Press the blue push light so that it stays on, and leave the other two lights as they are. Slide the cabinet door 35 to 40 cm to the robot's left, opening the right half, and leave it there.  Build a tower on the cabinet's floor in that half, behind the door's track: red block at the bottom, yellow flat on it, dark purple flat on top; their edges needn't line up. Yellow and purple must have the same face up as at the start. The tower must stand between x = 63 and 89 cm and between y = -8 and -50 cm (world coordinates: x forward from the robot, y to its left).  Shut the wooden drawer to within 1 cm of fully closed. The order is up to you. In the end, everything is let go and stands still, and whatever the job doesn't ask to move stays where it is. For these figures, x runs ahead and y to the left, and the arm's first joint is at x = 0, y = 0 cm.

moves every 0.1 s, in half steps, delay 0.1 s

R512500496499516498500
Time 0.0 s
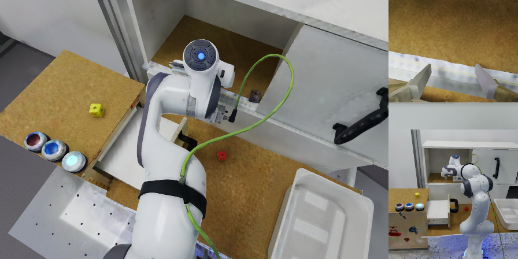C565 R510661375507586551597506477080e487610226

R524500494501532497500
R536500491500546496500
R539500489501552493500
R541500488499556494500
R542500485499558494500
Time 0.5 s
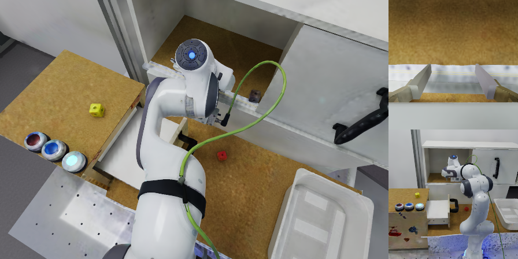C565 R515662374521585548589504454080e487610226

R545498486499558494500
R545492490499558494500
R546490494500558496500
R546490497500558496500
R546490498502558495500
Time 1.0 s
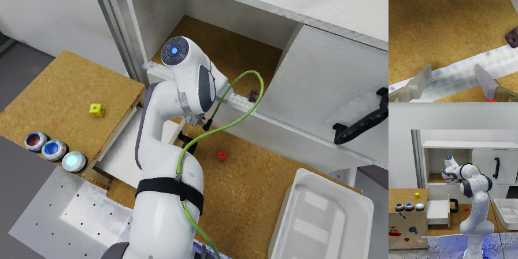C565 R522662370539585537567501426080e487610228

R547492500501558493500
R547492500501558493500
R546492501500558496500
R544492502500558496500
R544490502502558495500
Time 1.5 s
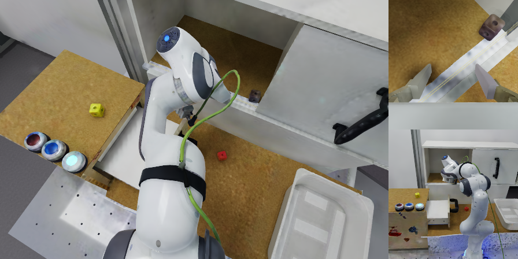C565 R529662368551583522540499409080e489612234

R542490503501558493500
R540492504501558493500
R537492506502558495500
R537492506502558495500
R527492509500542496500
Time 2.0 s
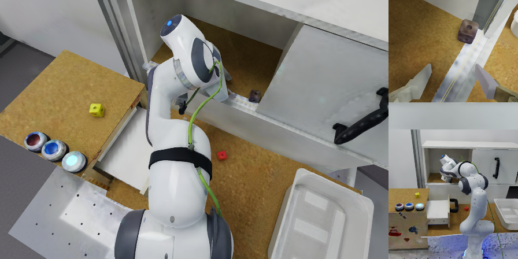C565 R537662365559581501502499400080e493615244

R525492509500538496500
R524492508500536496500
R525490505500536496500
R519490506501526497500
R517490507501526497500
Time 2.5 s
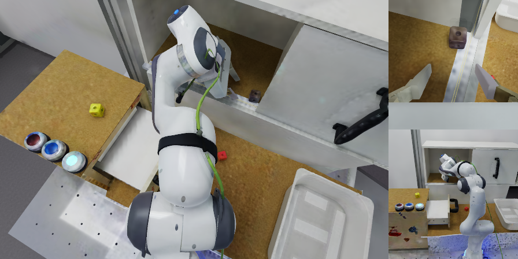C565 R541662364559580488481499402080e495619253

R518490504500526496500
R520490503500530496500
R520492503500530496500
R514494506501522497500
R509494509499514498500
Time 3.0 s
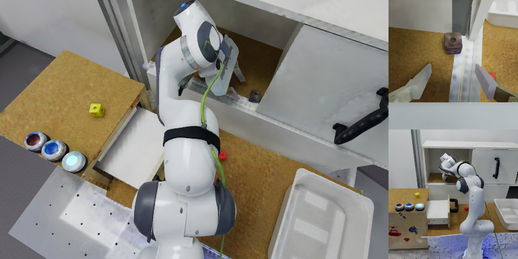C565 R544662364557579480467500406080e496623258

R504492507499508498500
R501490506
R500488504
R502488504
R502492504
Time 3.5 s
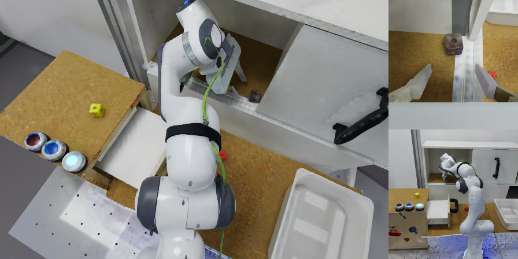C565 R545662364557579478464500407080e497625261

R502496504
hold
hold
hold
hold
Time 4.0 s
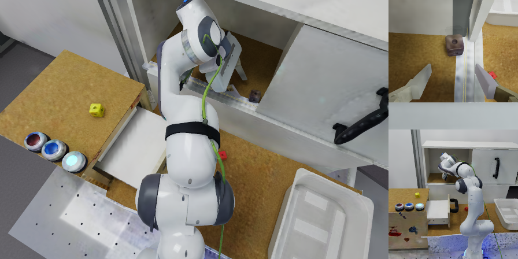C565 R545661365557579477463500407080e497626263

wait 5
R515506490
R530512484
R544518480
R550520479
R546520481
R537516481
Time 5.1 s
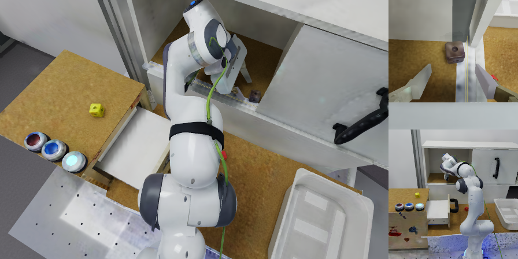C565 R551663363557578475461499408080e498626262

R521512484501494502500
R516510487501492502500
R514510488501492502500
R517510489501492502500
R520510487501492502500
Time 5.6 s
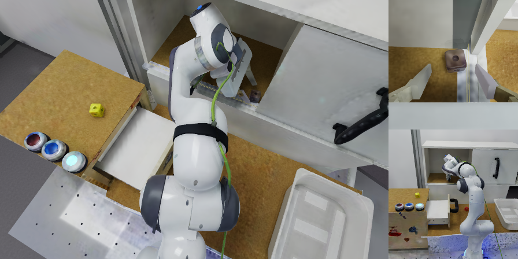C565 R555665361558578475461500408080e499625261

R522512486502494504500
R519510488502494504500
R512508489502494504500
R505508493502492504500
R502506495502492504500
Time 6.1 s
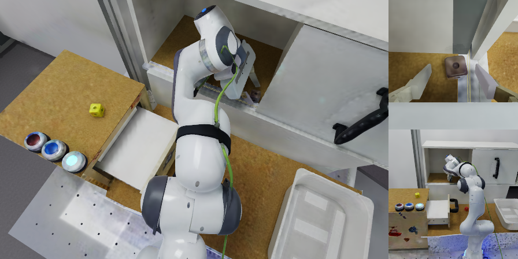C565 R558666360558578475461500408080e500624259

R500506496502492504500
R502506495502494504500
R501506493502494504500
R499506494
R497504495
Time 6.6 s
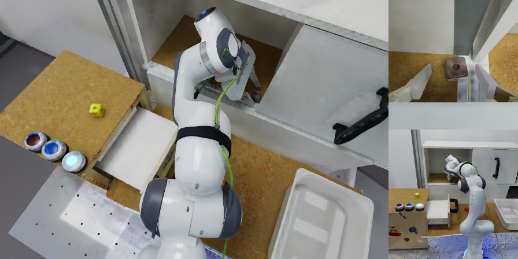C565 R558666360558578477463500407080e500623258

R496502497
R496502500
R497502504
R499502503
R500500504
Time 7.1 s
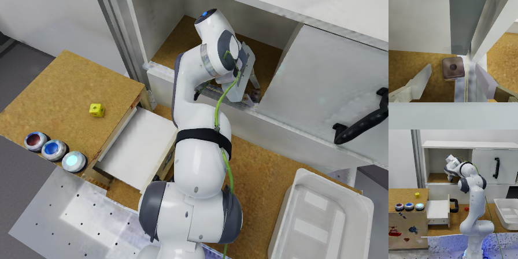C565 R558666359558579478464500407080e499622256

hold
hold
R500500504
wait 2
R500500504500502500460
R500500504500502500460
R500500504500502500460
R500500504500502500460
R499500503500502500464
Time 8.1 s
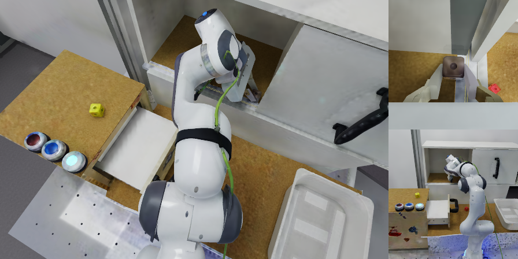C565 R558666359558579478464500407036e499622256

R498500501500502500465
R497500499500502500465
R491488500
R484476504
R479466504
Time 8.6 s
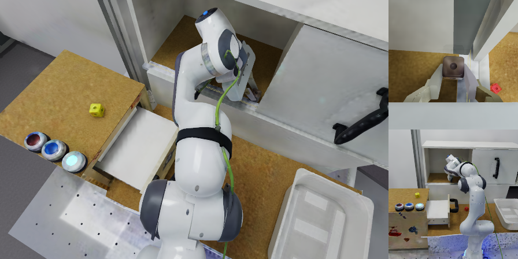C565 R558666360557579478464500407036e500622257

R477462508
R485472506
R493484504
R500494500
R504500498
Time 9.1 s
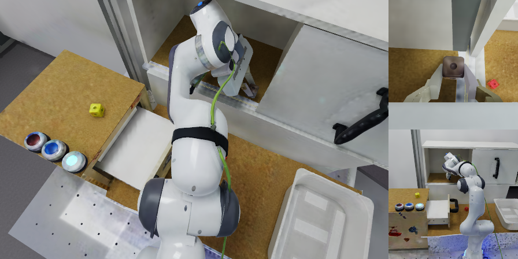C565 R554661361557579479463501407036e498623259

R503500496
R503498496
R503496496
R504496498
R502496499
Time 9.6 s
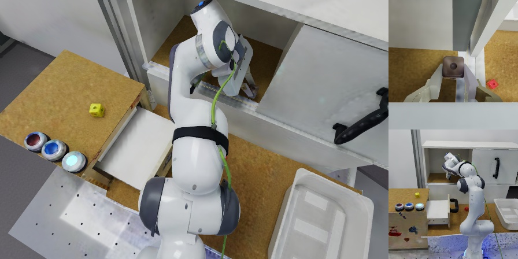C565 R554661361557579478463500407036e499624259

hold
R477496490
R450496481
R440496454499496498490
R441494425
R449496407501496497490
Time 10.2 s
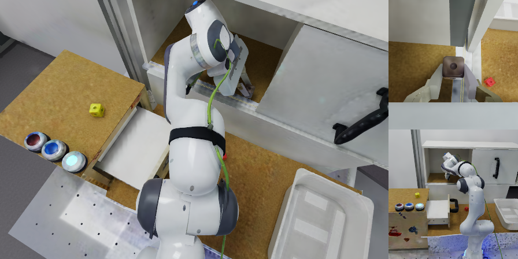C565 R549660360557579478466498406036e497621256

R475500391504496498490
R496506385504494500490
R516512379507492501490
R519518402505494502490
R523524400505492502490
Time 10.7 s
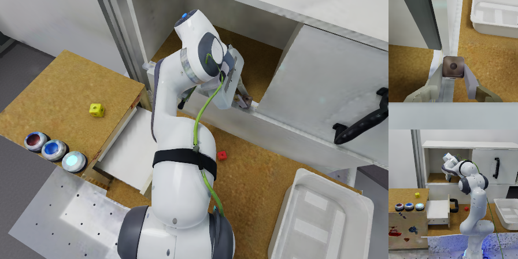C565 R547657346559578479468498405036e492614242

R523528400506490503490
R526532394505488504490
R517528412505490504490
R522536412506488503490
R525546413506486503490
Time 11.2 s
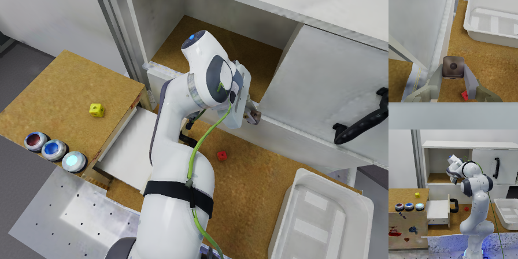C565 R553659331561577481474498404036e488610225

R531558407506486503490
R523550423507490505490
R527558425507488505490
R529564431506486503490
R535576428506482503490
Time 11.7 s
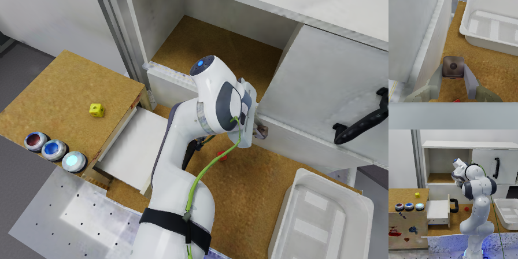C565 R559665320562578486480498402036e484609214

R528564441506486503490
R530568441505486502490
R535570446504484500490
R541580445504482500490
R531566452504486500490
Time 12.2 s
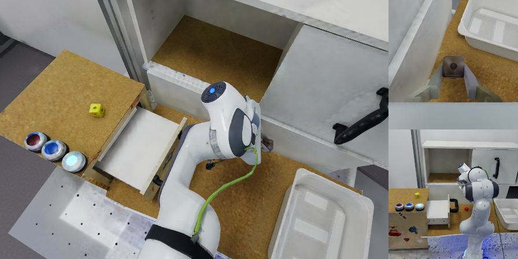C565 R567676312561579491489498401036e482610208

R531570450504486500490
R531570452506484499490
R536580448506482499490
R528566454504486500490
R525570453505486502490
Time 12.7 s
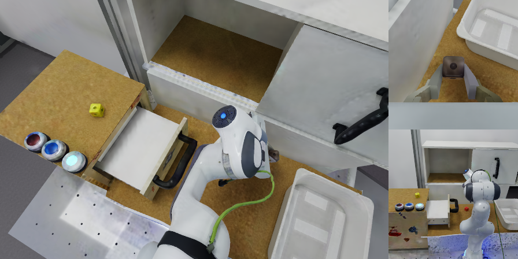C565 R575688305562578496497497400036e482610205

R525574458505486502490
R531584455507484501490
R521570462505488502490
R516580474505490502490
R511588490505490502490
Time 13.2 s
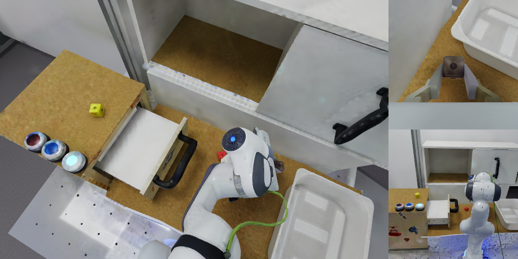C565 R581697300562578500503497400036e483610205

R513604500506492503490
R506588499506496503490
R503592505507500505490
R499586512509500504490
R498582514509502504490
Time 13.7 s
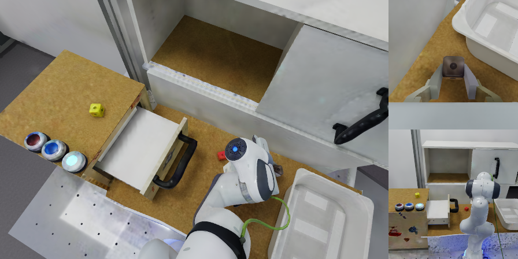C565 R584711300563578502508496400036e488609212

R498578513509502504490
R497560511508502503490
R496550509508502503490
R495542507508502503490
R491540505509502504490
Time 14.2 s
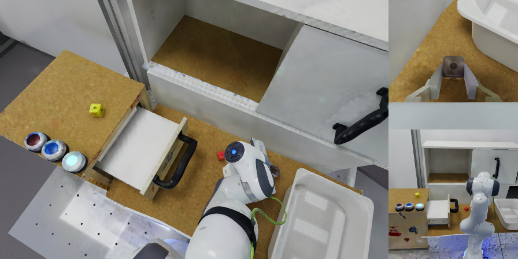C565 R585721302563578502508496400036e493610218

R490538503509502504490
R490536503509502504490
R490534503508500503490
R488534504508500503490
R488532502509502504490
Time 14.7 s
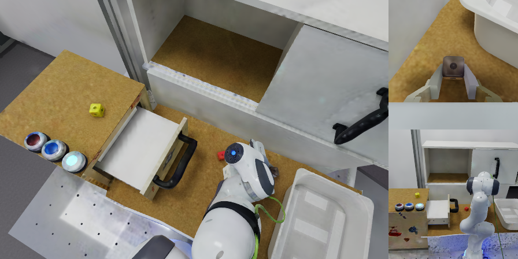C565 R586724302563578502508496400036e495610221

R488526502509502504490
R487520500509502504490
R487516500509502504490
R487514500509502504490
R487514500509500504490
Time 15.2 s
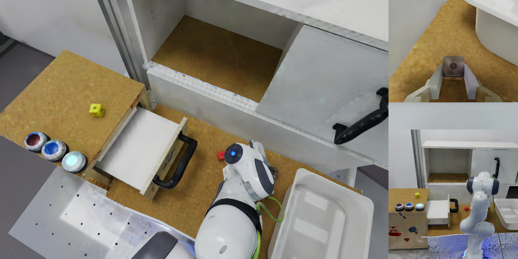C565 R586726303563578502507497400036e497610222

R486514498506500503490
R488512495
R490508494
R493502495
R496498497
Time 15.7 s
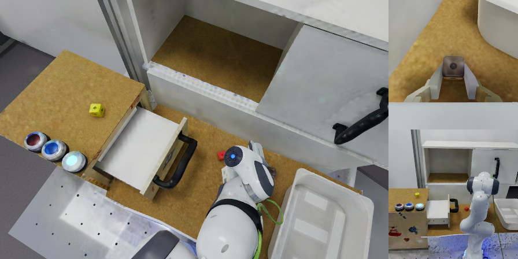C565 R585728303562579504507500400036e497610222

R496498497
R496498497
R496498497
R496498497
R496498497
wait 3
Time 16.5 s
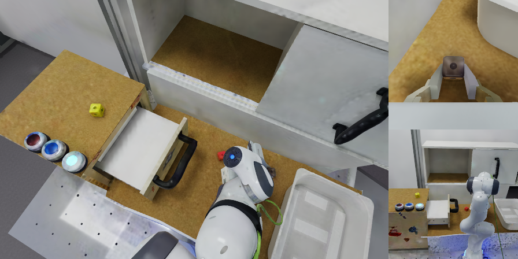C565 R584728302562579504507500400036e496610222

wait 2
R503498501500500500540
R503498501500500500540
R503498501500500500539
R503498501500500500519
hold
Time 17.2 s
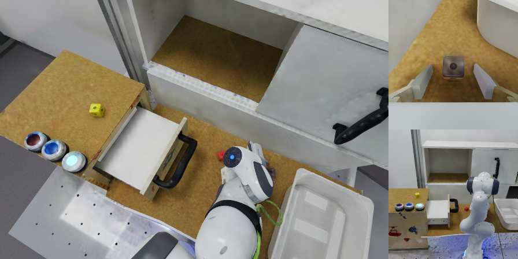C565 R584728302562579504507500400079e496610222

hold
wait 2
R487480498
R474458493
R458434470500494500500
R441416443499490498500
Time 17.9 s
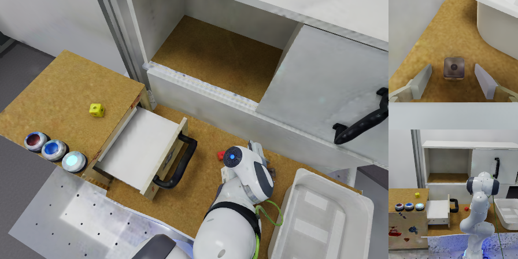C565 R583724303561579506508501400079e492610217

R433412415499486498500
R431414394500484496500
R436428394501484497500
R440442403499486498500
R452466435500490500500
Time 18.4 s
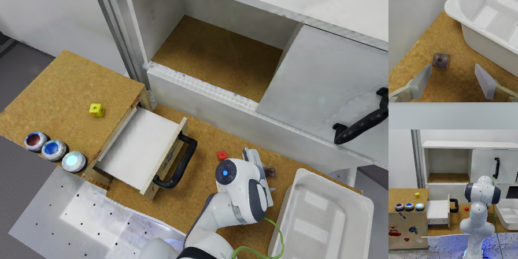C565 R576709289563576513518501402079e478612198

R464486460499494503500
R476500481
R486508489497500506500
R490510494496500505500
R494510497496500505500
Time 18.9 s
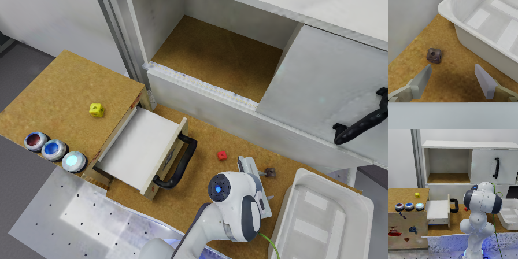C565 R572706285563576515521502402079e470616188

R494508497
R496504497
hold
hold
R503498501e501500502
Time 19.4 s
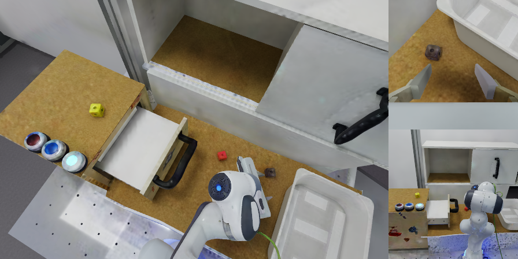C565 R571707284562577514521501402079e471616187

R507494501e501498502
R513486502498500501500e502498504
R520478503496498502500e503498505
R528466506496496502500e505496509
R536458508495494503500e506494511
R543452509495492503500e507494514
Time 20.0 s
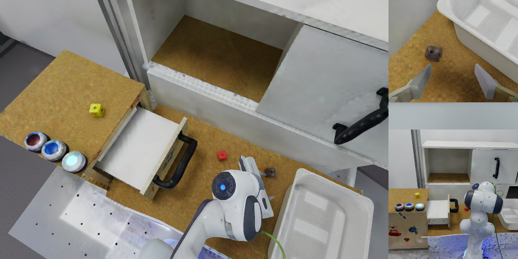C565 R573704284560579514523500403079e471616187

R548448509493490504500e511492517
R553444511494488505500e514490522
R557440511494486505500e516488526
R561438513494484505500e518486531
R566434513494482505500e520486535
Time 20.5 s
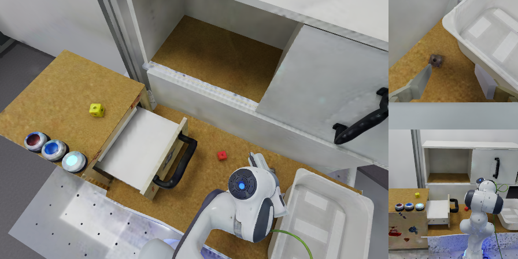C565 R579694286555582518532499405079e472615188

R566432515494480505500e521484536
R567428517497478506500e524484537
R566424520498476505500e525484539
R566420520499474503500e525484539
R566418522501472502500e525484539
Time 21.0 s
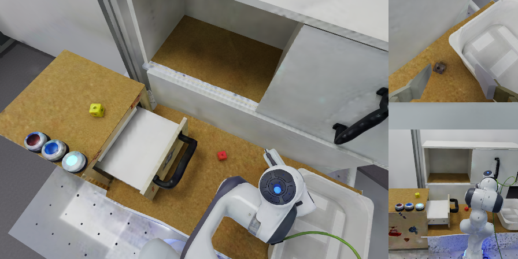C565 R587681288547584526546502411079e474614190

R564416523502470499500e525486539
R562414524504468498500e527486538
R562412524506466495500e527486538
R560410525507466492500e526488536
R559408523508468489500e526488536
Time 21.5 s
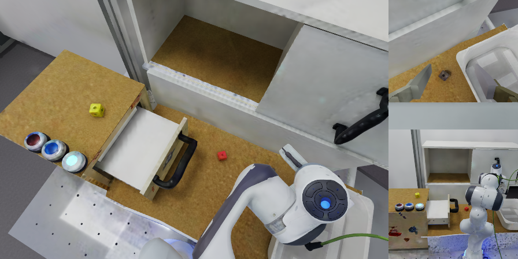C565 R594665293540582542566506425079e476613193

R557410522510468488500e526488536
R553410524511470486500e524488537
R552412522511470486500e526490536
R550416522510472484500e525490535
R549420520510476484500e524490533
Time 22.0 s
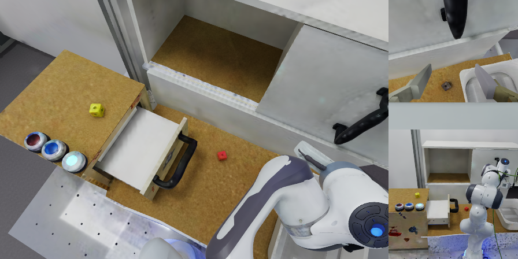C565 R598648297535574558581507442079e478612195

R547426516509478482500e523492531
R543434514507482483500e520492530
R540444511506486486500e519492528
R539454509504488487500e518494527
R535464507503492489500e517494525
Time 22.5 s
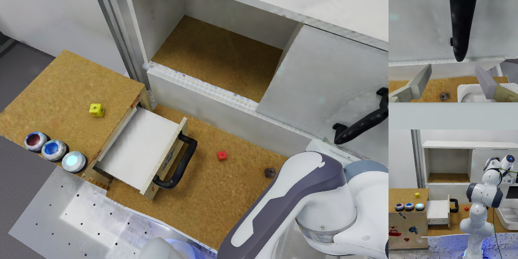C565 R601637300532566567589503454079e480611197

R533476503501496493500e515494524
R531488500e514494522
R529494499
R529498499
R526500498
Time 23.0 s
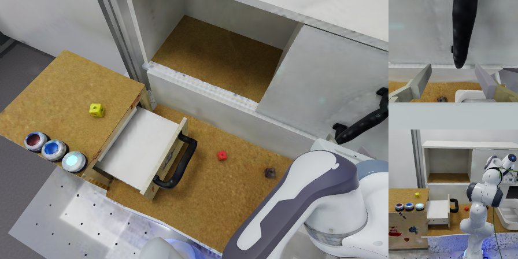C565 R602633301532564570591501458079e481611198

R526500498
R523500497
R516500501
R508498503
hold
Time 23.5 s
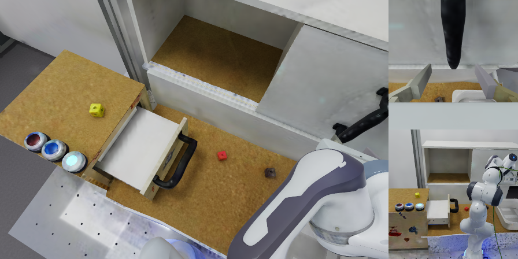C565 R606633300533564569590500457079e482611200

R496498502
R496500500
R496500497
R496500497
R496500497
R496500497
R496500497
R496500497
R496500497
R505500518
R515502537
R524502555
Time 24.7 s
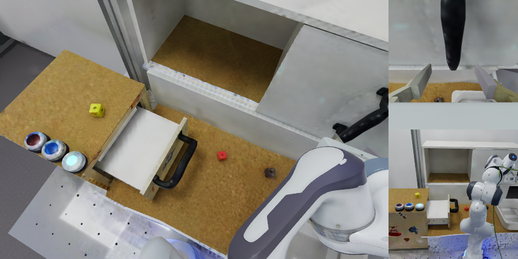C565 R606633301533565569590500457079e483610201

R535500567
R535498559502502499460
R531498542502502499460
R524496528504504498460
R519492519504504498460
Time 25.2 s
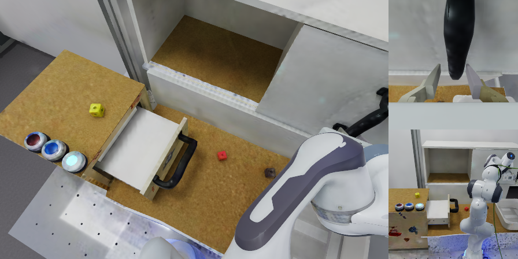C565 R608634308532566568590500457033e486610205

R513492516505502497467
R511492517504502498471
R511492517504502498471
R511492517504502498471
R486490530
R459490542
R434488555
R408488566
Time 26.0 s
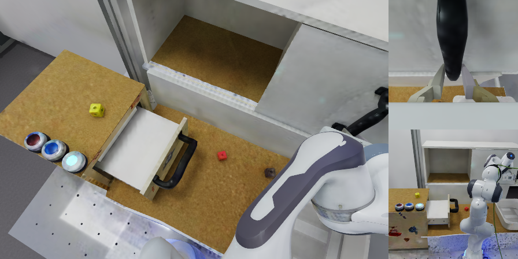C565 R608634308532566568590500457029e486610205

R394488573
R412488564505500497490
R413488563504500495490
R413488563504500495490
R406488567504500495490
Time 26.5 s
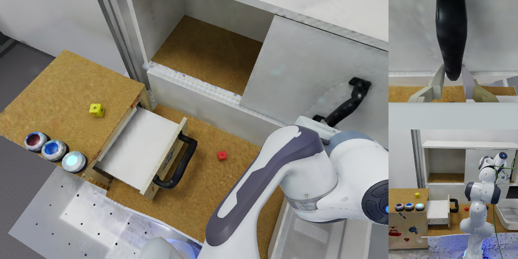C565 R592633315532566568590501457029e479611201

R422490558504500495490
R419490560504500495490
R417490561504500495490
R410488565504500495490
R426490557504500495490
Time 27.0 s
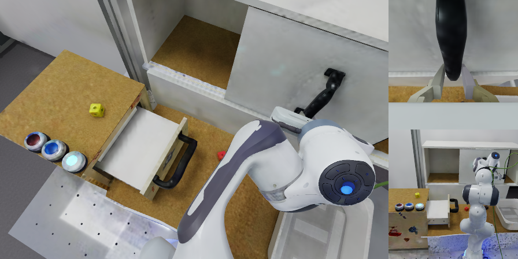C565 R580633321532566568590501457029e475612199

R422490558504500495490
R420490559504500495490
R413490563504502495490
R430490557504502495490
R427490558504502495490
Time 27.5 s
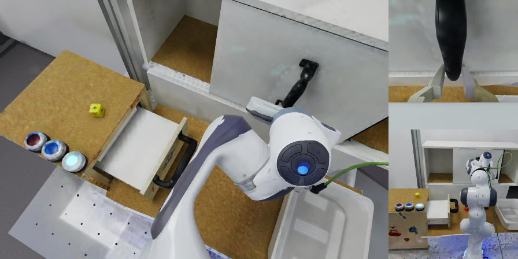C565 R565633328532566568590501457029e470613198

R427490558504502495490
R420490559504502495490
R437490553504502495490
R436490554504502495490
R434490555504502495490
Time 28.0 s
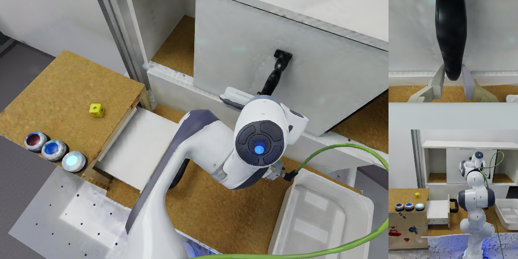C565 R551632335531567568590501457029e465614197

R425490559506502495490
R441490551506502495490
R439490552506502495490
R437490553504502495490
R446490548503502494490
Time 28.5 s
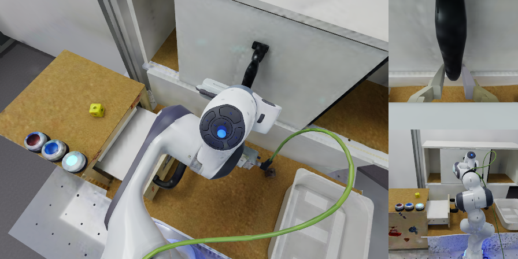C565 R536632342531566568590502457029e462615198

R450490546503502494490
R459492542503502494490
R474492536503502494490
R486492530503502494490
R499492523503502494540
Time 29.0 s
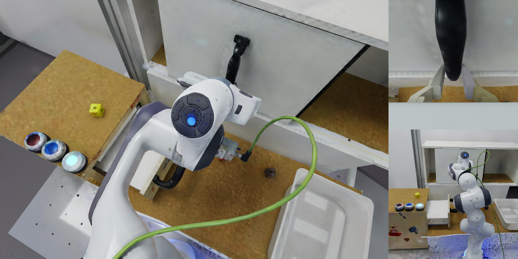C565 R526631346532566568590502457029e460615198

R506492520503502494540
R511494517502502495540
R514500509500502496524
R516502505498502496509
R514502502
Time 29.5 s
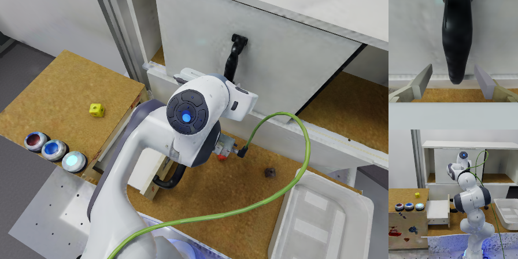C565 R525630349531564570590502457078e460615200

R513502500
R509502500
R504502500
R489484479
R478466457
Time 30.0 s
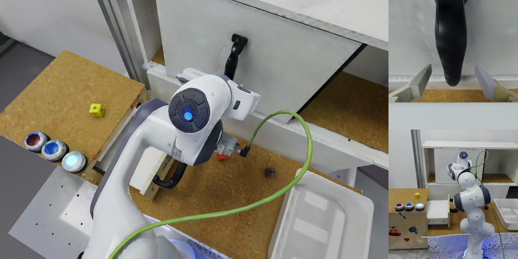C565 R527630349533565569590501456078e460615200

R470454437
R462448418
R468462429
R475480448
R483498468
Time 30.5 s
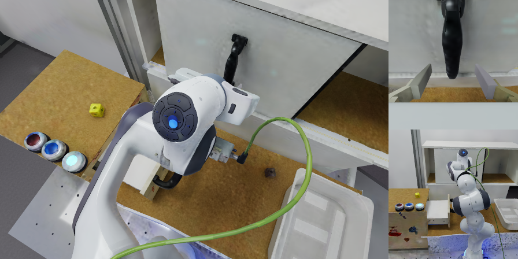C565 R523621341536563569589498455078e456618195

R490510480498498505500
R492514484497496506500
R491512487498496505500
R490508489
R492504493
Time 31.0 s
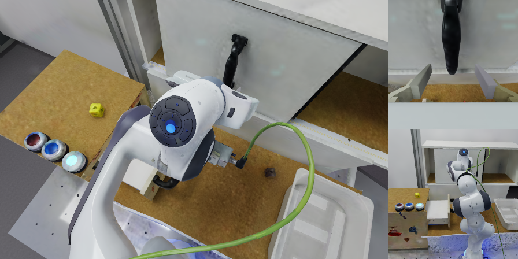C565 R523622339534564569590500456078e455619193

R493502495
R496500497
hold
hold
hold
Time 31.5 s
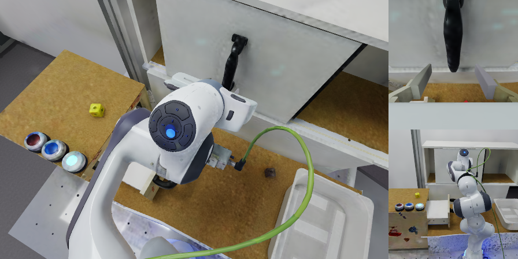C565 R521623339533564569590501457078e455619192

hold
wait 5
R504502498497500499500e500500500
R504512487494494497500e506500490
R505526470485484492500e518502475
R506546450478474489500e532504454
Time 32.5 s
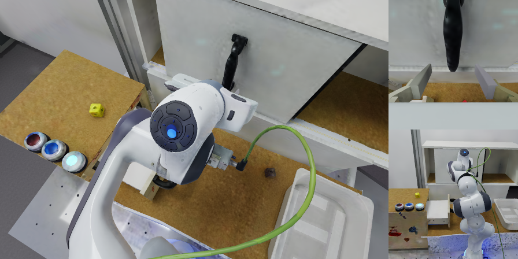C565 R522623338533565569591499458078e456619191

R503568431469462484500e551506433
R500590417463450481500e566510418
R495614408459440481500e583514412
R489634404454430481500e600516410
R482654404453420484500e615520413
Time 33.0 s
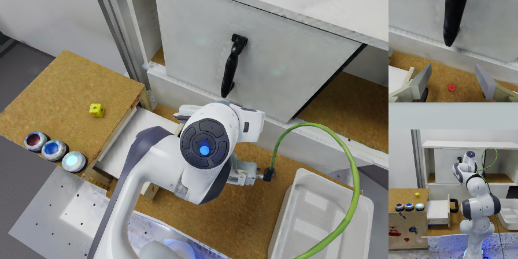C565 R523638326520577561598485486079e465620182

R469670406454410485500e628524420
R457680409456402489500e636528432
R447682410458398493500e641530442
R439678412461398495500e642532458
R434664417465402498500e637534469
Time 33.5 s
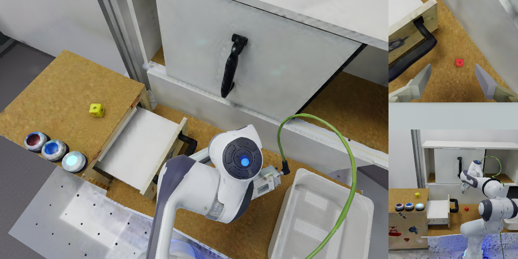C565 R517673307491593536584487553079e488623170

R434646424470408500500e626534482
R440622432478420500500e609532489
R451594444485436501500e589528494
R468562460491456500500e564524494
R485532476496474497500e542518494
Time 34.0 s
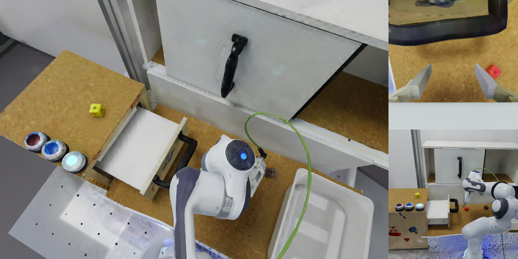C565 R505696295475596513549501587079e505627168

R499512489500486496500
R504504495502494495500
R506502499501496493500
R506504499499498494500
R506504499499498494500
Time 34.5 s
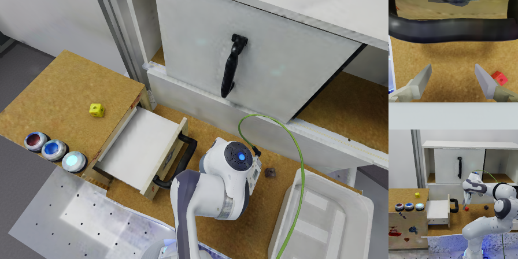C565 R504697294475596512544501590079e508628168

R504502500
hold
hold
R476500510
R453500522
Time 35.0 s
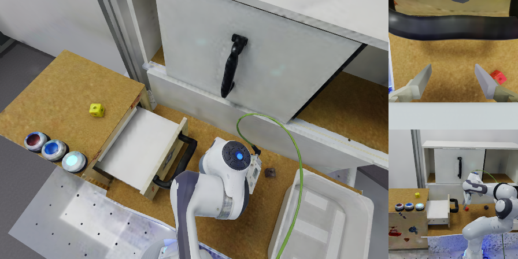C565 R505698294477597511543500590079e510628168

R428500535
R411500546
R406502553
R403504557
R403506560
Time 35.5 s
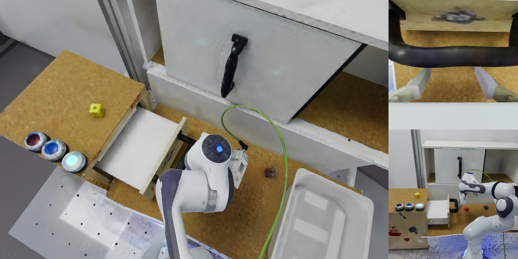C565 R492697299478597511542499591079e513626173

R399504561
R395502563
R395500566
R395498566
R394498569
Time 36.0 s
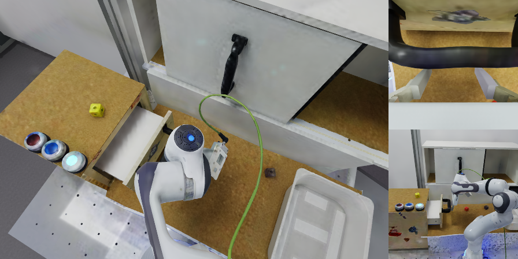C565 R478698305478597511542499591079e512621181

R394498569
R394498569
R392500570
R392500570
R412500561
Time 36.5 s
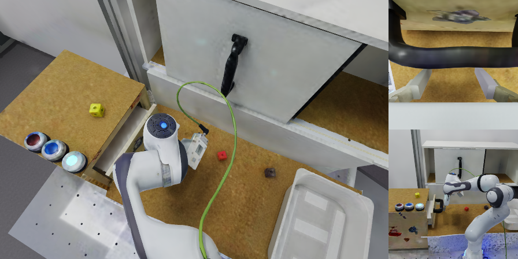C565 R461698313478597511542500591079e508616193

R425500555
R434500550
R446500544
R455500539502504504500
R460500536503504505500
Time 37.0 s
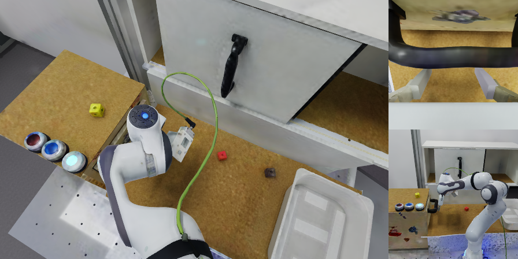C565 R451698318479597510542500591079e504612201

R463500533503504505500
R468500530501504506500
R474500527501504506500
R491490518500504504500
R509478509
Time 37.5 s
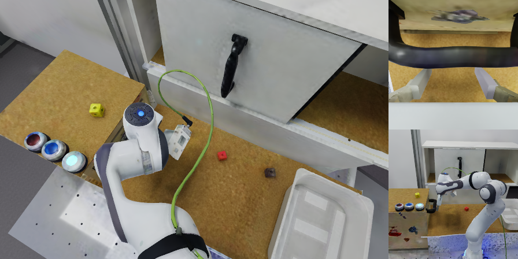C565 R449698320479597510542500591079e503612202

R523468501
R537460492
R531468491
R523480492
R512494498
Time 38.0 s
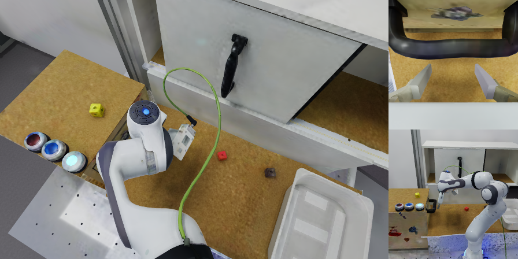C565 R453692319477597512544500590079e504613199

R508504503
R506508503
R506508503
R506508503
R505508504
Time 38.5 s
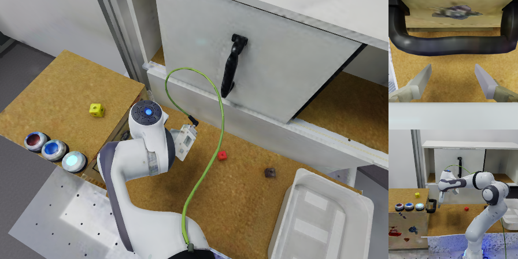C565 R454692318477597511544500590079e505613198

R502506504
R496502502
R494500501
R494496501
R495496503
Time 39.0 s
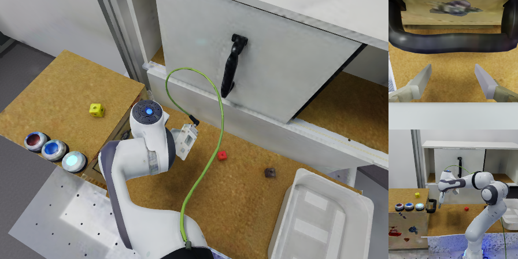C565 R454693319478597511544500590079e504613199

R496496502
R496496502
R497496504
R499496503
hold
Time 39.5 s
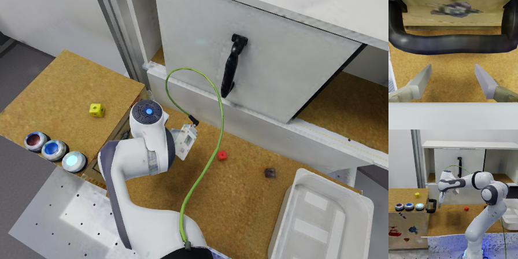C565 R454693319477597511544500590079e504613199

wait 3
R491516505
R482532509
R475536513
R472538515
R468530512
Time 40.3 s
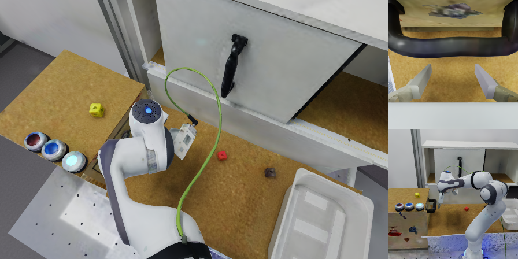C565 R452696320477597510544501590079e502612201

R468520512
R468510512
R468504512
R472500512
R476498510
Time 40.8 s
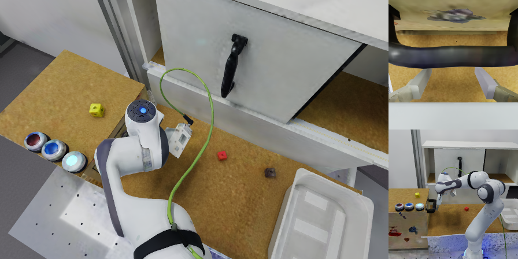C565 R449698321478597510543501590079e500611204

R480498508
R481498507
R483498507
R483498507
R499486498
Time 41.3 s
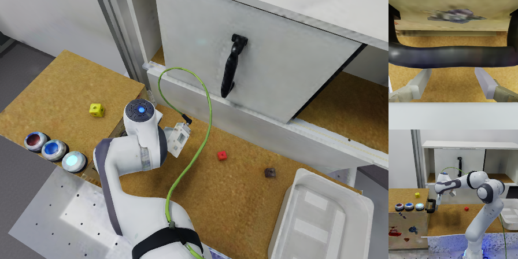C565 R448698322478597510543501590079e500611205

R516476492
R530464484
R544454477
R542462476
R537474476
R529490478
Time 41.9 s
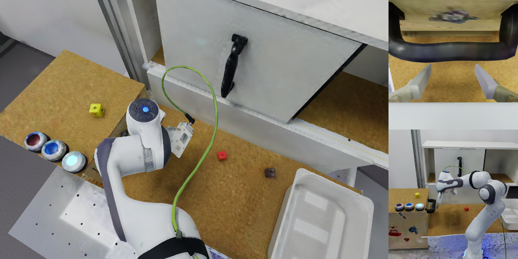C565 R451693321475596512544500590079e502612202

R526500480
R525504483
R525506483
R522504486
R517502489
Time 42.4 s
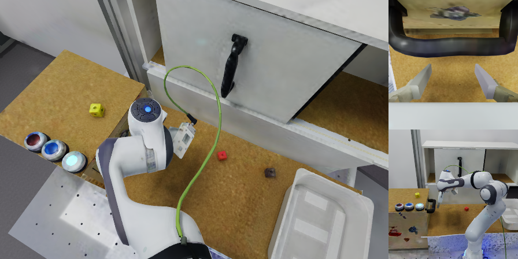C565 R452693320476596511544501590079e503612200

R509500491
R503500494
hold
hold
hold
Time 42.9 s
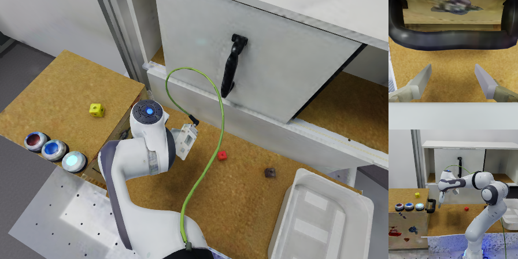C565 R454693318477597511543500590079e504613198

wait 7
R505504506501502502500e496500502
R524512517504510507500e490498498
R555526532506520515500e479496495
R593542549509534522500e469496493
R631556558513546529500e459494494
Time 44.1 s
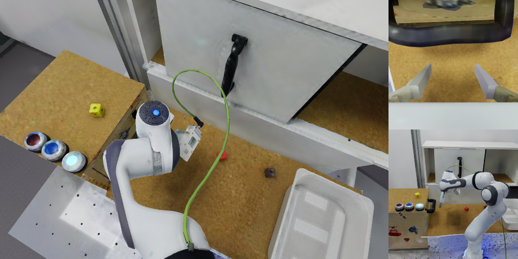C565 R461695322474596514552501586079e502613198

R672568557518556531500e452492498
R706574546521564527500e447492503
R733578523524572521500e446492505
R744580497525576514500e451492510
R738578471522574507500e455494512
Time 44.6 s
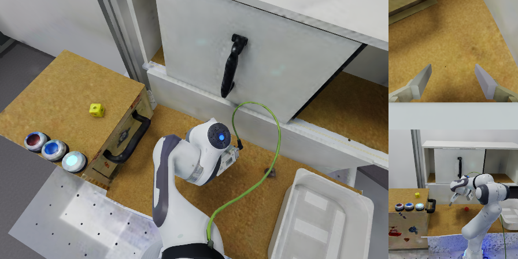C565 R500707329470588538582504557079e495612197

R713572450519568502500e463494515
R674560444512556498500e470496516
R617542455509540495500e480496513
R561524475504522495500e487498509
R524510494504510495500
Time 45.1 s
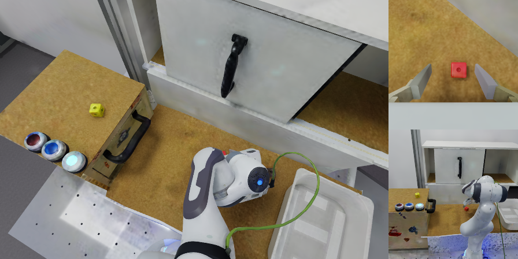C565 R532718319485585551597502525079e490611199

R506504503505504497500
R503502505
R504504503
R504504503
R503504501
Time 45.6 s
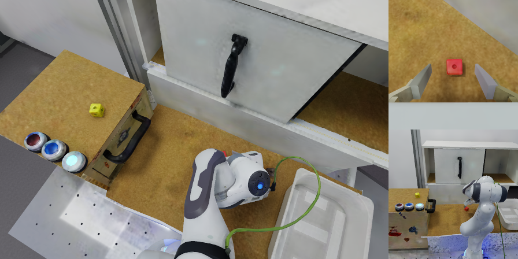C565 R532718319486584552597501524079e489611199

R503504501
hold
hold
hold
hold
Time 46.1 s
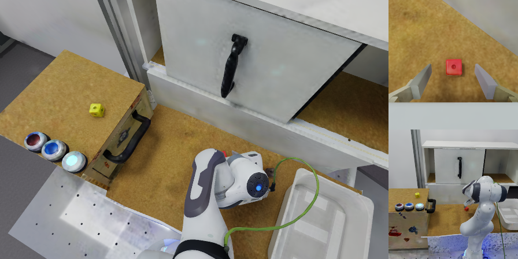C565 R533718320487584553597500524079e489611200

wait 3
R498516505
R497532508
R498542510
R496538509
R498536510
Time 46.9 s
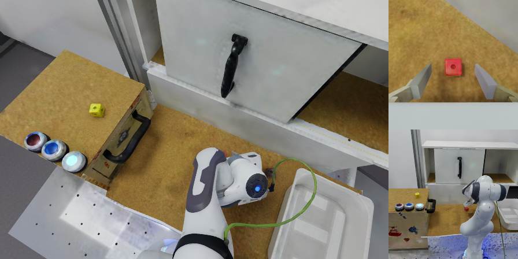C565 R533722320487583554597500523079e490610202

R498528510
R501524511
R501520511
R502518512
R502516512
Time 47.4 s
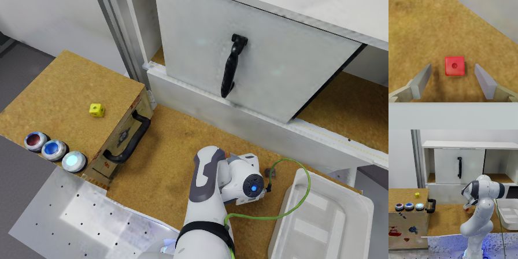C565 R532728320487584553597500524079e492610207

R501516515
R503510514
R502504512
R504500512
R504496512
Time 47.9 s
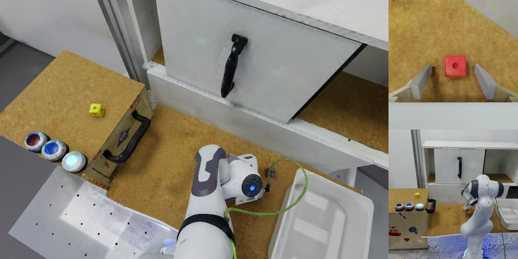C565 R532730321487584553597500524079e493610210

R503496510
R503496510
R502498508
R501498506
hold
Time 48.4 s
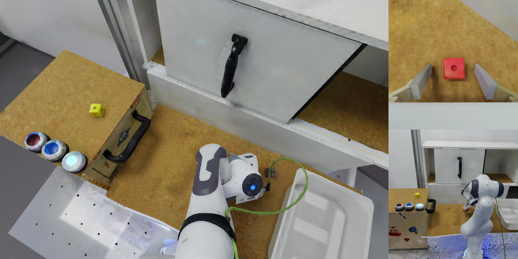C565 R532729322487584553597500524079e494610210

hold
hold
hold
hold
R502500499500500500460
R502500499500500500460
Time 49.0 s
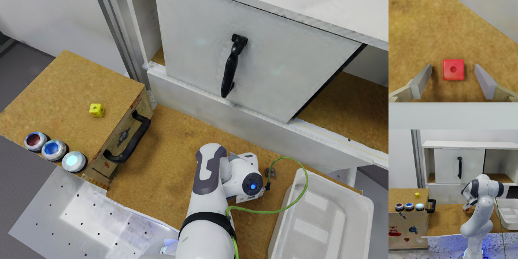C565 R532730322487584553597500524072e494610211

R500500500500500500460
R499500498500500500460
R499500498500500500467
R499500498500500500467
R499500498500500500467
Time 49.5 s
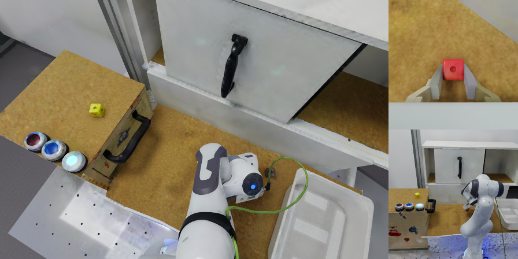C565 R532730322487584553597500524034e494610210

R499488498
R500476500
R499464498
R499454498
R495460496
R492470493
R489482492
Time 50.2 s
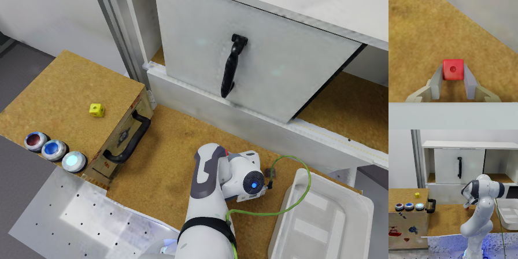C565 R534725323489583554597498523033e493610208

R488490490
R488494490
R488494490
R491494491
R494494492
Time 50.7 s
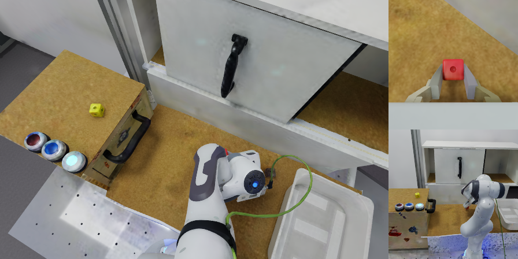C565 R533724323487584553597500524033e493610207

R495498494
R497500495
R498502496
hold
hold
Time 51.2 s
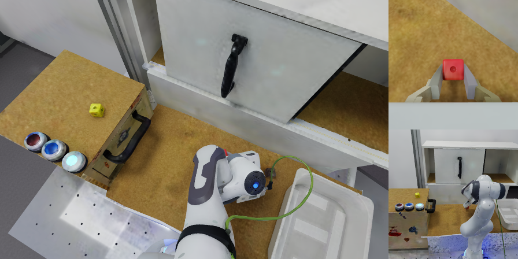C565 R532723322487584553597500524033e492610205

hold
R521484498499504498490
R544466493499508498490
R575440488500516500490
R597418488501520502490
R613404487503524501490
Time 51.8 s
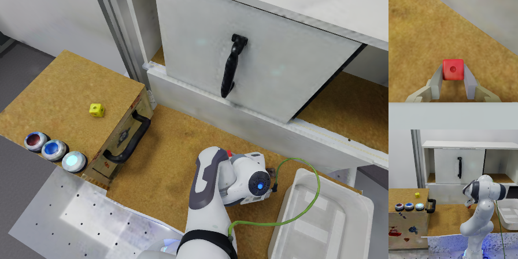C565 R540718320491584553598500518033e490610202

R619398486503524501490
R619398486501524502490
R618402488501524502490
R619404490499524503490
R619406490499524503490
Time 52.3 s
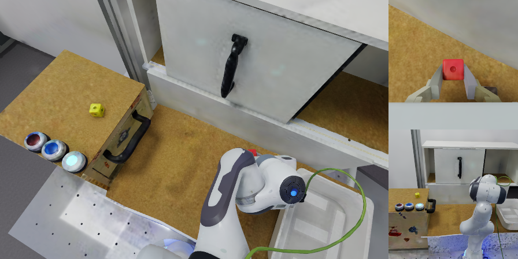C565 R562700315500583555600499502033e487611199

R622406491499524503490
R626408491498524501490
R631412493496524502490
R634414494496524502490
R636414497497524504490
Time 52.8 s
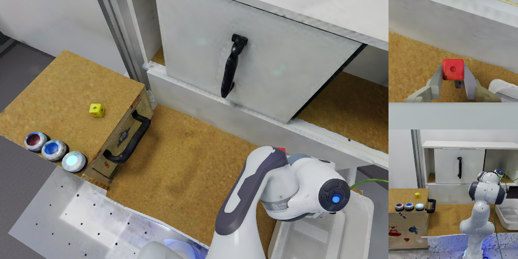C565 R580683310508583555599499487033e487611200

R637414499497524504490
R639416502496524502490
R641416508496524502490
R632436528496520502490
R620452548496516502490
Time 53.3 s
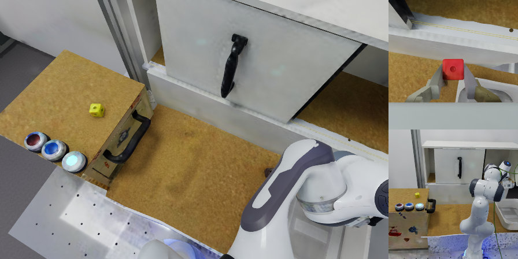C565 R604664306517583554595500470033e493610209

R610468565496512502490
R597488587496506502490
R587500602
R579508612
R560508593
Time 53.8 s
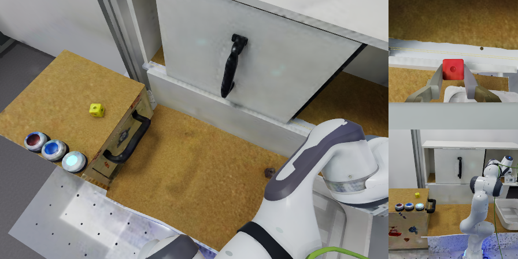C565 R619660315520584550593499464033e503611222

R553510594
R545510591
R540508590
R536510587
R530508575
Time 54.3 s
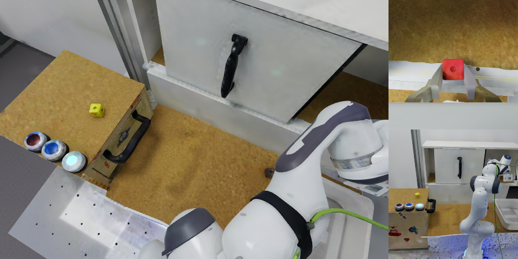C565 R626663325520585549593499464033e510615232

R522514563
R515518551
R511520544
R510520540
R510520540
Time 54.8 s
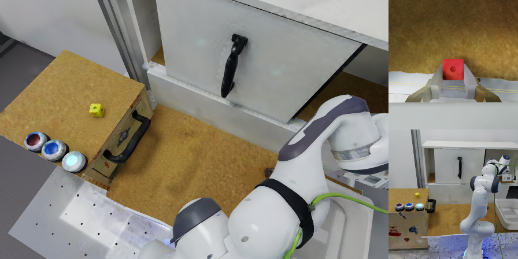C565 R628666329519585549593500464033e513617237

R510518540
R510520540506498499490
R510516537505498497490
R510510537507498496490
R509506536507498496490
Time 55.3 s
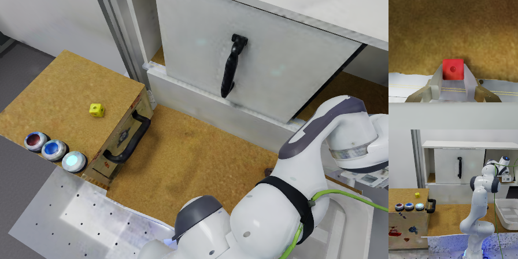C565 R628669330518586548593500464033e514618238

R509504536507498496490
R509502534507498496490
R509502534507498496490
R507504530505498497490
R507504521
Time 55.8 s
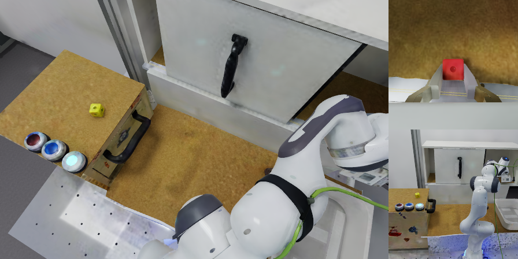C565 R628669333519584550593501463033e514618239

R506500512
R505498502
R504496495
R502496495
R501498493
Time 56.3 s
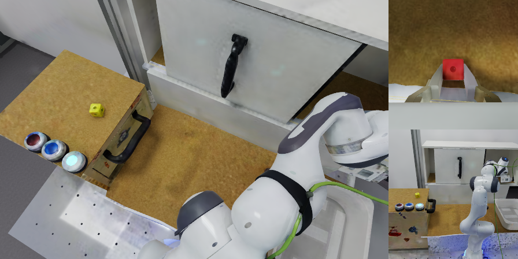C565 R629669335520584551593500464033e515619240

R498500496
R496502497
R495502498
R495502498
R495502498
R495502498
R496502497
R496502497
R496502497
R496506497
R496510497
R497510499500500500540
R497508499500500500540
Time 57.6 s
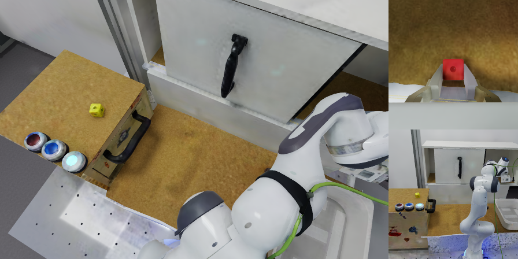C565 R629670334519584551593500464039e515619240

R498504501500500500540
R500502500500500500521
R500500500502500499505
hold
hold
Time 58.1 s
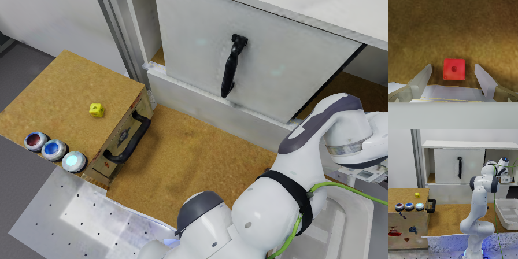C565 R629670335519584551593501464079e515619240

hold
R494480485
R488458472
R460432458497498499500
R430414448496494500500
R401408439491492500460
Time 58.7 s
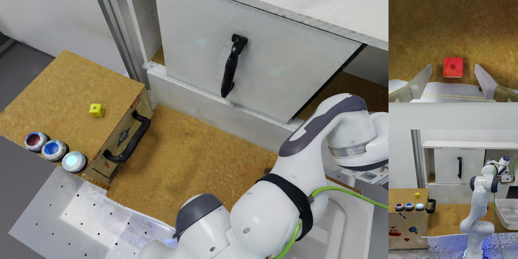C565 R627664332519583552594500465079e512617236

R382408437489492501460
R374414435488494504460
R371420434488494504460
R374424435488494502467
R375426437488494502485
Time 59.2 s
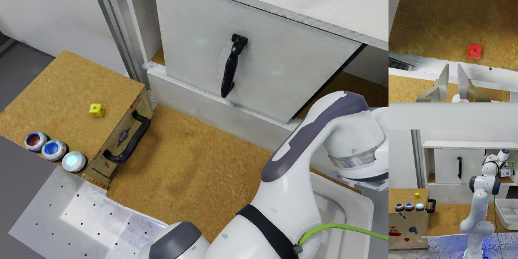C565 R607646323515585550596499472000e502611222

R376424438487494500500
R377424440487496500500
R380422438487496500500
R383422439487498500500
R387426439486498498500
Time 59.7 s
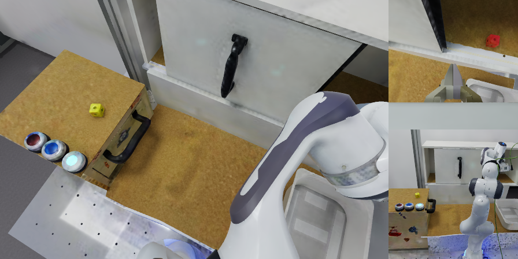C565 R585631314510588547598500480000e492610209

R393426441486498498500
R410436448487500498500
R425442456489502497500
R457462468489504497500
R481480481491506496500
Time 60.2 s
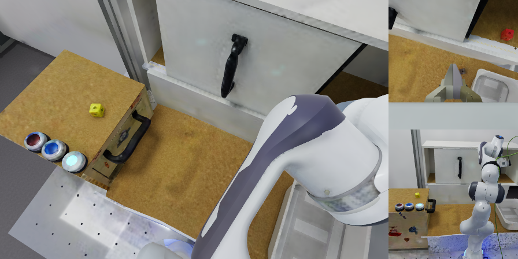C565 R567619306507589545599500485000e486611200

R499492489491508496500
R505498493491508496500
R506498495491508496500
R506498495491508496500
R505496497492508497500
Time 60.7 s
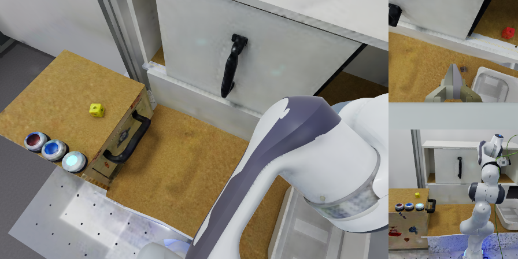C565 R567619305508590543599499484000e485611199

R504494498495506498500
R504494500
R504496500
R504498500
hold
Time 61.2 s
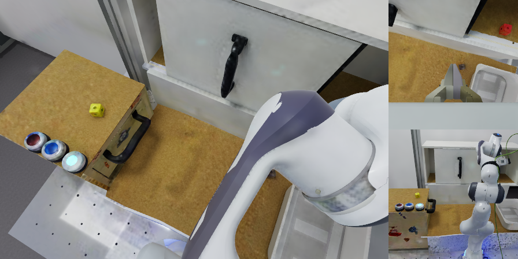C565 R567618305510591541598498482000e486611200

hold
R492502506e500500500
R466508531498496501500e502500504
R423516569496494505500e506498511
R368526611492490506500e510498520
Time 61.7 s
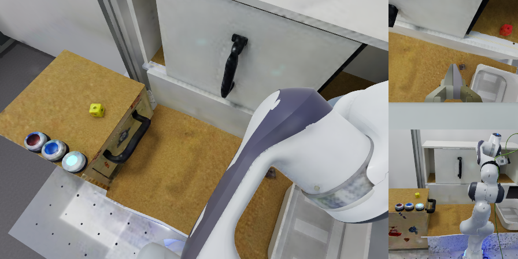C565 R564619308509591540598498482000e486610202

R313538644488488508500e512496528
R260550658487484509500e513496534
R317540611490488507500e508498525
R289546601489488506500e504498525
R250550587488488504500e500498527
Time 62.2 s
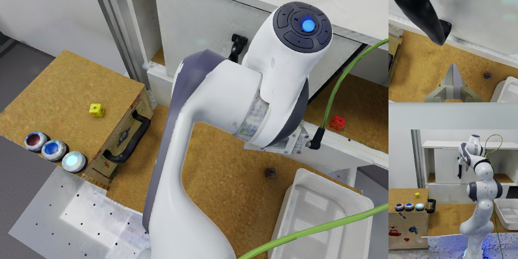C565 R530625332501594534600502490000e488610207

R301538560492490502500e499498516
R243550552489488501500e495498521
R203560528489486501500e490500523
R270550513494490501500e492500515
R231558489493488499500e486500516
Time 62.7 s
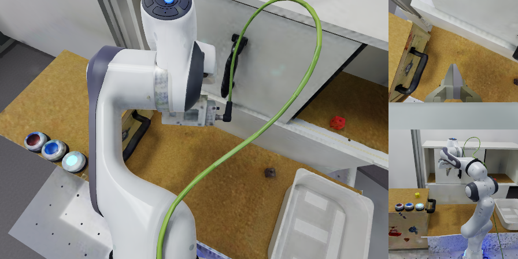C565 R482633343497596526600504498000e487609213

R210564457492486497500e481500516
R279550461495488498500e487500509
R256558433496488497500e482500509
R253562405496488497500e479502507
R318548423499490498500e485500501
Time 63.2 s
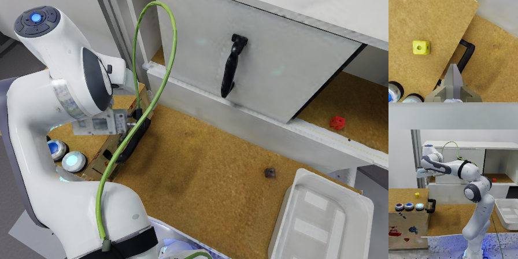C565 R428644333496598518600503507000e482609217

R310552403501490497500e482502500
R322552392501490497500e483502498
R327552380501490497500e482502496
R351548386501490497500e484502495
R399536417502492499500e490500494
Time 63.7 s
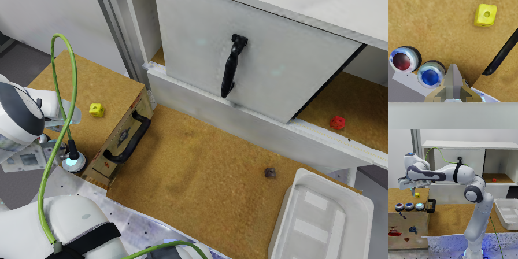C565 R393652311498599516599500514000e478610218

R449522459e498500492
R484512490
R497508504
R498508505
R497508504
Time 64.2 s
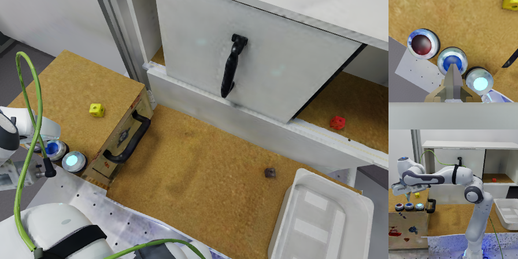C565 R387654306499599515599499516000e477610218

R496508502
R498508501
R502506499
R503502496
R504498495
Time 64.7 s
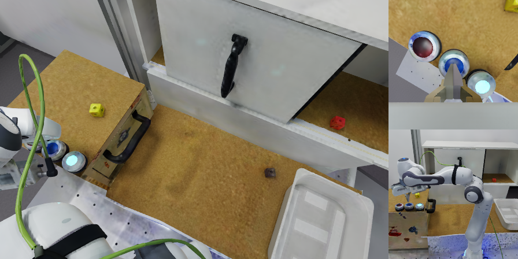C565 R386655307497599516599500516000e477610218

R506496495
R504496495
R503498496
hold
hold
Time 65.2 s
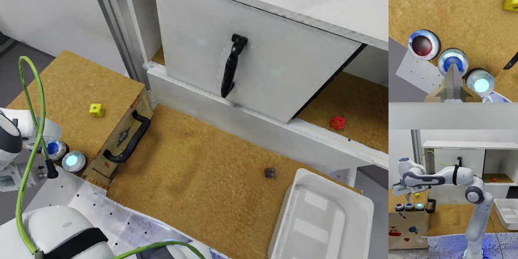C565 R386655306497599517599500516000e478610217

hold
R499512503
R499522503
R498528501
R500530500
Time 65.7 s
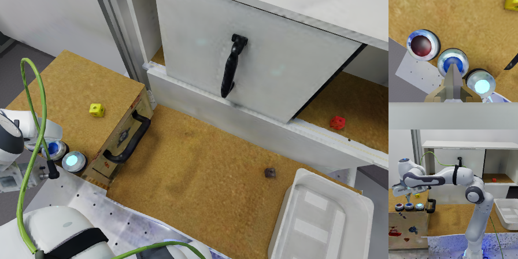C565 R386657306497599517599500516000e478610217

R500526500
R502522499
R501518497
R503520496
R503522496
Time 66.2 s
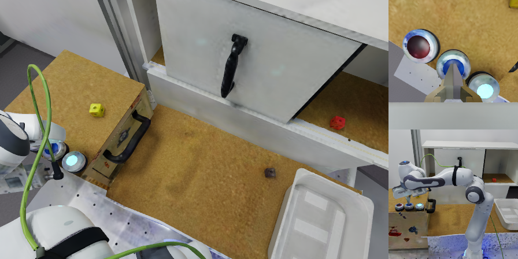C565 R386660306497598518599500516000e478610217

R503522496
R503522496
R503522496
R503522496
R503522496
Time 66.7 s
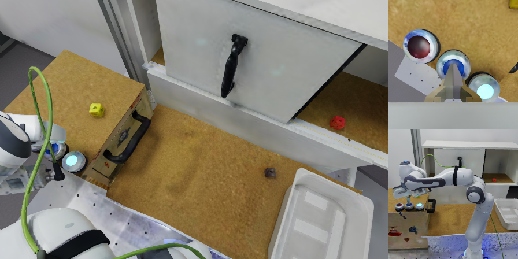C565 R386660306496598518599501516000e478610216

R503522496
R503520496
R503520496
R503518496
R503516496
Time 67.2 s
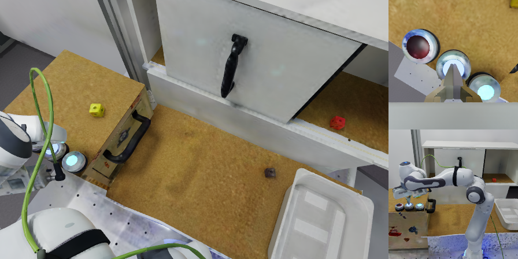C565 R386661306496598518599501516000e478610216

R503516496
R503516496
R503516496
R503516496
R503516496
R503516496
R503516496
R503516496
R503516496
R503492496
R503468496
R503448496497500499540
R501426497497500499540
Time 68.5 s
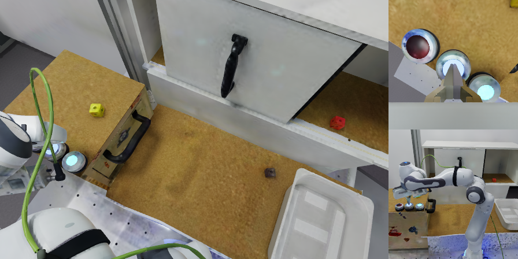C565 R387661306497598518599500516011e478610216

R497428499497500499540
R496440500498500501540
R495458503497500499535
R493470504497500499520
R493474504497500499506
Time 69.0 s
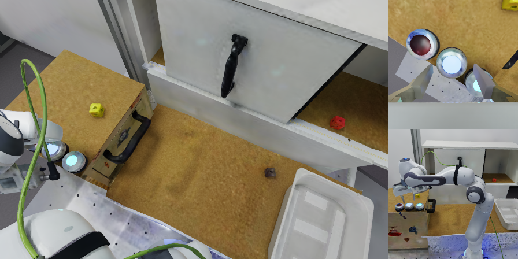C565 R387655305497598518599500516078e478610216

R493474504
R491474505
R493478504
R495484503
R496490500
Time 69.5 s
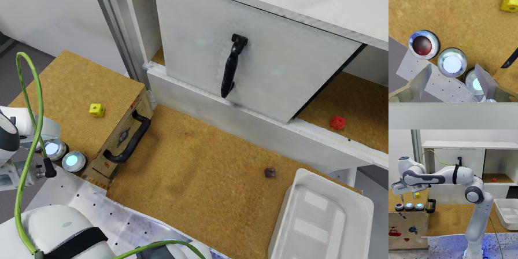C565 R387652306497599516599500515079e477610218

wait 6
R502504499
hold
hold
hold
R507504510504500500500e506500495
R520508539513500502500e512498489
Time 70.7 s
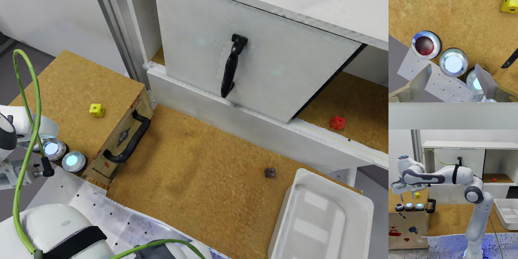C565 R386652306498599517599500516079e477610218

R540514581523500506500e522498482
R564518620535498511500e535496473
R593522644542496512500e547496464
R613522644547492512500e556496455
R622520626548490511500e559498449
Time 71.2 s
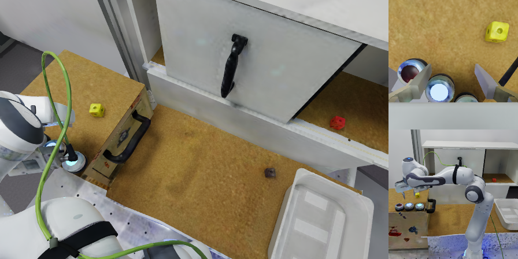C565 R396655328494593535599500517079e481610217

R617516599546488510500e560498446
R600512567538488507500e554500447
R572508535528490506500e544502455
R543502509518494504500e531502464
R521498498512496505500
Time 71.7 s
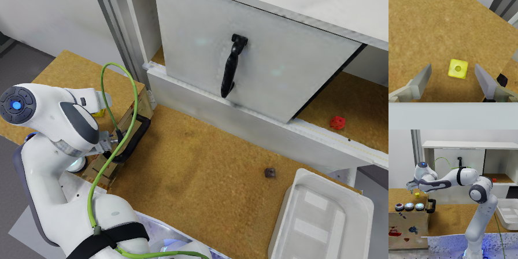C565 R412658343489584553598499522079e487609213

R511494494507498505500
R507494496506498503500
R506494499505498504500
R507494501
R507494501
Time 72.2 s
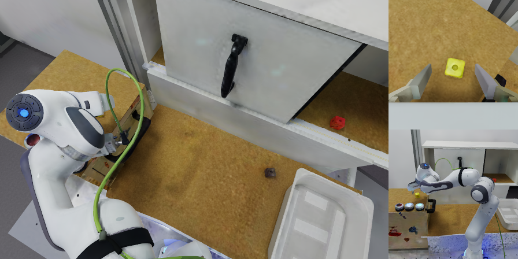C565 R412658343487583555597500523079e488609210

R506496499
R504498498
hold
hold
hold
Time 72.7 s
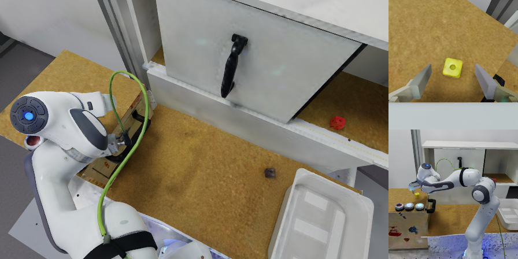C565 R414657343487582556597500523079e489609209

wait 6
R496520505
R496534509
R495544512
R497538511
R498534510
R498526510
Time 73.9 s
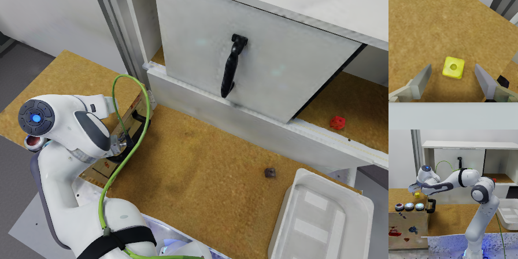C565 R413663343486582555597501524079e489609211

R499524507
R500522509
R500522509
R501522511
R501522511
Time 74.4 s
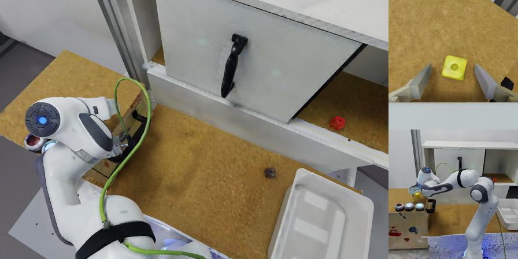C565 R412667344485582555597501525079e488609212

R502516508
R504510507
R504504507
R504502507
R504502507
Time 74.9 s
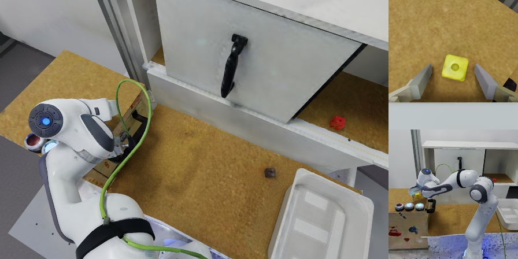C565 R412669344485582555597501525079e488609212

R504502507
R503502505
hold
hold
hold
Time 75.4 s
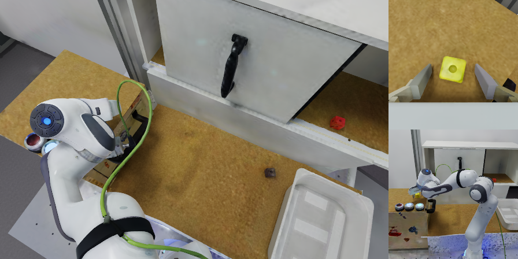C565 R413669345486582555597501523079e487609213

hold
hold
hold
hold
hold
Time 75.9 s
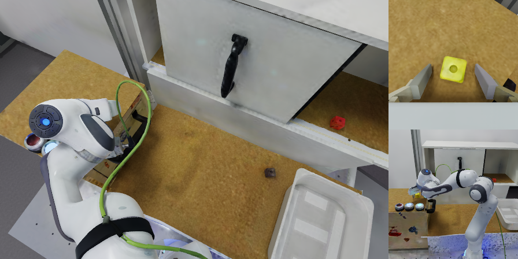C565 R413669345486582556597501523079e487609213

R500498500500500500460
R500498500500500500460
R500498500500500500460
R500498500500500500460
R500498500500500500464
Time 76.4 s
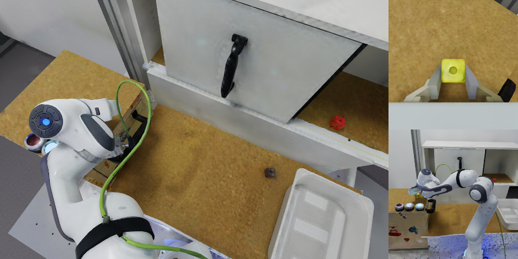C565 R413669345486582556597501523036e487609212

R500498500500500500464
R500498500500500500464
R503476496
R504454491500502500490
R519432468499508498490
R536418439499514498490
R547416417496518497490
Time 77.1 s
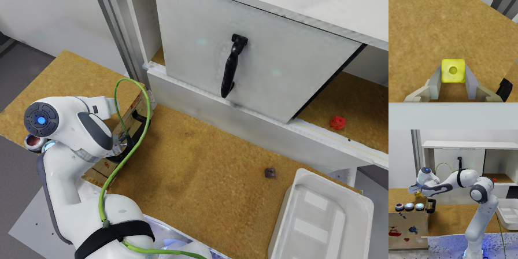C565 R413662344487581557598501521036e489610209

R556418403499520498490
R554432409499518498490
R552448419499516498490
R540476443496512497490
R529496465496508497490
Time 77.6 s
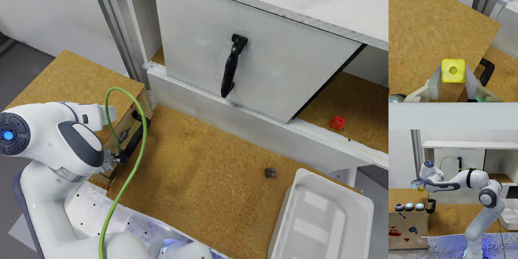C565 R421648330493581559599501511036e495611198

R518508482496504497490
R512514489
R511512490
R509510491
R507506492
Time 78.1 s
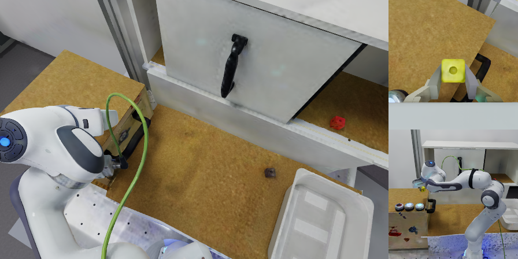C565 R422649329494581558600501510036e496612196

R505502493
R503500494
R502500495
hold
hold
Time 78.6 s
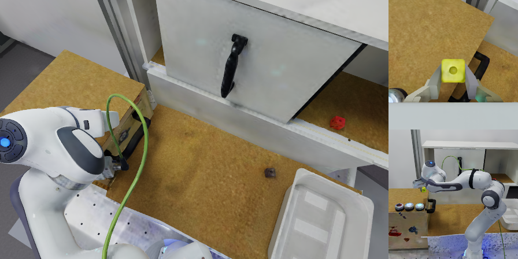C565 R423649328495582557600500509036e496612195

hold
R514498509e499500503
R557494527497504499490e501500497
R624488553497510499490e503502492
R704480572496516497490e505504484
R779476578496520497490e505508475
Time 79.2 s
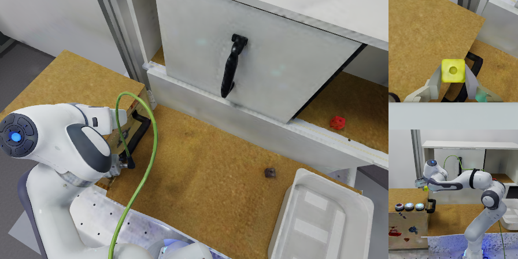C565 R436648333499582557600499503036e496613194

R718482551495512498490e505506479
R750484530496514500490e503508471
R783488502495516503490e499512464
R717492493496510505490e499510471
R767494467497512506490e495512464
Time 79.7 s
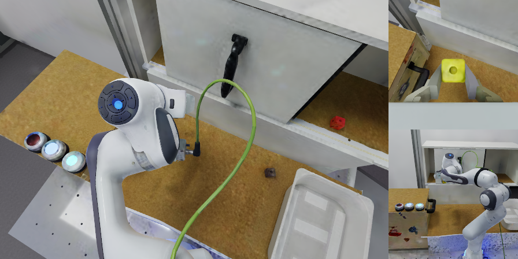C565 R490644341511583555599496487036e496614189

R794498428497514508490e489516456
R723500438499510507490e491512466
R750504404501512506490e486514460
R749508371504514507490e480518456
R682510399503508505490e483512468
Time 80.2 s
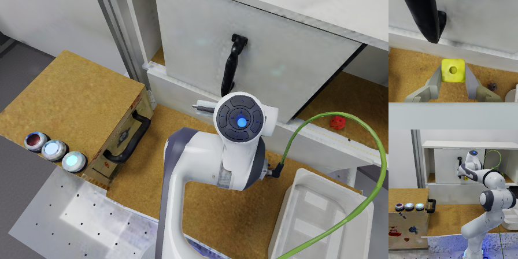C565 R541644326517584552597496474036e493617181

R689512373505508506490e478514466
R672516359507508505490e474516466
R667518348507508505490e472516467
R642518357507508505490e472514472
R591512398506502503490e481510481
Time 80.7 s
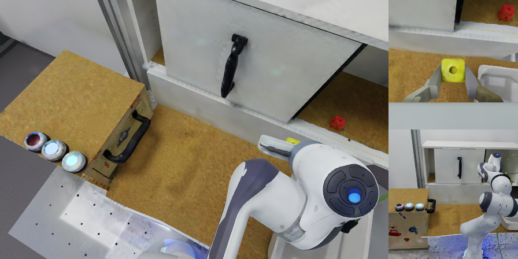C565 R578647296522583551593498463036e489619175

R540506452506498503490e491506491
R508502494505494502490
R496502513504494503490
R495502516504492503490
R497500515504494503490
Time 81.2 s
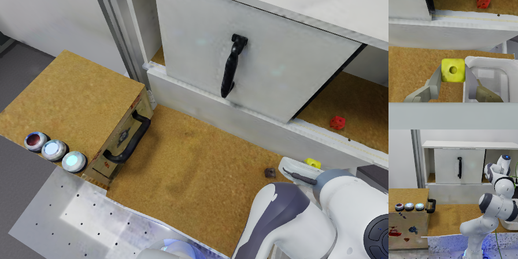C565 R583648288523583551592498462036e486621173

R498498514505494502490
R500498513504494503490
R504500512
R506500508
R509498504
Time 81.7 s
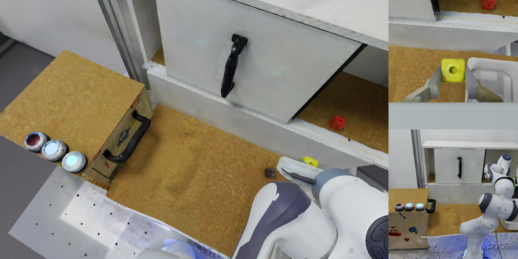C565 R582648290520582553594500465036e486621173

R509496504
R508494503
R505494502
R503496501
hold
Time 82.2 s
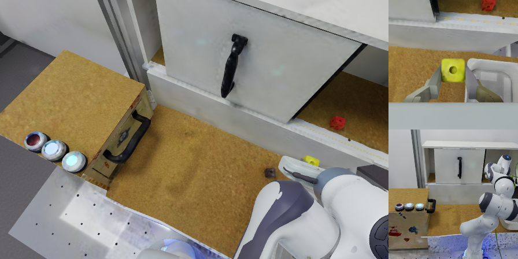C565 R583648290520582553594500465036e487620174

hold
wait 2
R519504519
R540506538
R559510557
R572512569
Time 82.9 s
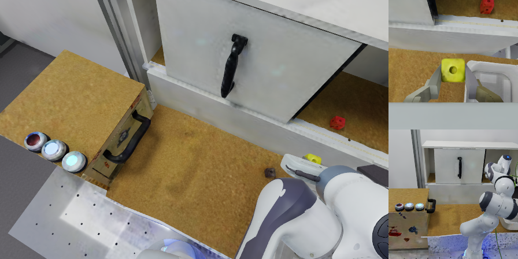C565 R586648294520581555594501465036e490619177

R578510572
R581508573
R581506573
R582506572
R562504551
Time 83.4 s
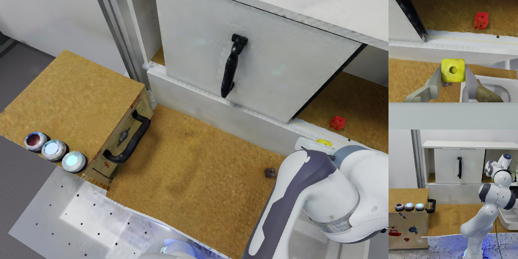C565 R599650307519581555594502465036e498614192

R562504551
R566504554
R574504561
R560504546
R564506550495504498490
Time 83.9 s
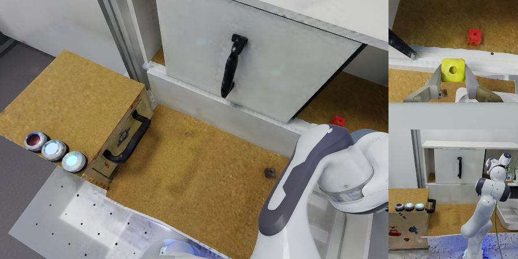C565 R609651317519581556594502465036e503612209

R566508554495502498490
R573510559
R558512542493502499490
R560516541490502498490
R558518538489502501490
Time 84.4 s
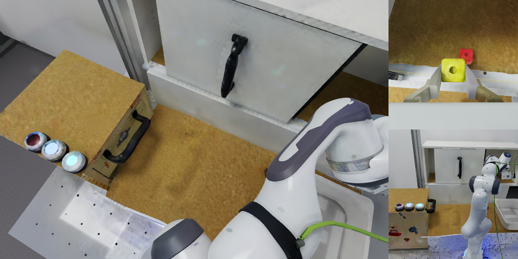C565 R619652328521580557594500465036e504613230

R560518532492502502490
R558520524492502502490
R545520517493502504490
R531526508494502505490
R522528500496502505490
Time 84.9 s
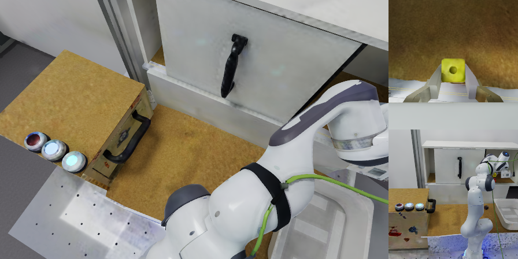C565 R626653334522581555594498465036e507618244

R515528494497502506490
R512526492499502507490
R511524490499502507490
R511524490501502506490
R511524490
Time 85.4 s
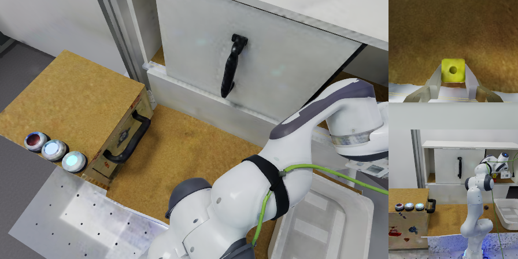C565 R628658336522582553594498465036e508620248

R511522490
R510518488
R509514486
R509510486
R507508487
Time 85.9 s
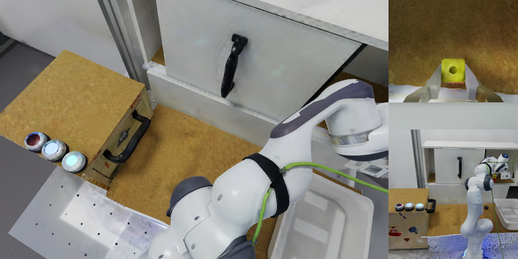C565 R628659336521582553594498465037e509620248

R505508488
R503504492
R498502496
R495500498
R494500501
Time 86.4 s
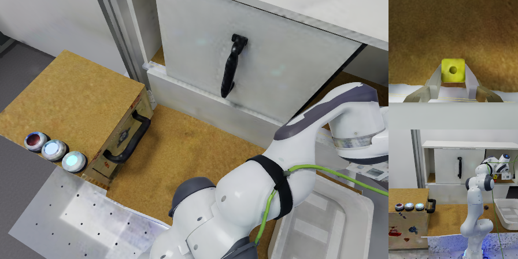C565 R630660335521582554593500464037e510620248

R493498499
R493498499
R495498498
R495498498
R495500498
R495500498
R495502498
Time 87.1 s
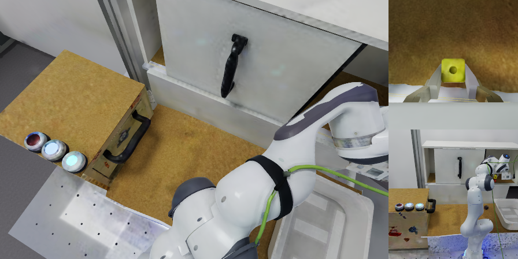C565 R630660335521582554593500464037e510620248

R496502500
hold
hold
hold
hold
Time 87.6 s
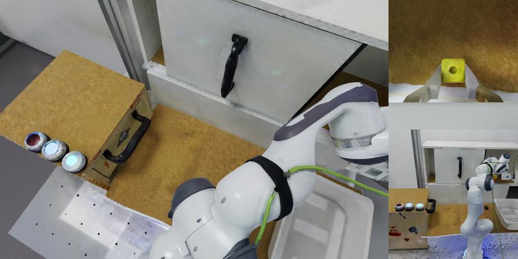C565 R629660335520582554593501464037e510620248

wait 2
R503504496
R503510496
R503508496497500499540
R502506499499500498540
R502502499499500498538
R503502501499500498518
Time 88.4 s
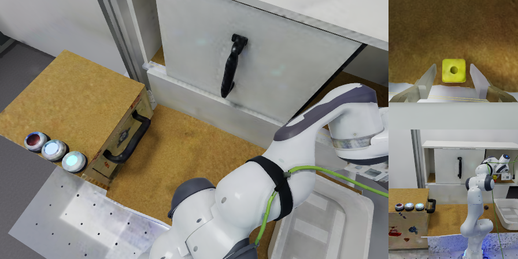C565 R629661335520582554593501464069e509620248

hold
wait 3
R497480486
R491460473
R467434454499506498500
R444416439500512500500
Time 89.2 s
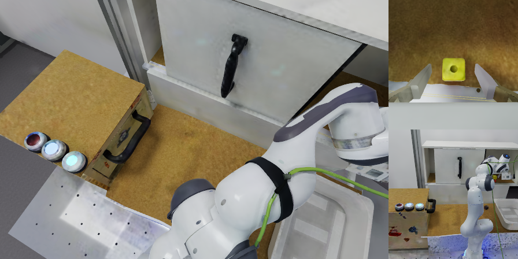C565 R628658333521582553593499464079e508618243

R418412434503516501500
R405416434505518502500
R408434444509516504500
R414448452510512506500
R440470470512508505500
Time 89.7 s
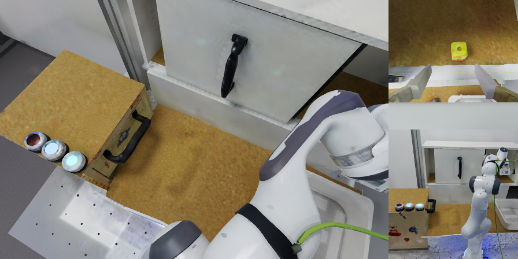C565 R616643321528583548588497453079e504612223

R463484485508504503500
R484498495505502502500
R496504502
R502504504
R505500504
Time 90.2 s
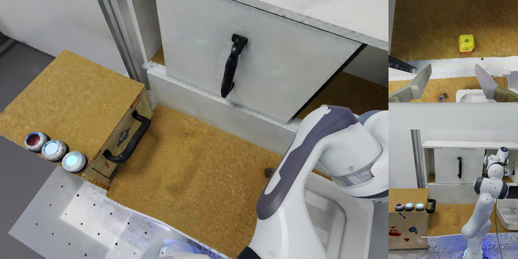C565 R611641319527582551588501453079e504611211

R504498503
R504498500
R504498498
R504498498
hold
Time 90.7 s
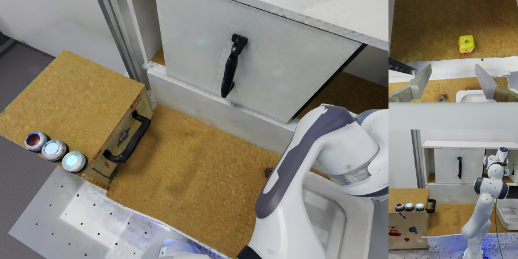C565 R611641319528582551588500452079e504611211

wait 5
R504502498e498500501
R502508495498506501500e497500499
R498518492497510504500e496500497
R494532489497516506500e495498494
R488548486496522509500e491498491
R484560481494526510500e488498486
R478570480494532510500e484498481
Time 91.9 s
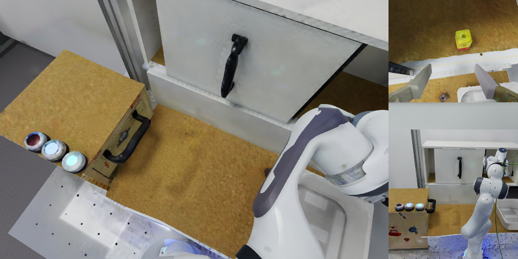C565 R611645317530584545582501443079e503611211

R474576475494534510500e481498476
R467580472496538509500e478498471
R460582467496540509500e474498468
R456584462497544506500e471498466
R450584460498544505500e466498466
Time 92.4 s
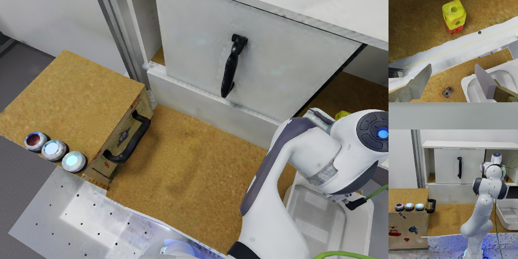C565 R608658314535588533567501426079e500611209

R448586460499546503500e464498465
R446586456500546500500e460498467
R445586454501544497500e457498468
R442586453502544495500e453500470
R443584451503542492500e451500471
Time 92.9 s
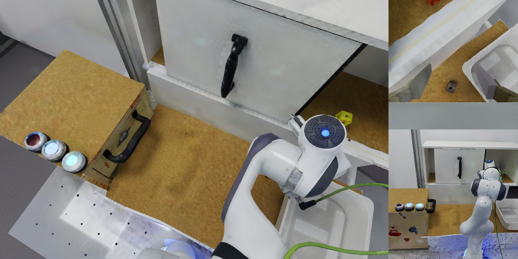C565 R600675307544588518539499408079e494610206

R442582449503540489500e450500474
R444580448503538489500e450500477
R444578448505536488500e449502479
R448574448505532488500e449502484
R451570449504530487500e450502486
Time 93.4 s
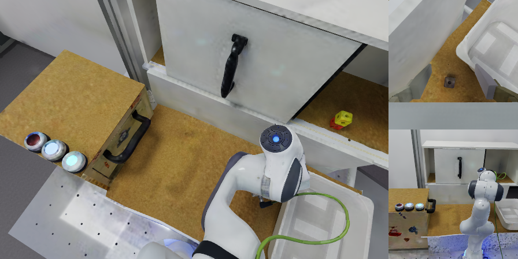C565 R591690300554584506515498401079e487610205

R455564449505526488500e453502488
R459558451503524489500e456504489
R464550453504520491500e460504492
R470540459504516491500e464504492
R475532465503512494500e469504492
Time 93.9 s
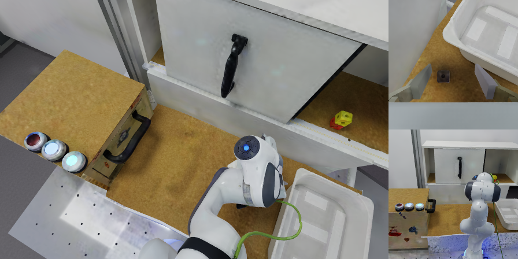C565 R585700294560580500501499400079e482610205

R483522471502508495500e474502493
R489512479e480502492
R493504483
R495502487
R495502487
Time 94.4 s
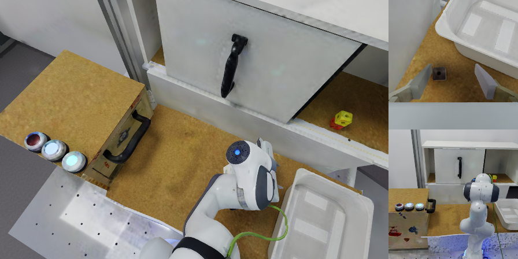C565 R583703292561579498498500400079e480610205

R495502487
R496502488
R498500492
hold
hold
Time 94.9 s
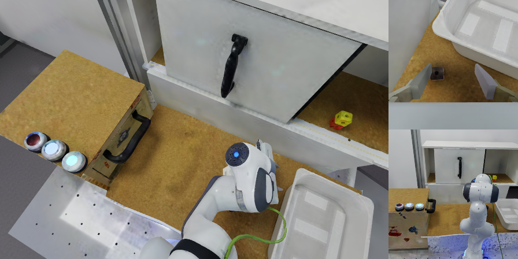C565 R582703291562579498497500400079e479610204

hold
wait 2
R504520516
R506538529
R508564546
R512582557
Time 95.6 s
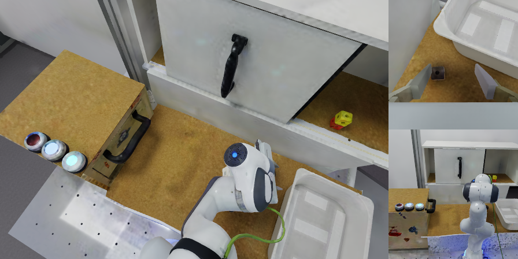C565 R582704292562578499498500400079e479610205

R514580558
R520578552
R523570544
R524562537
R523554531
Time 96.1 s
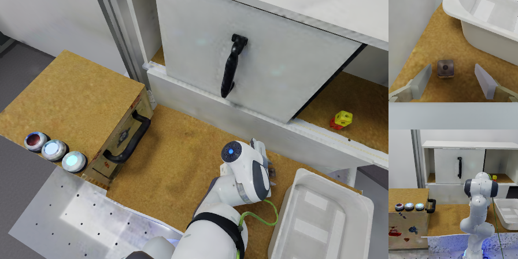C565 R582719299562579499498500400079e488609216

R520538526
R517532520
R515526517
R515524515
R514524513
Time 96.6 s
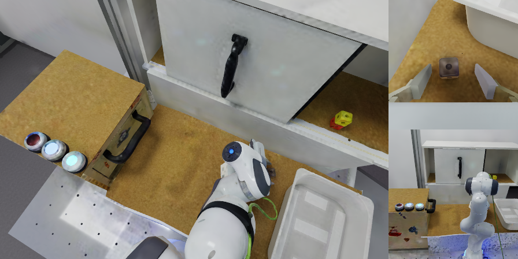C565 R583725300562579498498500400079e493610221

R514524513
R514524513
R514522513
R514516513
R512510514
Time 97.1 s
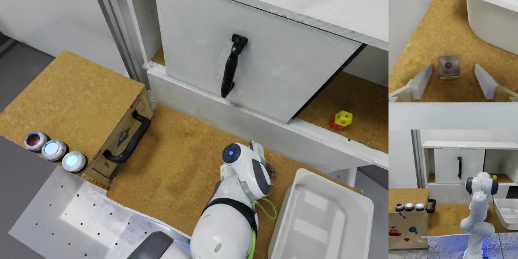C565 R584728300562579498498500400079e495610223

R512506514
R512504514
R511504512
R511504512
R510504511
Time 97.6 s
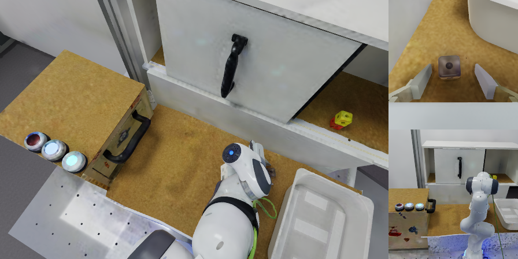C565 R584729301562579498498500400079e496610223

R508504507
R505504504
hold
hold
hold
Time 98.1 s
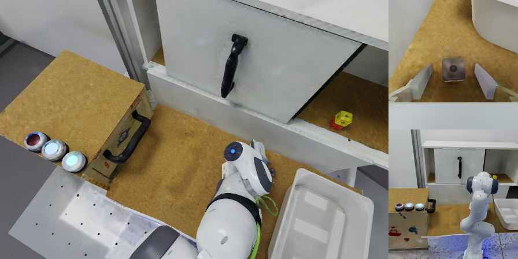C565 R585729302562579498497500400079e497611225

R499496498
R499496498
R499496498
R498496496
R498496496
R498496496
R498496496
R498496496500500500460
R498498496500500500460
R498498496500500500460
R498500496500500500460
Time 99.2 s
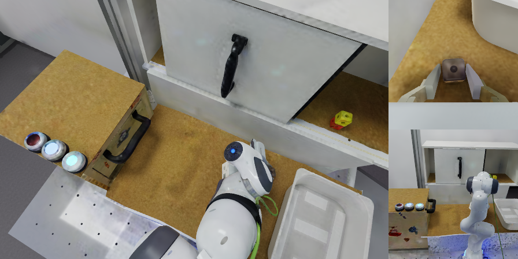C565 R586729302562579498497500400041e497611225

R498502496500500500465
R498502496498500501465
R498502496500500500465
R498472496
R499444498
R499422498
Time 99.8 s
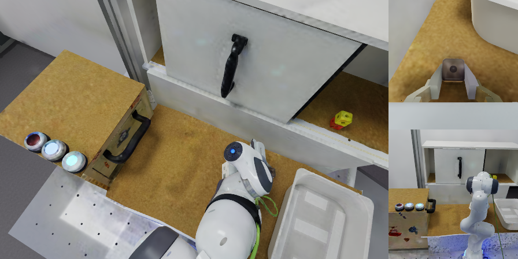C565 R586727302562578499497501400035e496610223

R495408496
R495432494
R491460496
R487488498496500505490
R487504498494502505490
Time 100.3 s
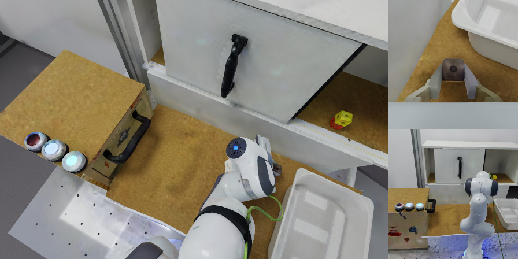C565 R587715302563577500498502400035e490609218

R488508499494502505490
R493504504
R496502505
R502500504
R505498504
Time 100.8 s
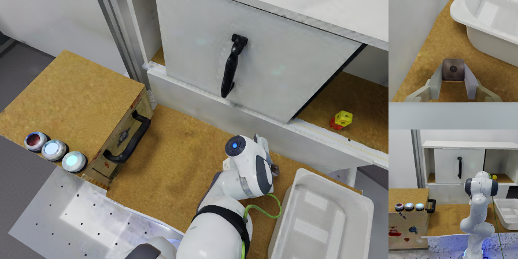C565 R584716302562579498497500400035e490609218

R506498503
R506498503
R506498503
R504500503
R504502503
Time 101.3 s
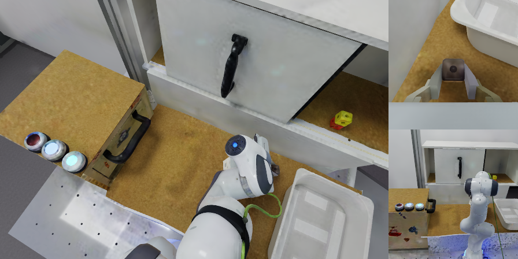C565 R585715302562579498497500400035e490609218

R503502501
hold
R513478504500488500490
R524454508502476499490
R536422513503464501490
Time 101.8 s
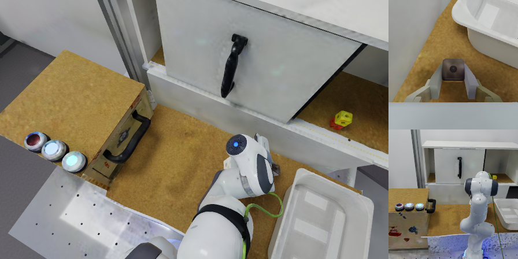C565 R586714303562579499501498400035e490609217

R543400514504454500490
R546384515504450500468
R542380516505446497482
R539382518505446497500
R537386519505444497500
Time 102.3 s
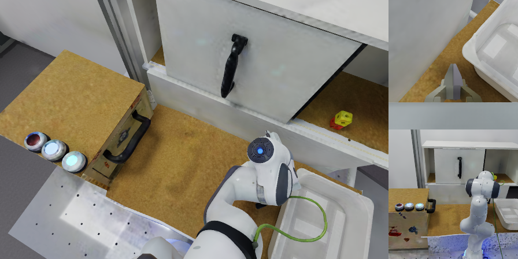C565 R596697305559580515526499403000e489609212

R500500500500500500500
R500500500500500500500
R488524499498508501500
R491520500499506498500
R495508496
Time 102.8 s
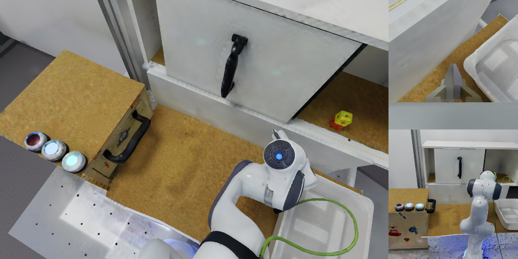C565 R598691307555581522537499407000e489609210

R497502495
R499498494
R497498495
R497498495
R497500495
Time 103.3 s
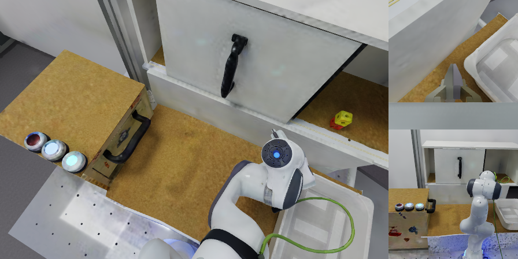C565 R599691306556580521536499407000e489609210

R495500496
R495498496
R496496497
R497496499
hold
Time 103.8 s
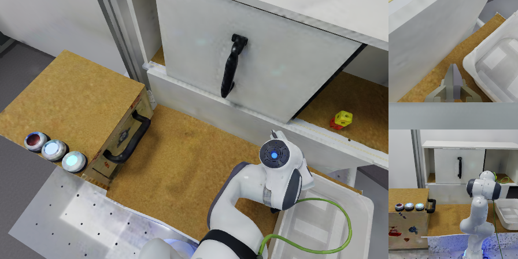C565 R598691306557580520535498406000e489609210

hold
hold
hold
hold
R501500502498498501500e503500501
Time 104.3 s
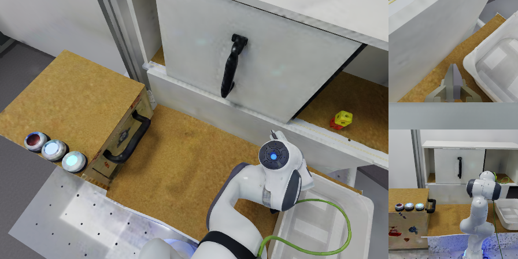C565 R598691306557579521536499407000e488609210

R498502501495494498500e501500502
R496502502488486495500e498500501
R492504502480476492500e495500503
R488504502473466487500e490500503
R487506500467458484500e488500502
R483506498459452481500e485500501
R480506497452446477500e480500501
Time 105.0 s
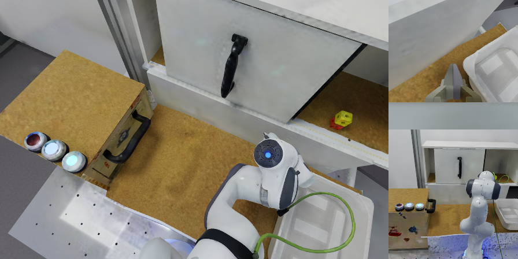C565 R596692306559578520550484415000e487609210

R476506497447440476500e478500500
R475506495441434472500e473500500
R474508493436430472500e470500500
R473508491432428470500e469502500
R473510491428424470500e467502501
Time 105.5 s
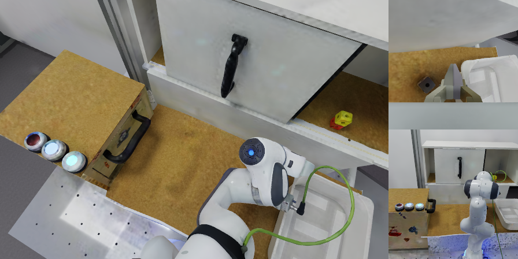C565 R591695307565574517573447457000e484609211

R473510491425422469500e466502504
R472512490421422469500e466502504
R472512490420422467500e464502505
R474512489418422468500e465504507
R475514491416424469500e464504509
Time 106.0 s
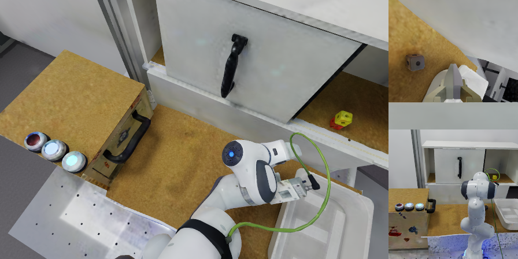C565 R586699306571569515565428526000e479610213

R477514490416426469500e464504509
R478514489417430471500e465504511
R480514488420432472500e467504510
R480514488424436474500e467506510
R483512489426440475500e470506511
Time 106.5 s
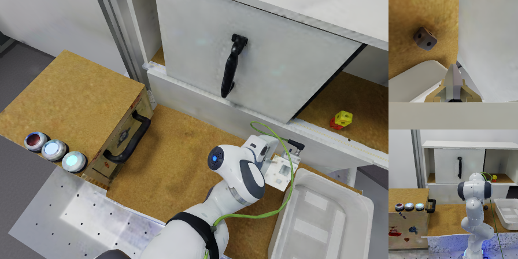C565 R581704304576563514528449581000e474610215

R486512489430446478500e470506511
R486510491435450480500e472506512
R489508492443456482500e474506511
R492504493451462485500e477504508
R495502494460470487500e479504507
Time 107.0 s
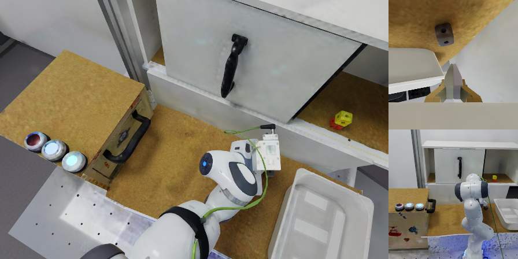C565 R578708302579559513495485599000e471611218

R495498496469476489500e482504505
R497494499480484492500e486504503
R500490500488490495500e488502502
R501488502494494497500
R504486503
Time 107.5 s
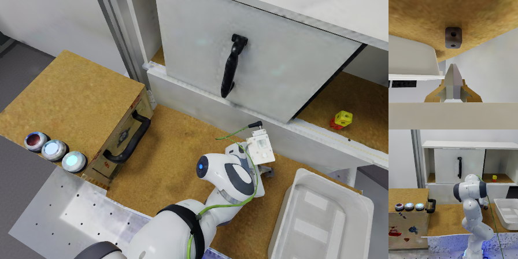C565 R577710301580558513484500599000e469611218

R504488503
R503488505
R502490504
R502492504
R502494504
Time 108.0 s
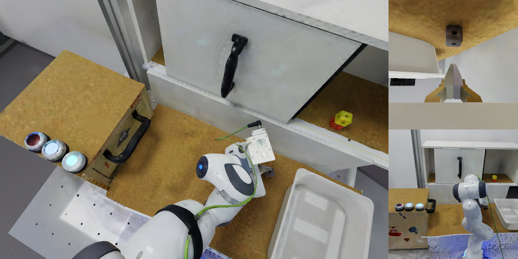C565 R577709301581558513483501599000e468611218

R502498504
hold
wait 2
R506510503503502501540
R511518503503502501540
R513528504503502501540
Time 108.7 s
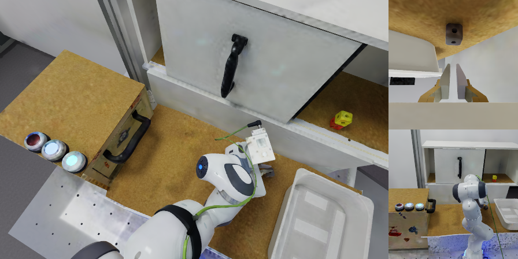C565 R578708301581557513483501599031e469611219

R517534507503500501540
R518538509503500501535
R521540510503502501519
R520540512503502501506
R520540512
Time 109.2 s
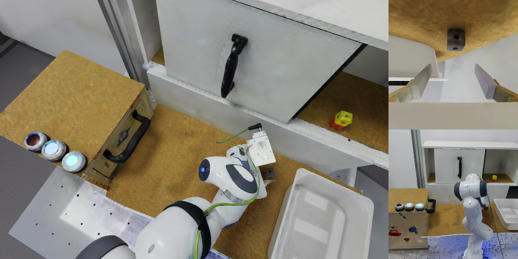C565 R579713301581557514482501598078e473611221

R520548512
R519552510
R518552509
R516548510
R514540511
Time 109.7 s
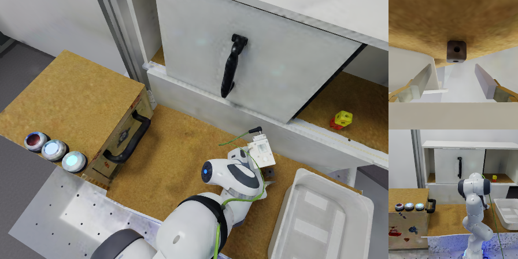C565 R582721301580558514482501598079e482610224

R513534511
R510528511
R510526511
R509526509
R511526508
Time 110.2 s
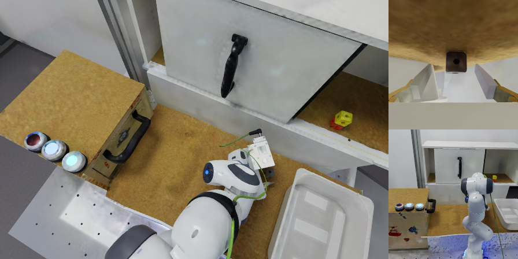C565 R582726301580558514482501598079e488610226

R508520507
R508514507
R508508507
R508504507
R505504506
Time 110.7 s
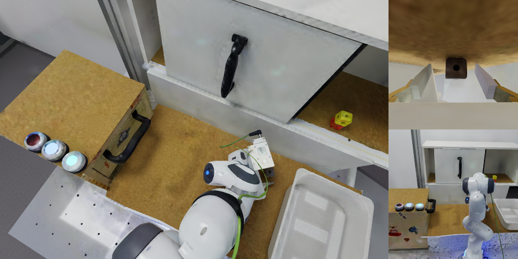C565 R583728302580558514483501598079e491610227

R504506507
R503506505
R500504504
hold
hold
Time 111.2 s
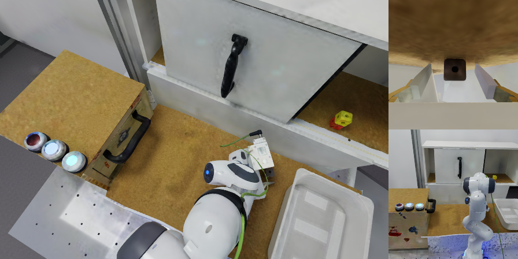C565 R584729302581557514484500599079e492610227

hold
R497496499
hold
R499496498
R500496496
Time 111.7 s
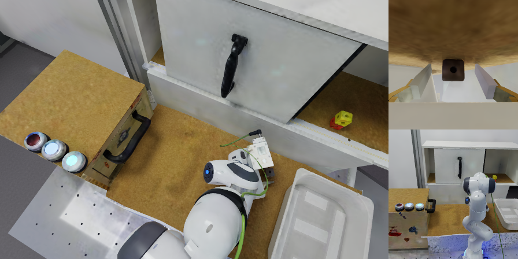C565 R583729303581557514483500599079e493610227

R500496496
R500498496
R500498496500502500460
R500498496500502500460
R500498496500500500460
R500498496500500500460
R498498496500500500465
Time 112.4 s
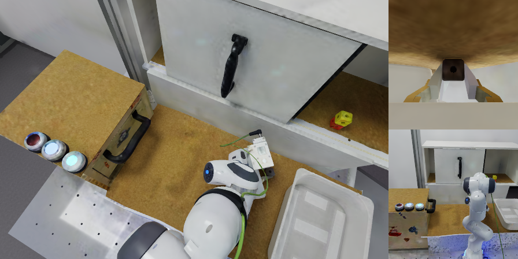C565 R584729303581557514483500599035e492610227

R498500496499500503465
R496500497499500503465
R495480494
R493458490
R480434465503504505490
R470418441505508506490
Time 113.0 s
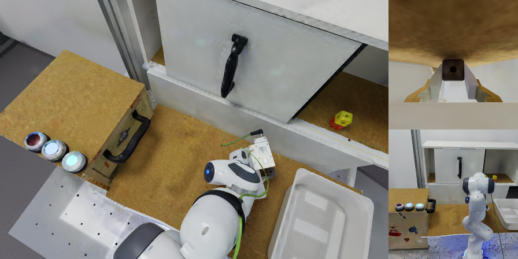C565 R584725302580558513484499599035e486611225

R458412418508510507490
R450412404510512506490
R451424410509510504490
R453436418508508503490
R466460443
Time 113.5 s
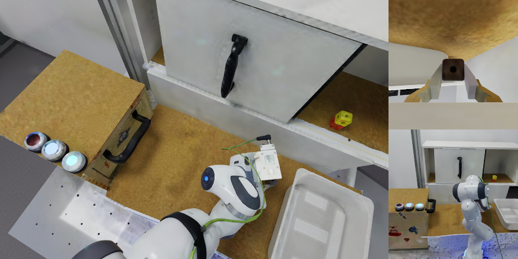C565 R578711289578561511493491599035e465612216

R477480465
R488496481
R494506492
R499508498496498505490
R500508500496498505490
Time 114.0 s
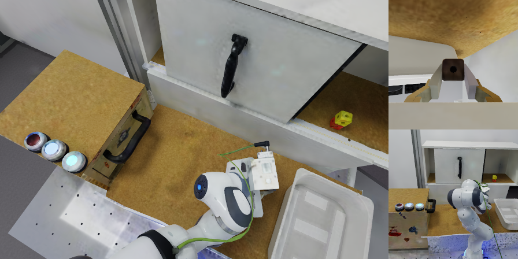C565 R575708284579560511494490599035e455616210

R501506502
R501506502
R501506502
R503506501
R503504501
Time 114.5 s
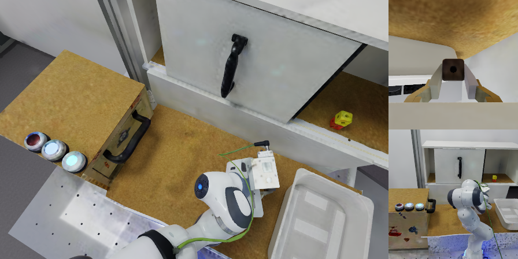C565 R574708284578561511493491599035e455616211

hold
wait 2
R503496501
R503496501
R514480509510510506490
R524462517519520515490
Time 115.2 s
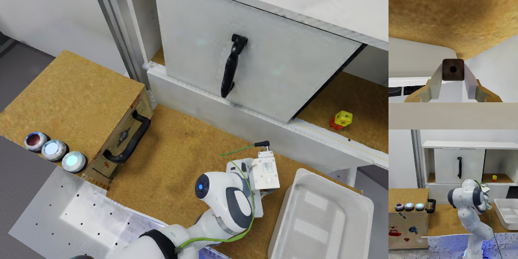C565 R575709284578562511494491599035e456615210

R533448524526528520490
R534442530528532524490
R533446533526534525490
R531450534525534527490
R531450534525536527490
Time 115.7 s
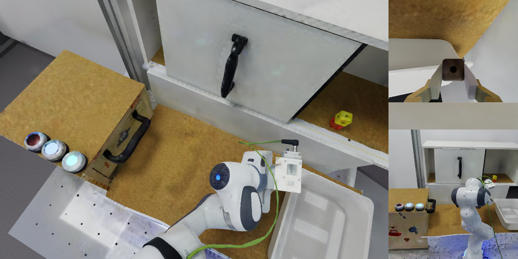C565 R581698288571569510513472595035e460614207

R531450534526536529490
R530450536526536529490
R528450537526534529490
R528448537526534529490
R527448538525534530490
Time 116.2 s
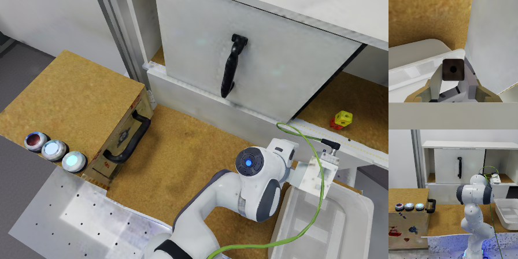C565 R589686293560579511542457580035e469612206

R527446540525536530490
R526446541525536530490
R525446543527538531490
R525448543527538531490
R526448545528538533490
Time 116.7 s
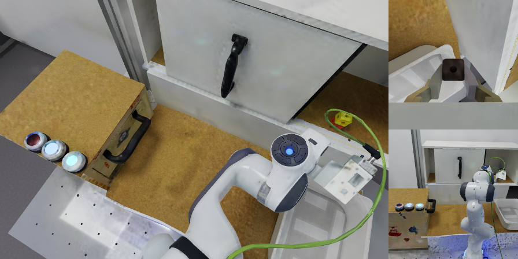C565 R596675298549586516564452560035e477610209

R525448548528538533490
R526448550528538533490
R526448550528538533490
R525450552528538533490
R526450554528538533490
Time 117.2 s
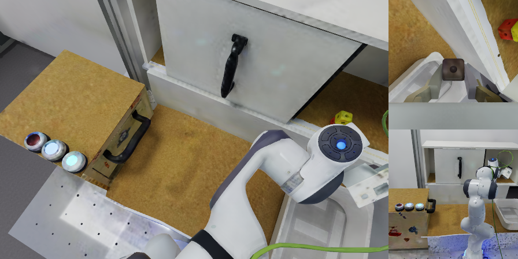C565 R603666303540589524581454536035e485609213

R526450554528538533490
R529452555528538533490
R529452555526536534490
R531454556526536534490
R532454558527536535490
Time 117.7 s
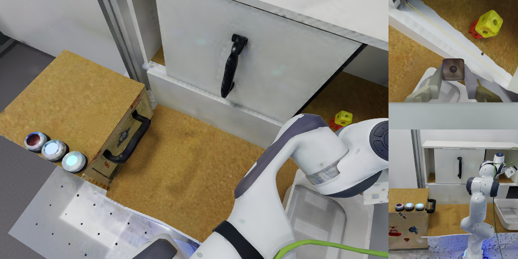C565 R611656310531588536594465505035e495610219

R534454557527536535490
R534456557527536535490
R534454557527536535490
R535456563527536535490
R537456567527536535490
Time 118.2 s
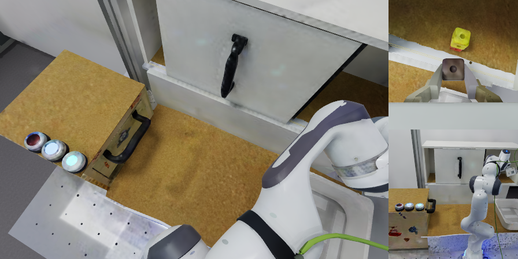C565 R620648317525585547596482481035e504612224

R533472577521526527490
R528488580513518520490
R518502578507510517490
R510506576503506514490
R498502562502502512490
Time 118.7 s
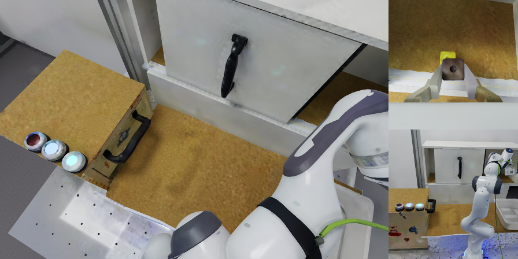C565 R630646327524581554594496465035e513616231

R489506548499502512490
R483512536498500510490
R477514530497500508490
R476516528497500508490
R476516528499500507490
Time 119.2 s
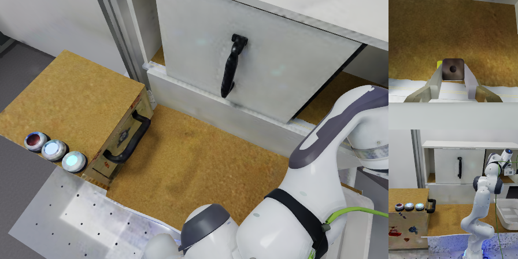C565 R632648331523581554593497464035e518618234

R476516528499500507490
R476518528
R476514528
R475510526
R474504525
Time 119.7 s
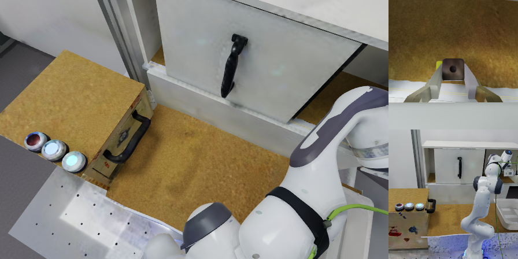C565 R632651332522582554593498464035e518618234

R474502523
R473500521
R473500521
R474500520
R481500512
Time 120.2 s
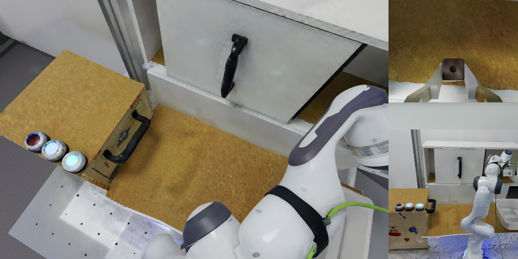C565 R630651334521581554593500464035e518619235

R488500502
R495502494
R497502490
R499500489
R500500491
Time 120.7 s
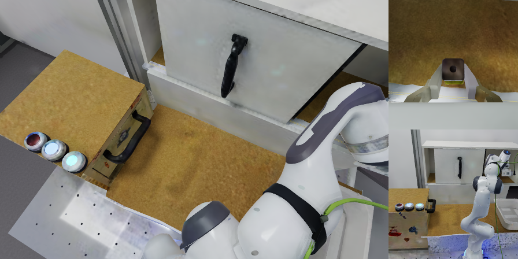C565 R629651336520582554593501464035e518619235

R500498491
R500500491
R499500494
R500502496
hold
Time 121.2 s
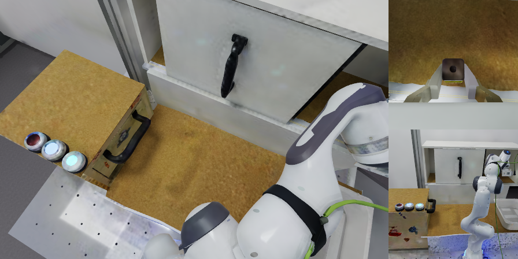C565 R629651335520581554593501464035e518618235

hold
hold
hold
hold
hold
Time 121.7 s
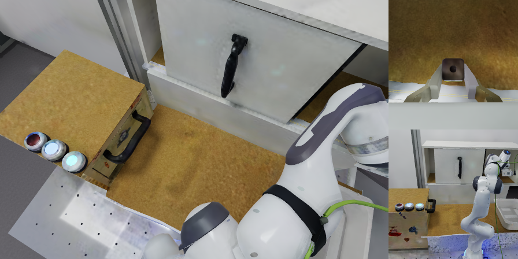C565 R629651334520582554593500464035e518618235

R501504502
R501508502
R501508502500500500540
R501508502500500500540
R501506502500500500539
R501504502499500498519
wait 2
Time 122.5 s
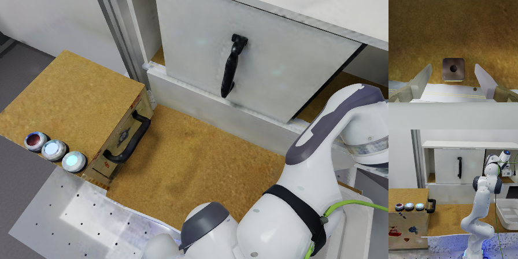C565 R629652334520582553593500464079e517618234

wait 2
R494478489
R488454472
R471426443
R457408417
R436400403
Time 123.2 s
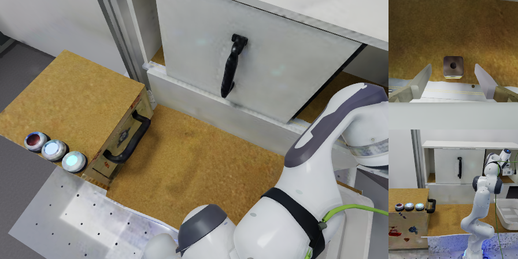C565 R627645330522582553593499464079e514616231

R418398398
R400402417
R389406434
R381408449
R379410457
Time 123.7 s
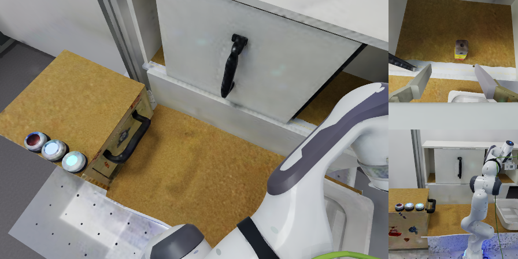C565 R611624315522582554593499464079e501611222

R380410463
R380408468
R384410468
R388410470
R406420475
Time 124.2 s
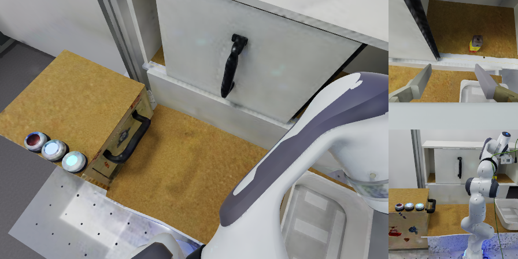C565 R589606309522582554593499464079e488609215

R420428481
R452454489
R478476498
R496492505
R504498507
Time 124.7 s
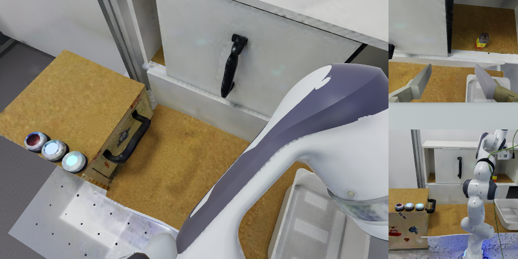C565 R579598305522581554593498464079e483609212

R504498507
R502496508
R504494507
R504494507
R503494505
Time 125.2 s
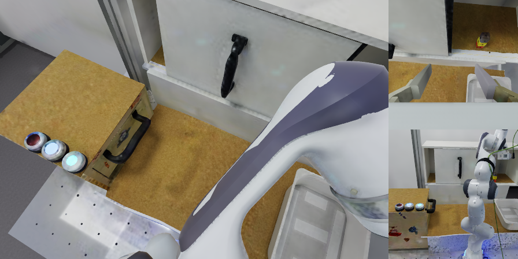C565 R579598306521582553593499464079e484609213

R501496502
hold
hold
hold
hold
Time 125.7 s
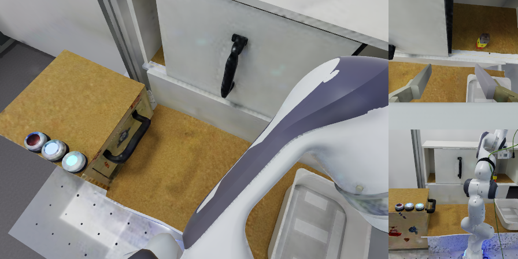C565 R580597306521582553593500464079e485609214

hold
hold
hold
hold
hold
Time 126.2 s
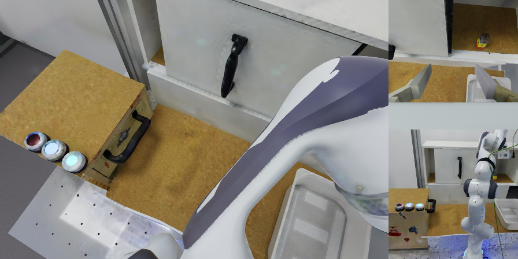C565 R580597306521582553593500464079e485609214

hold
hold
hold
hold
hold
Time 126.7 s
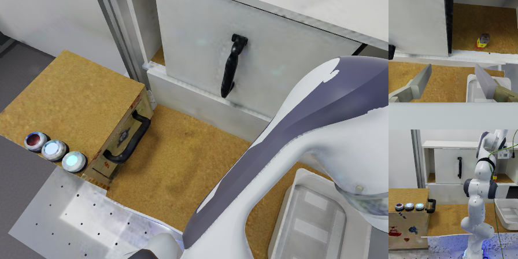C565 R580597306521582553593500464079e485609214

done
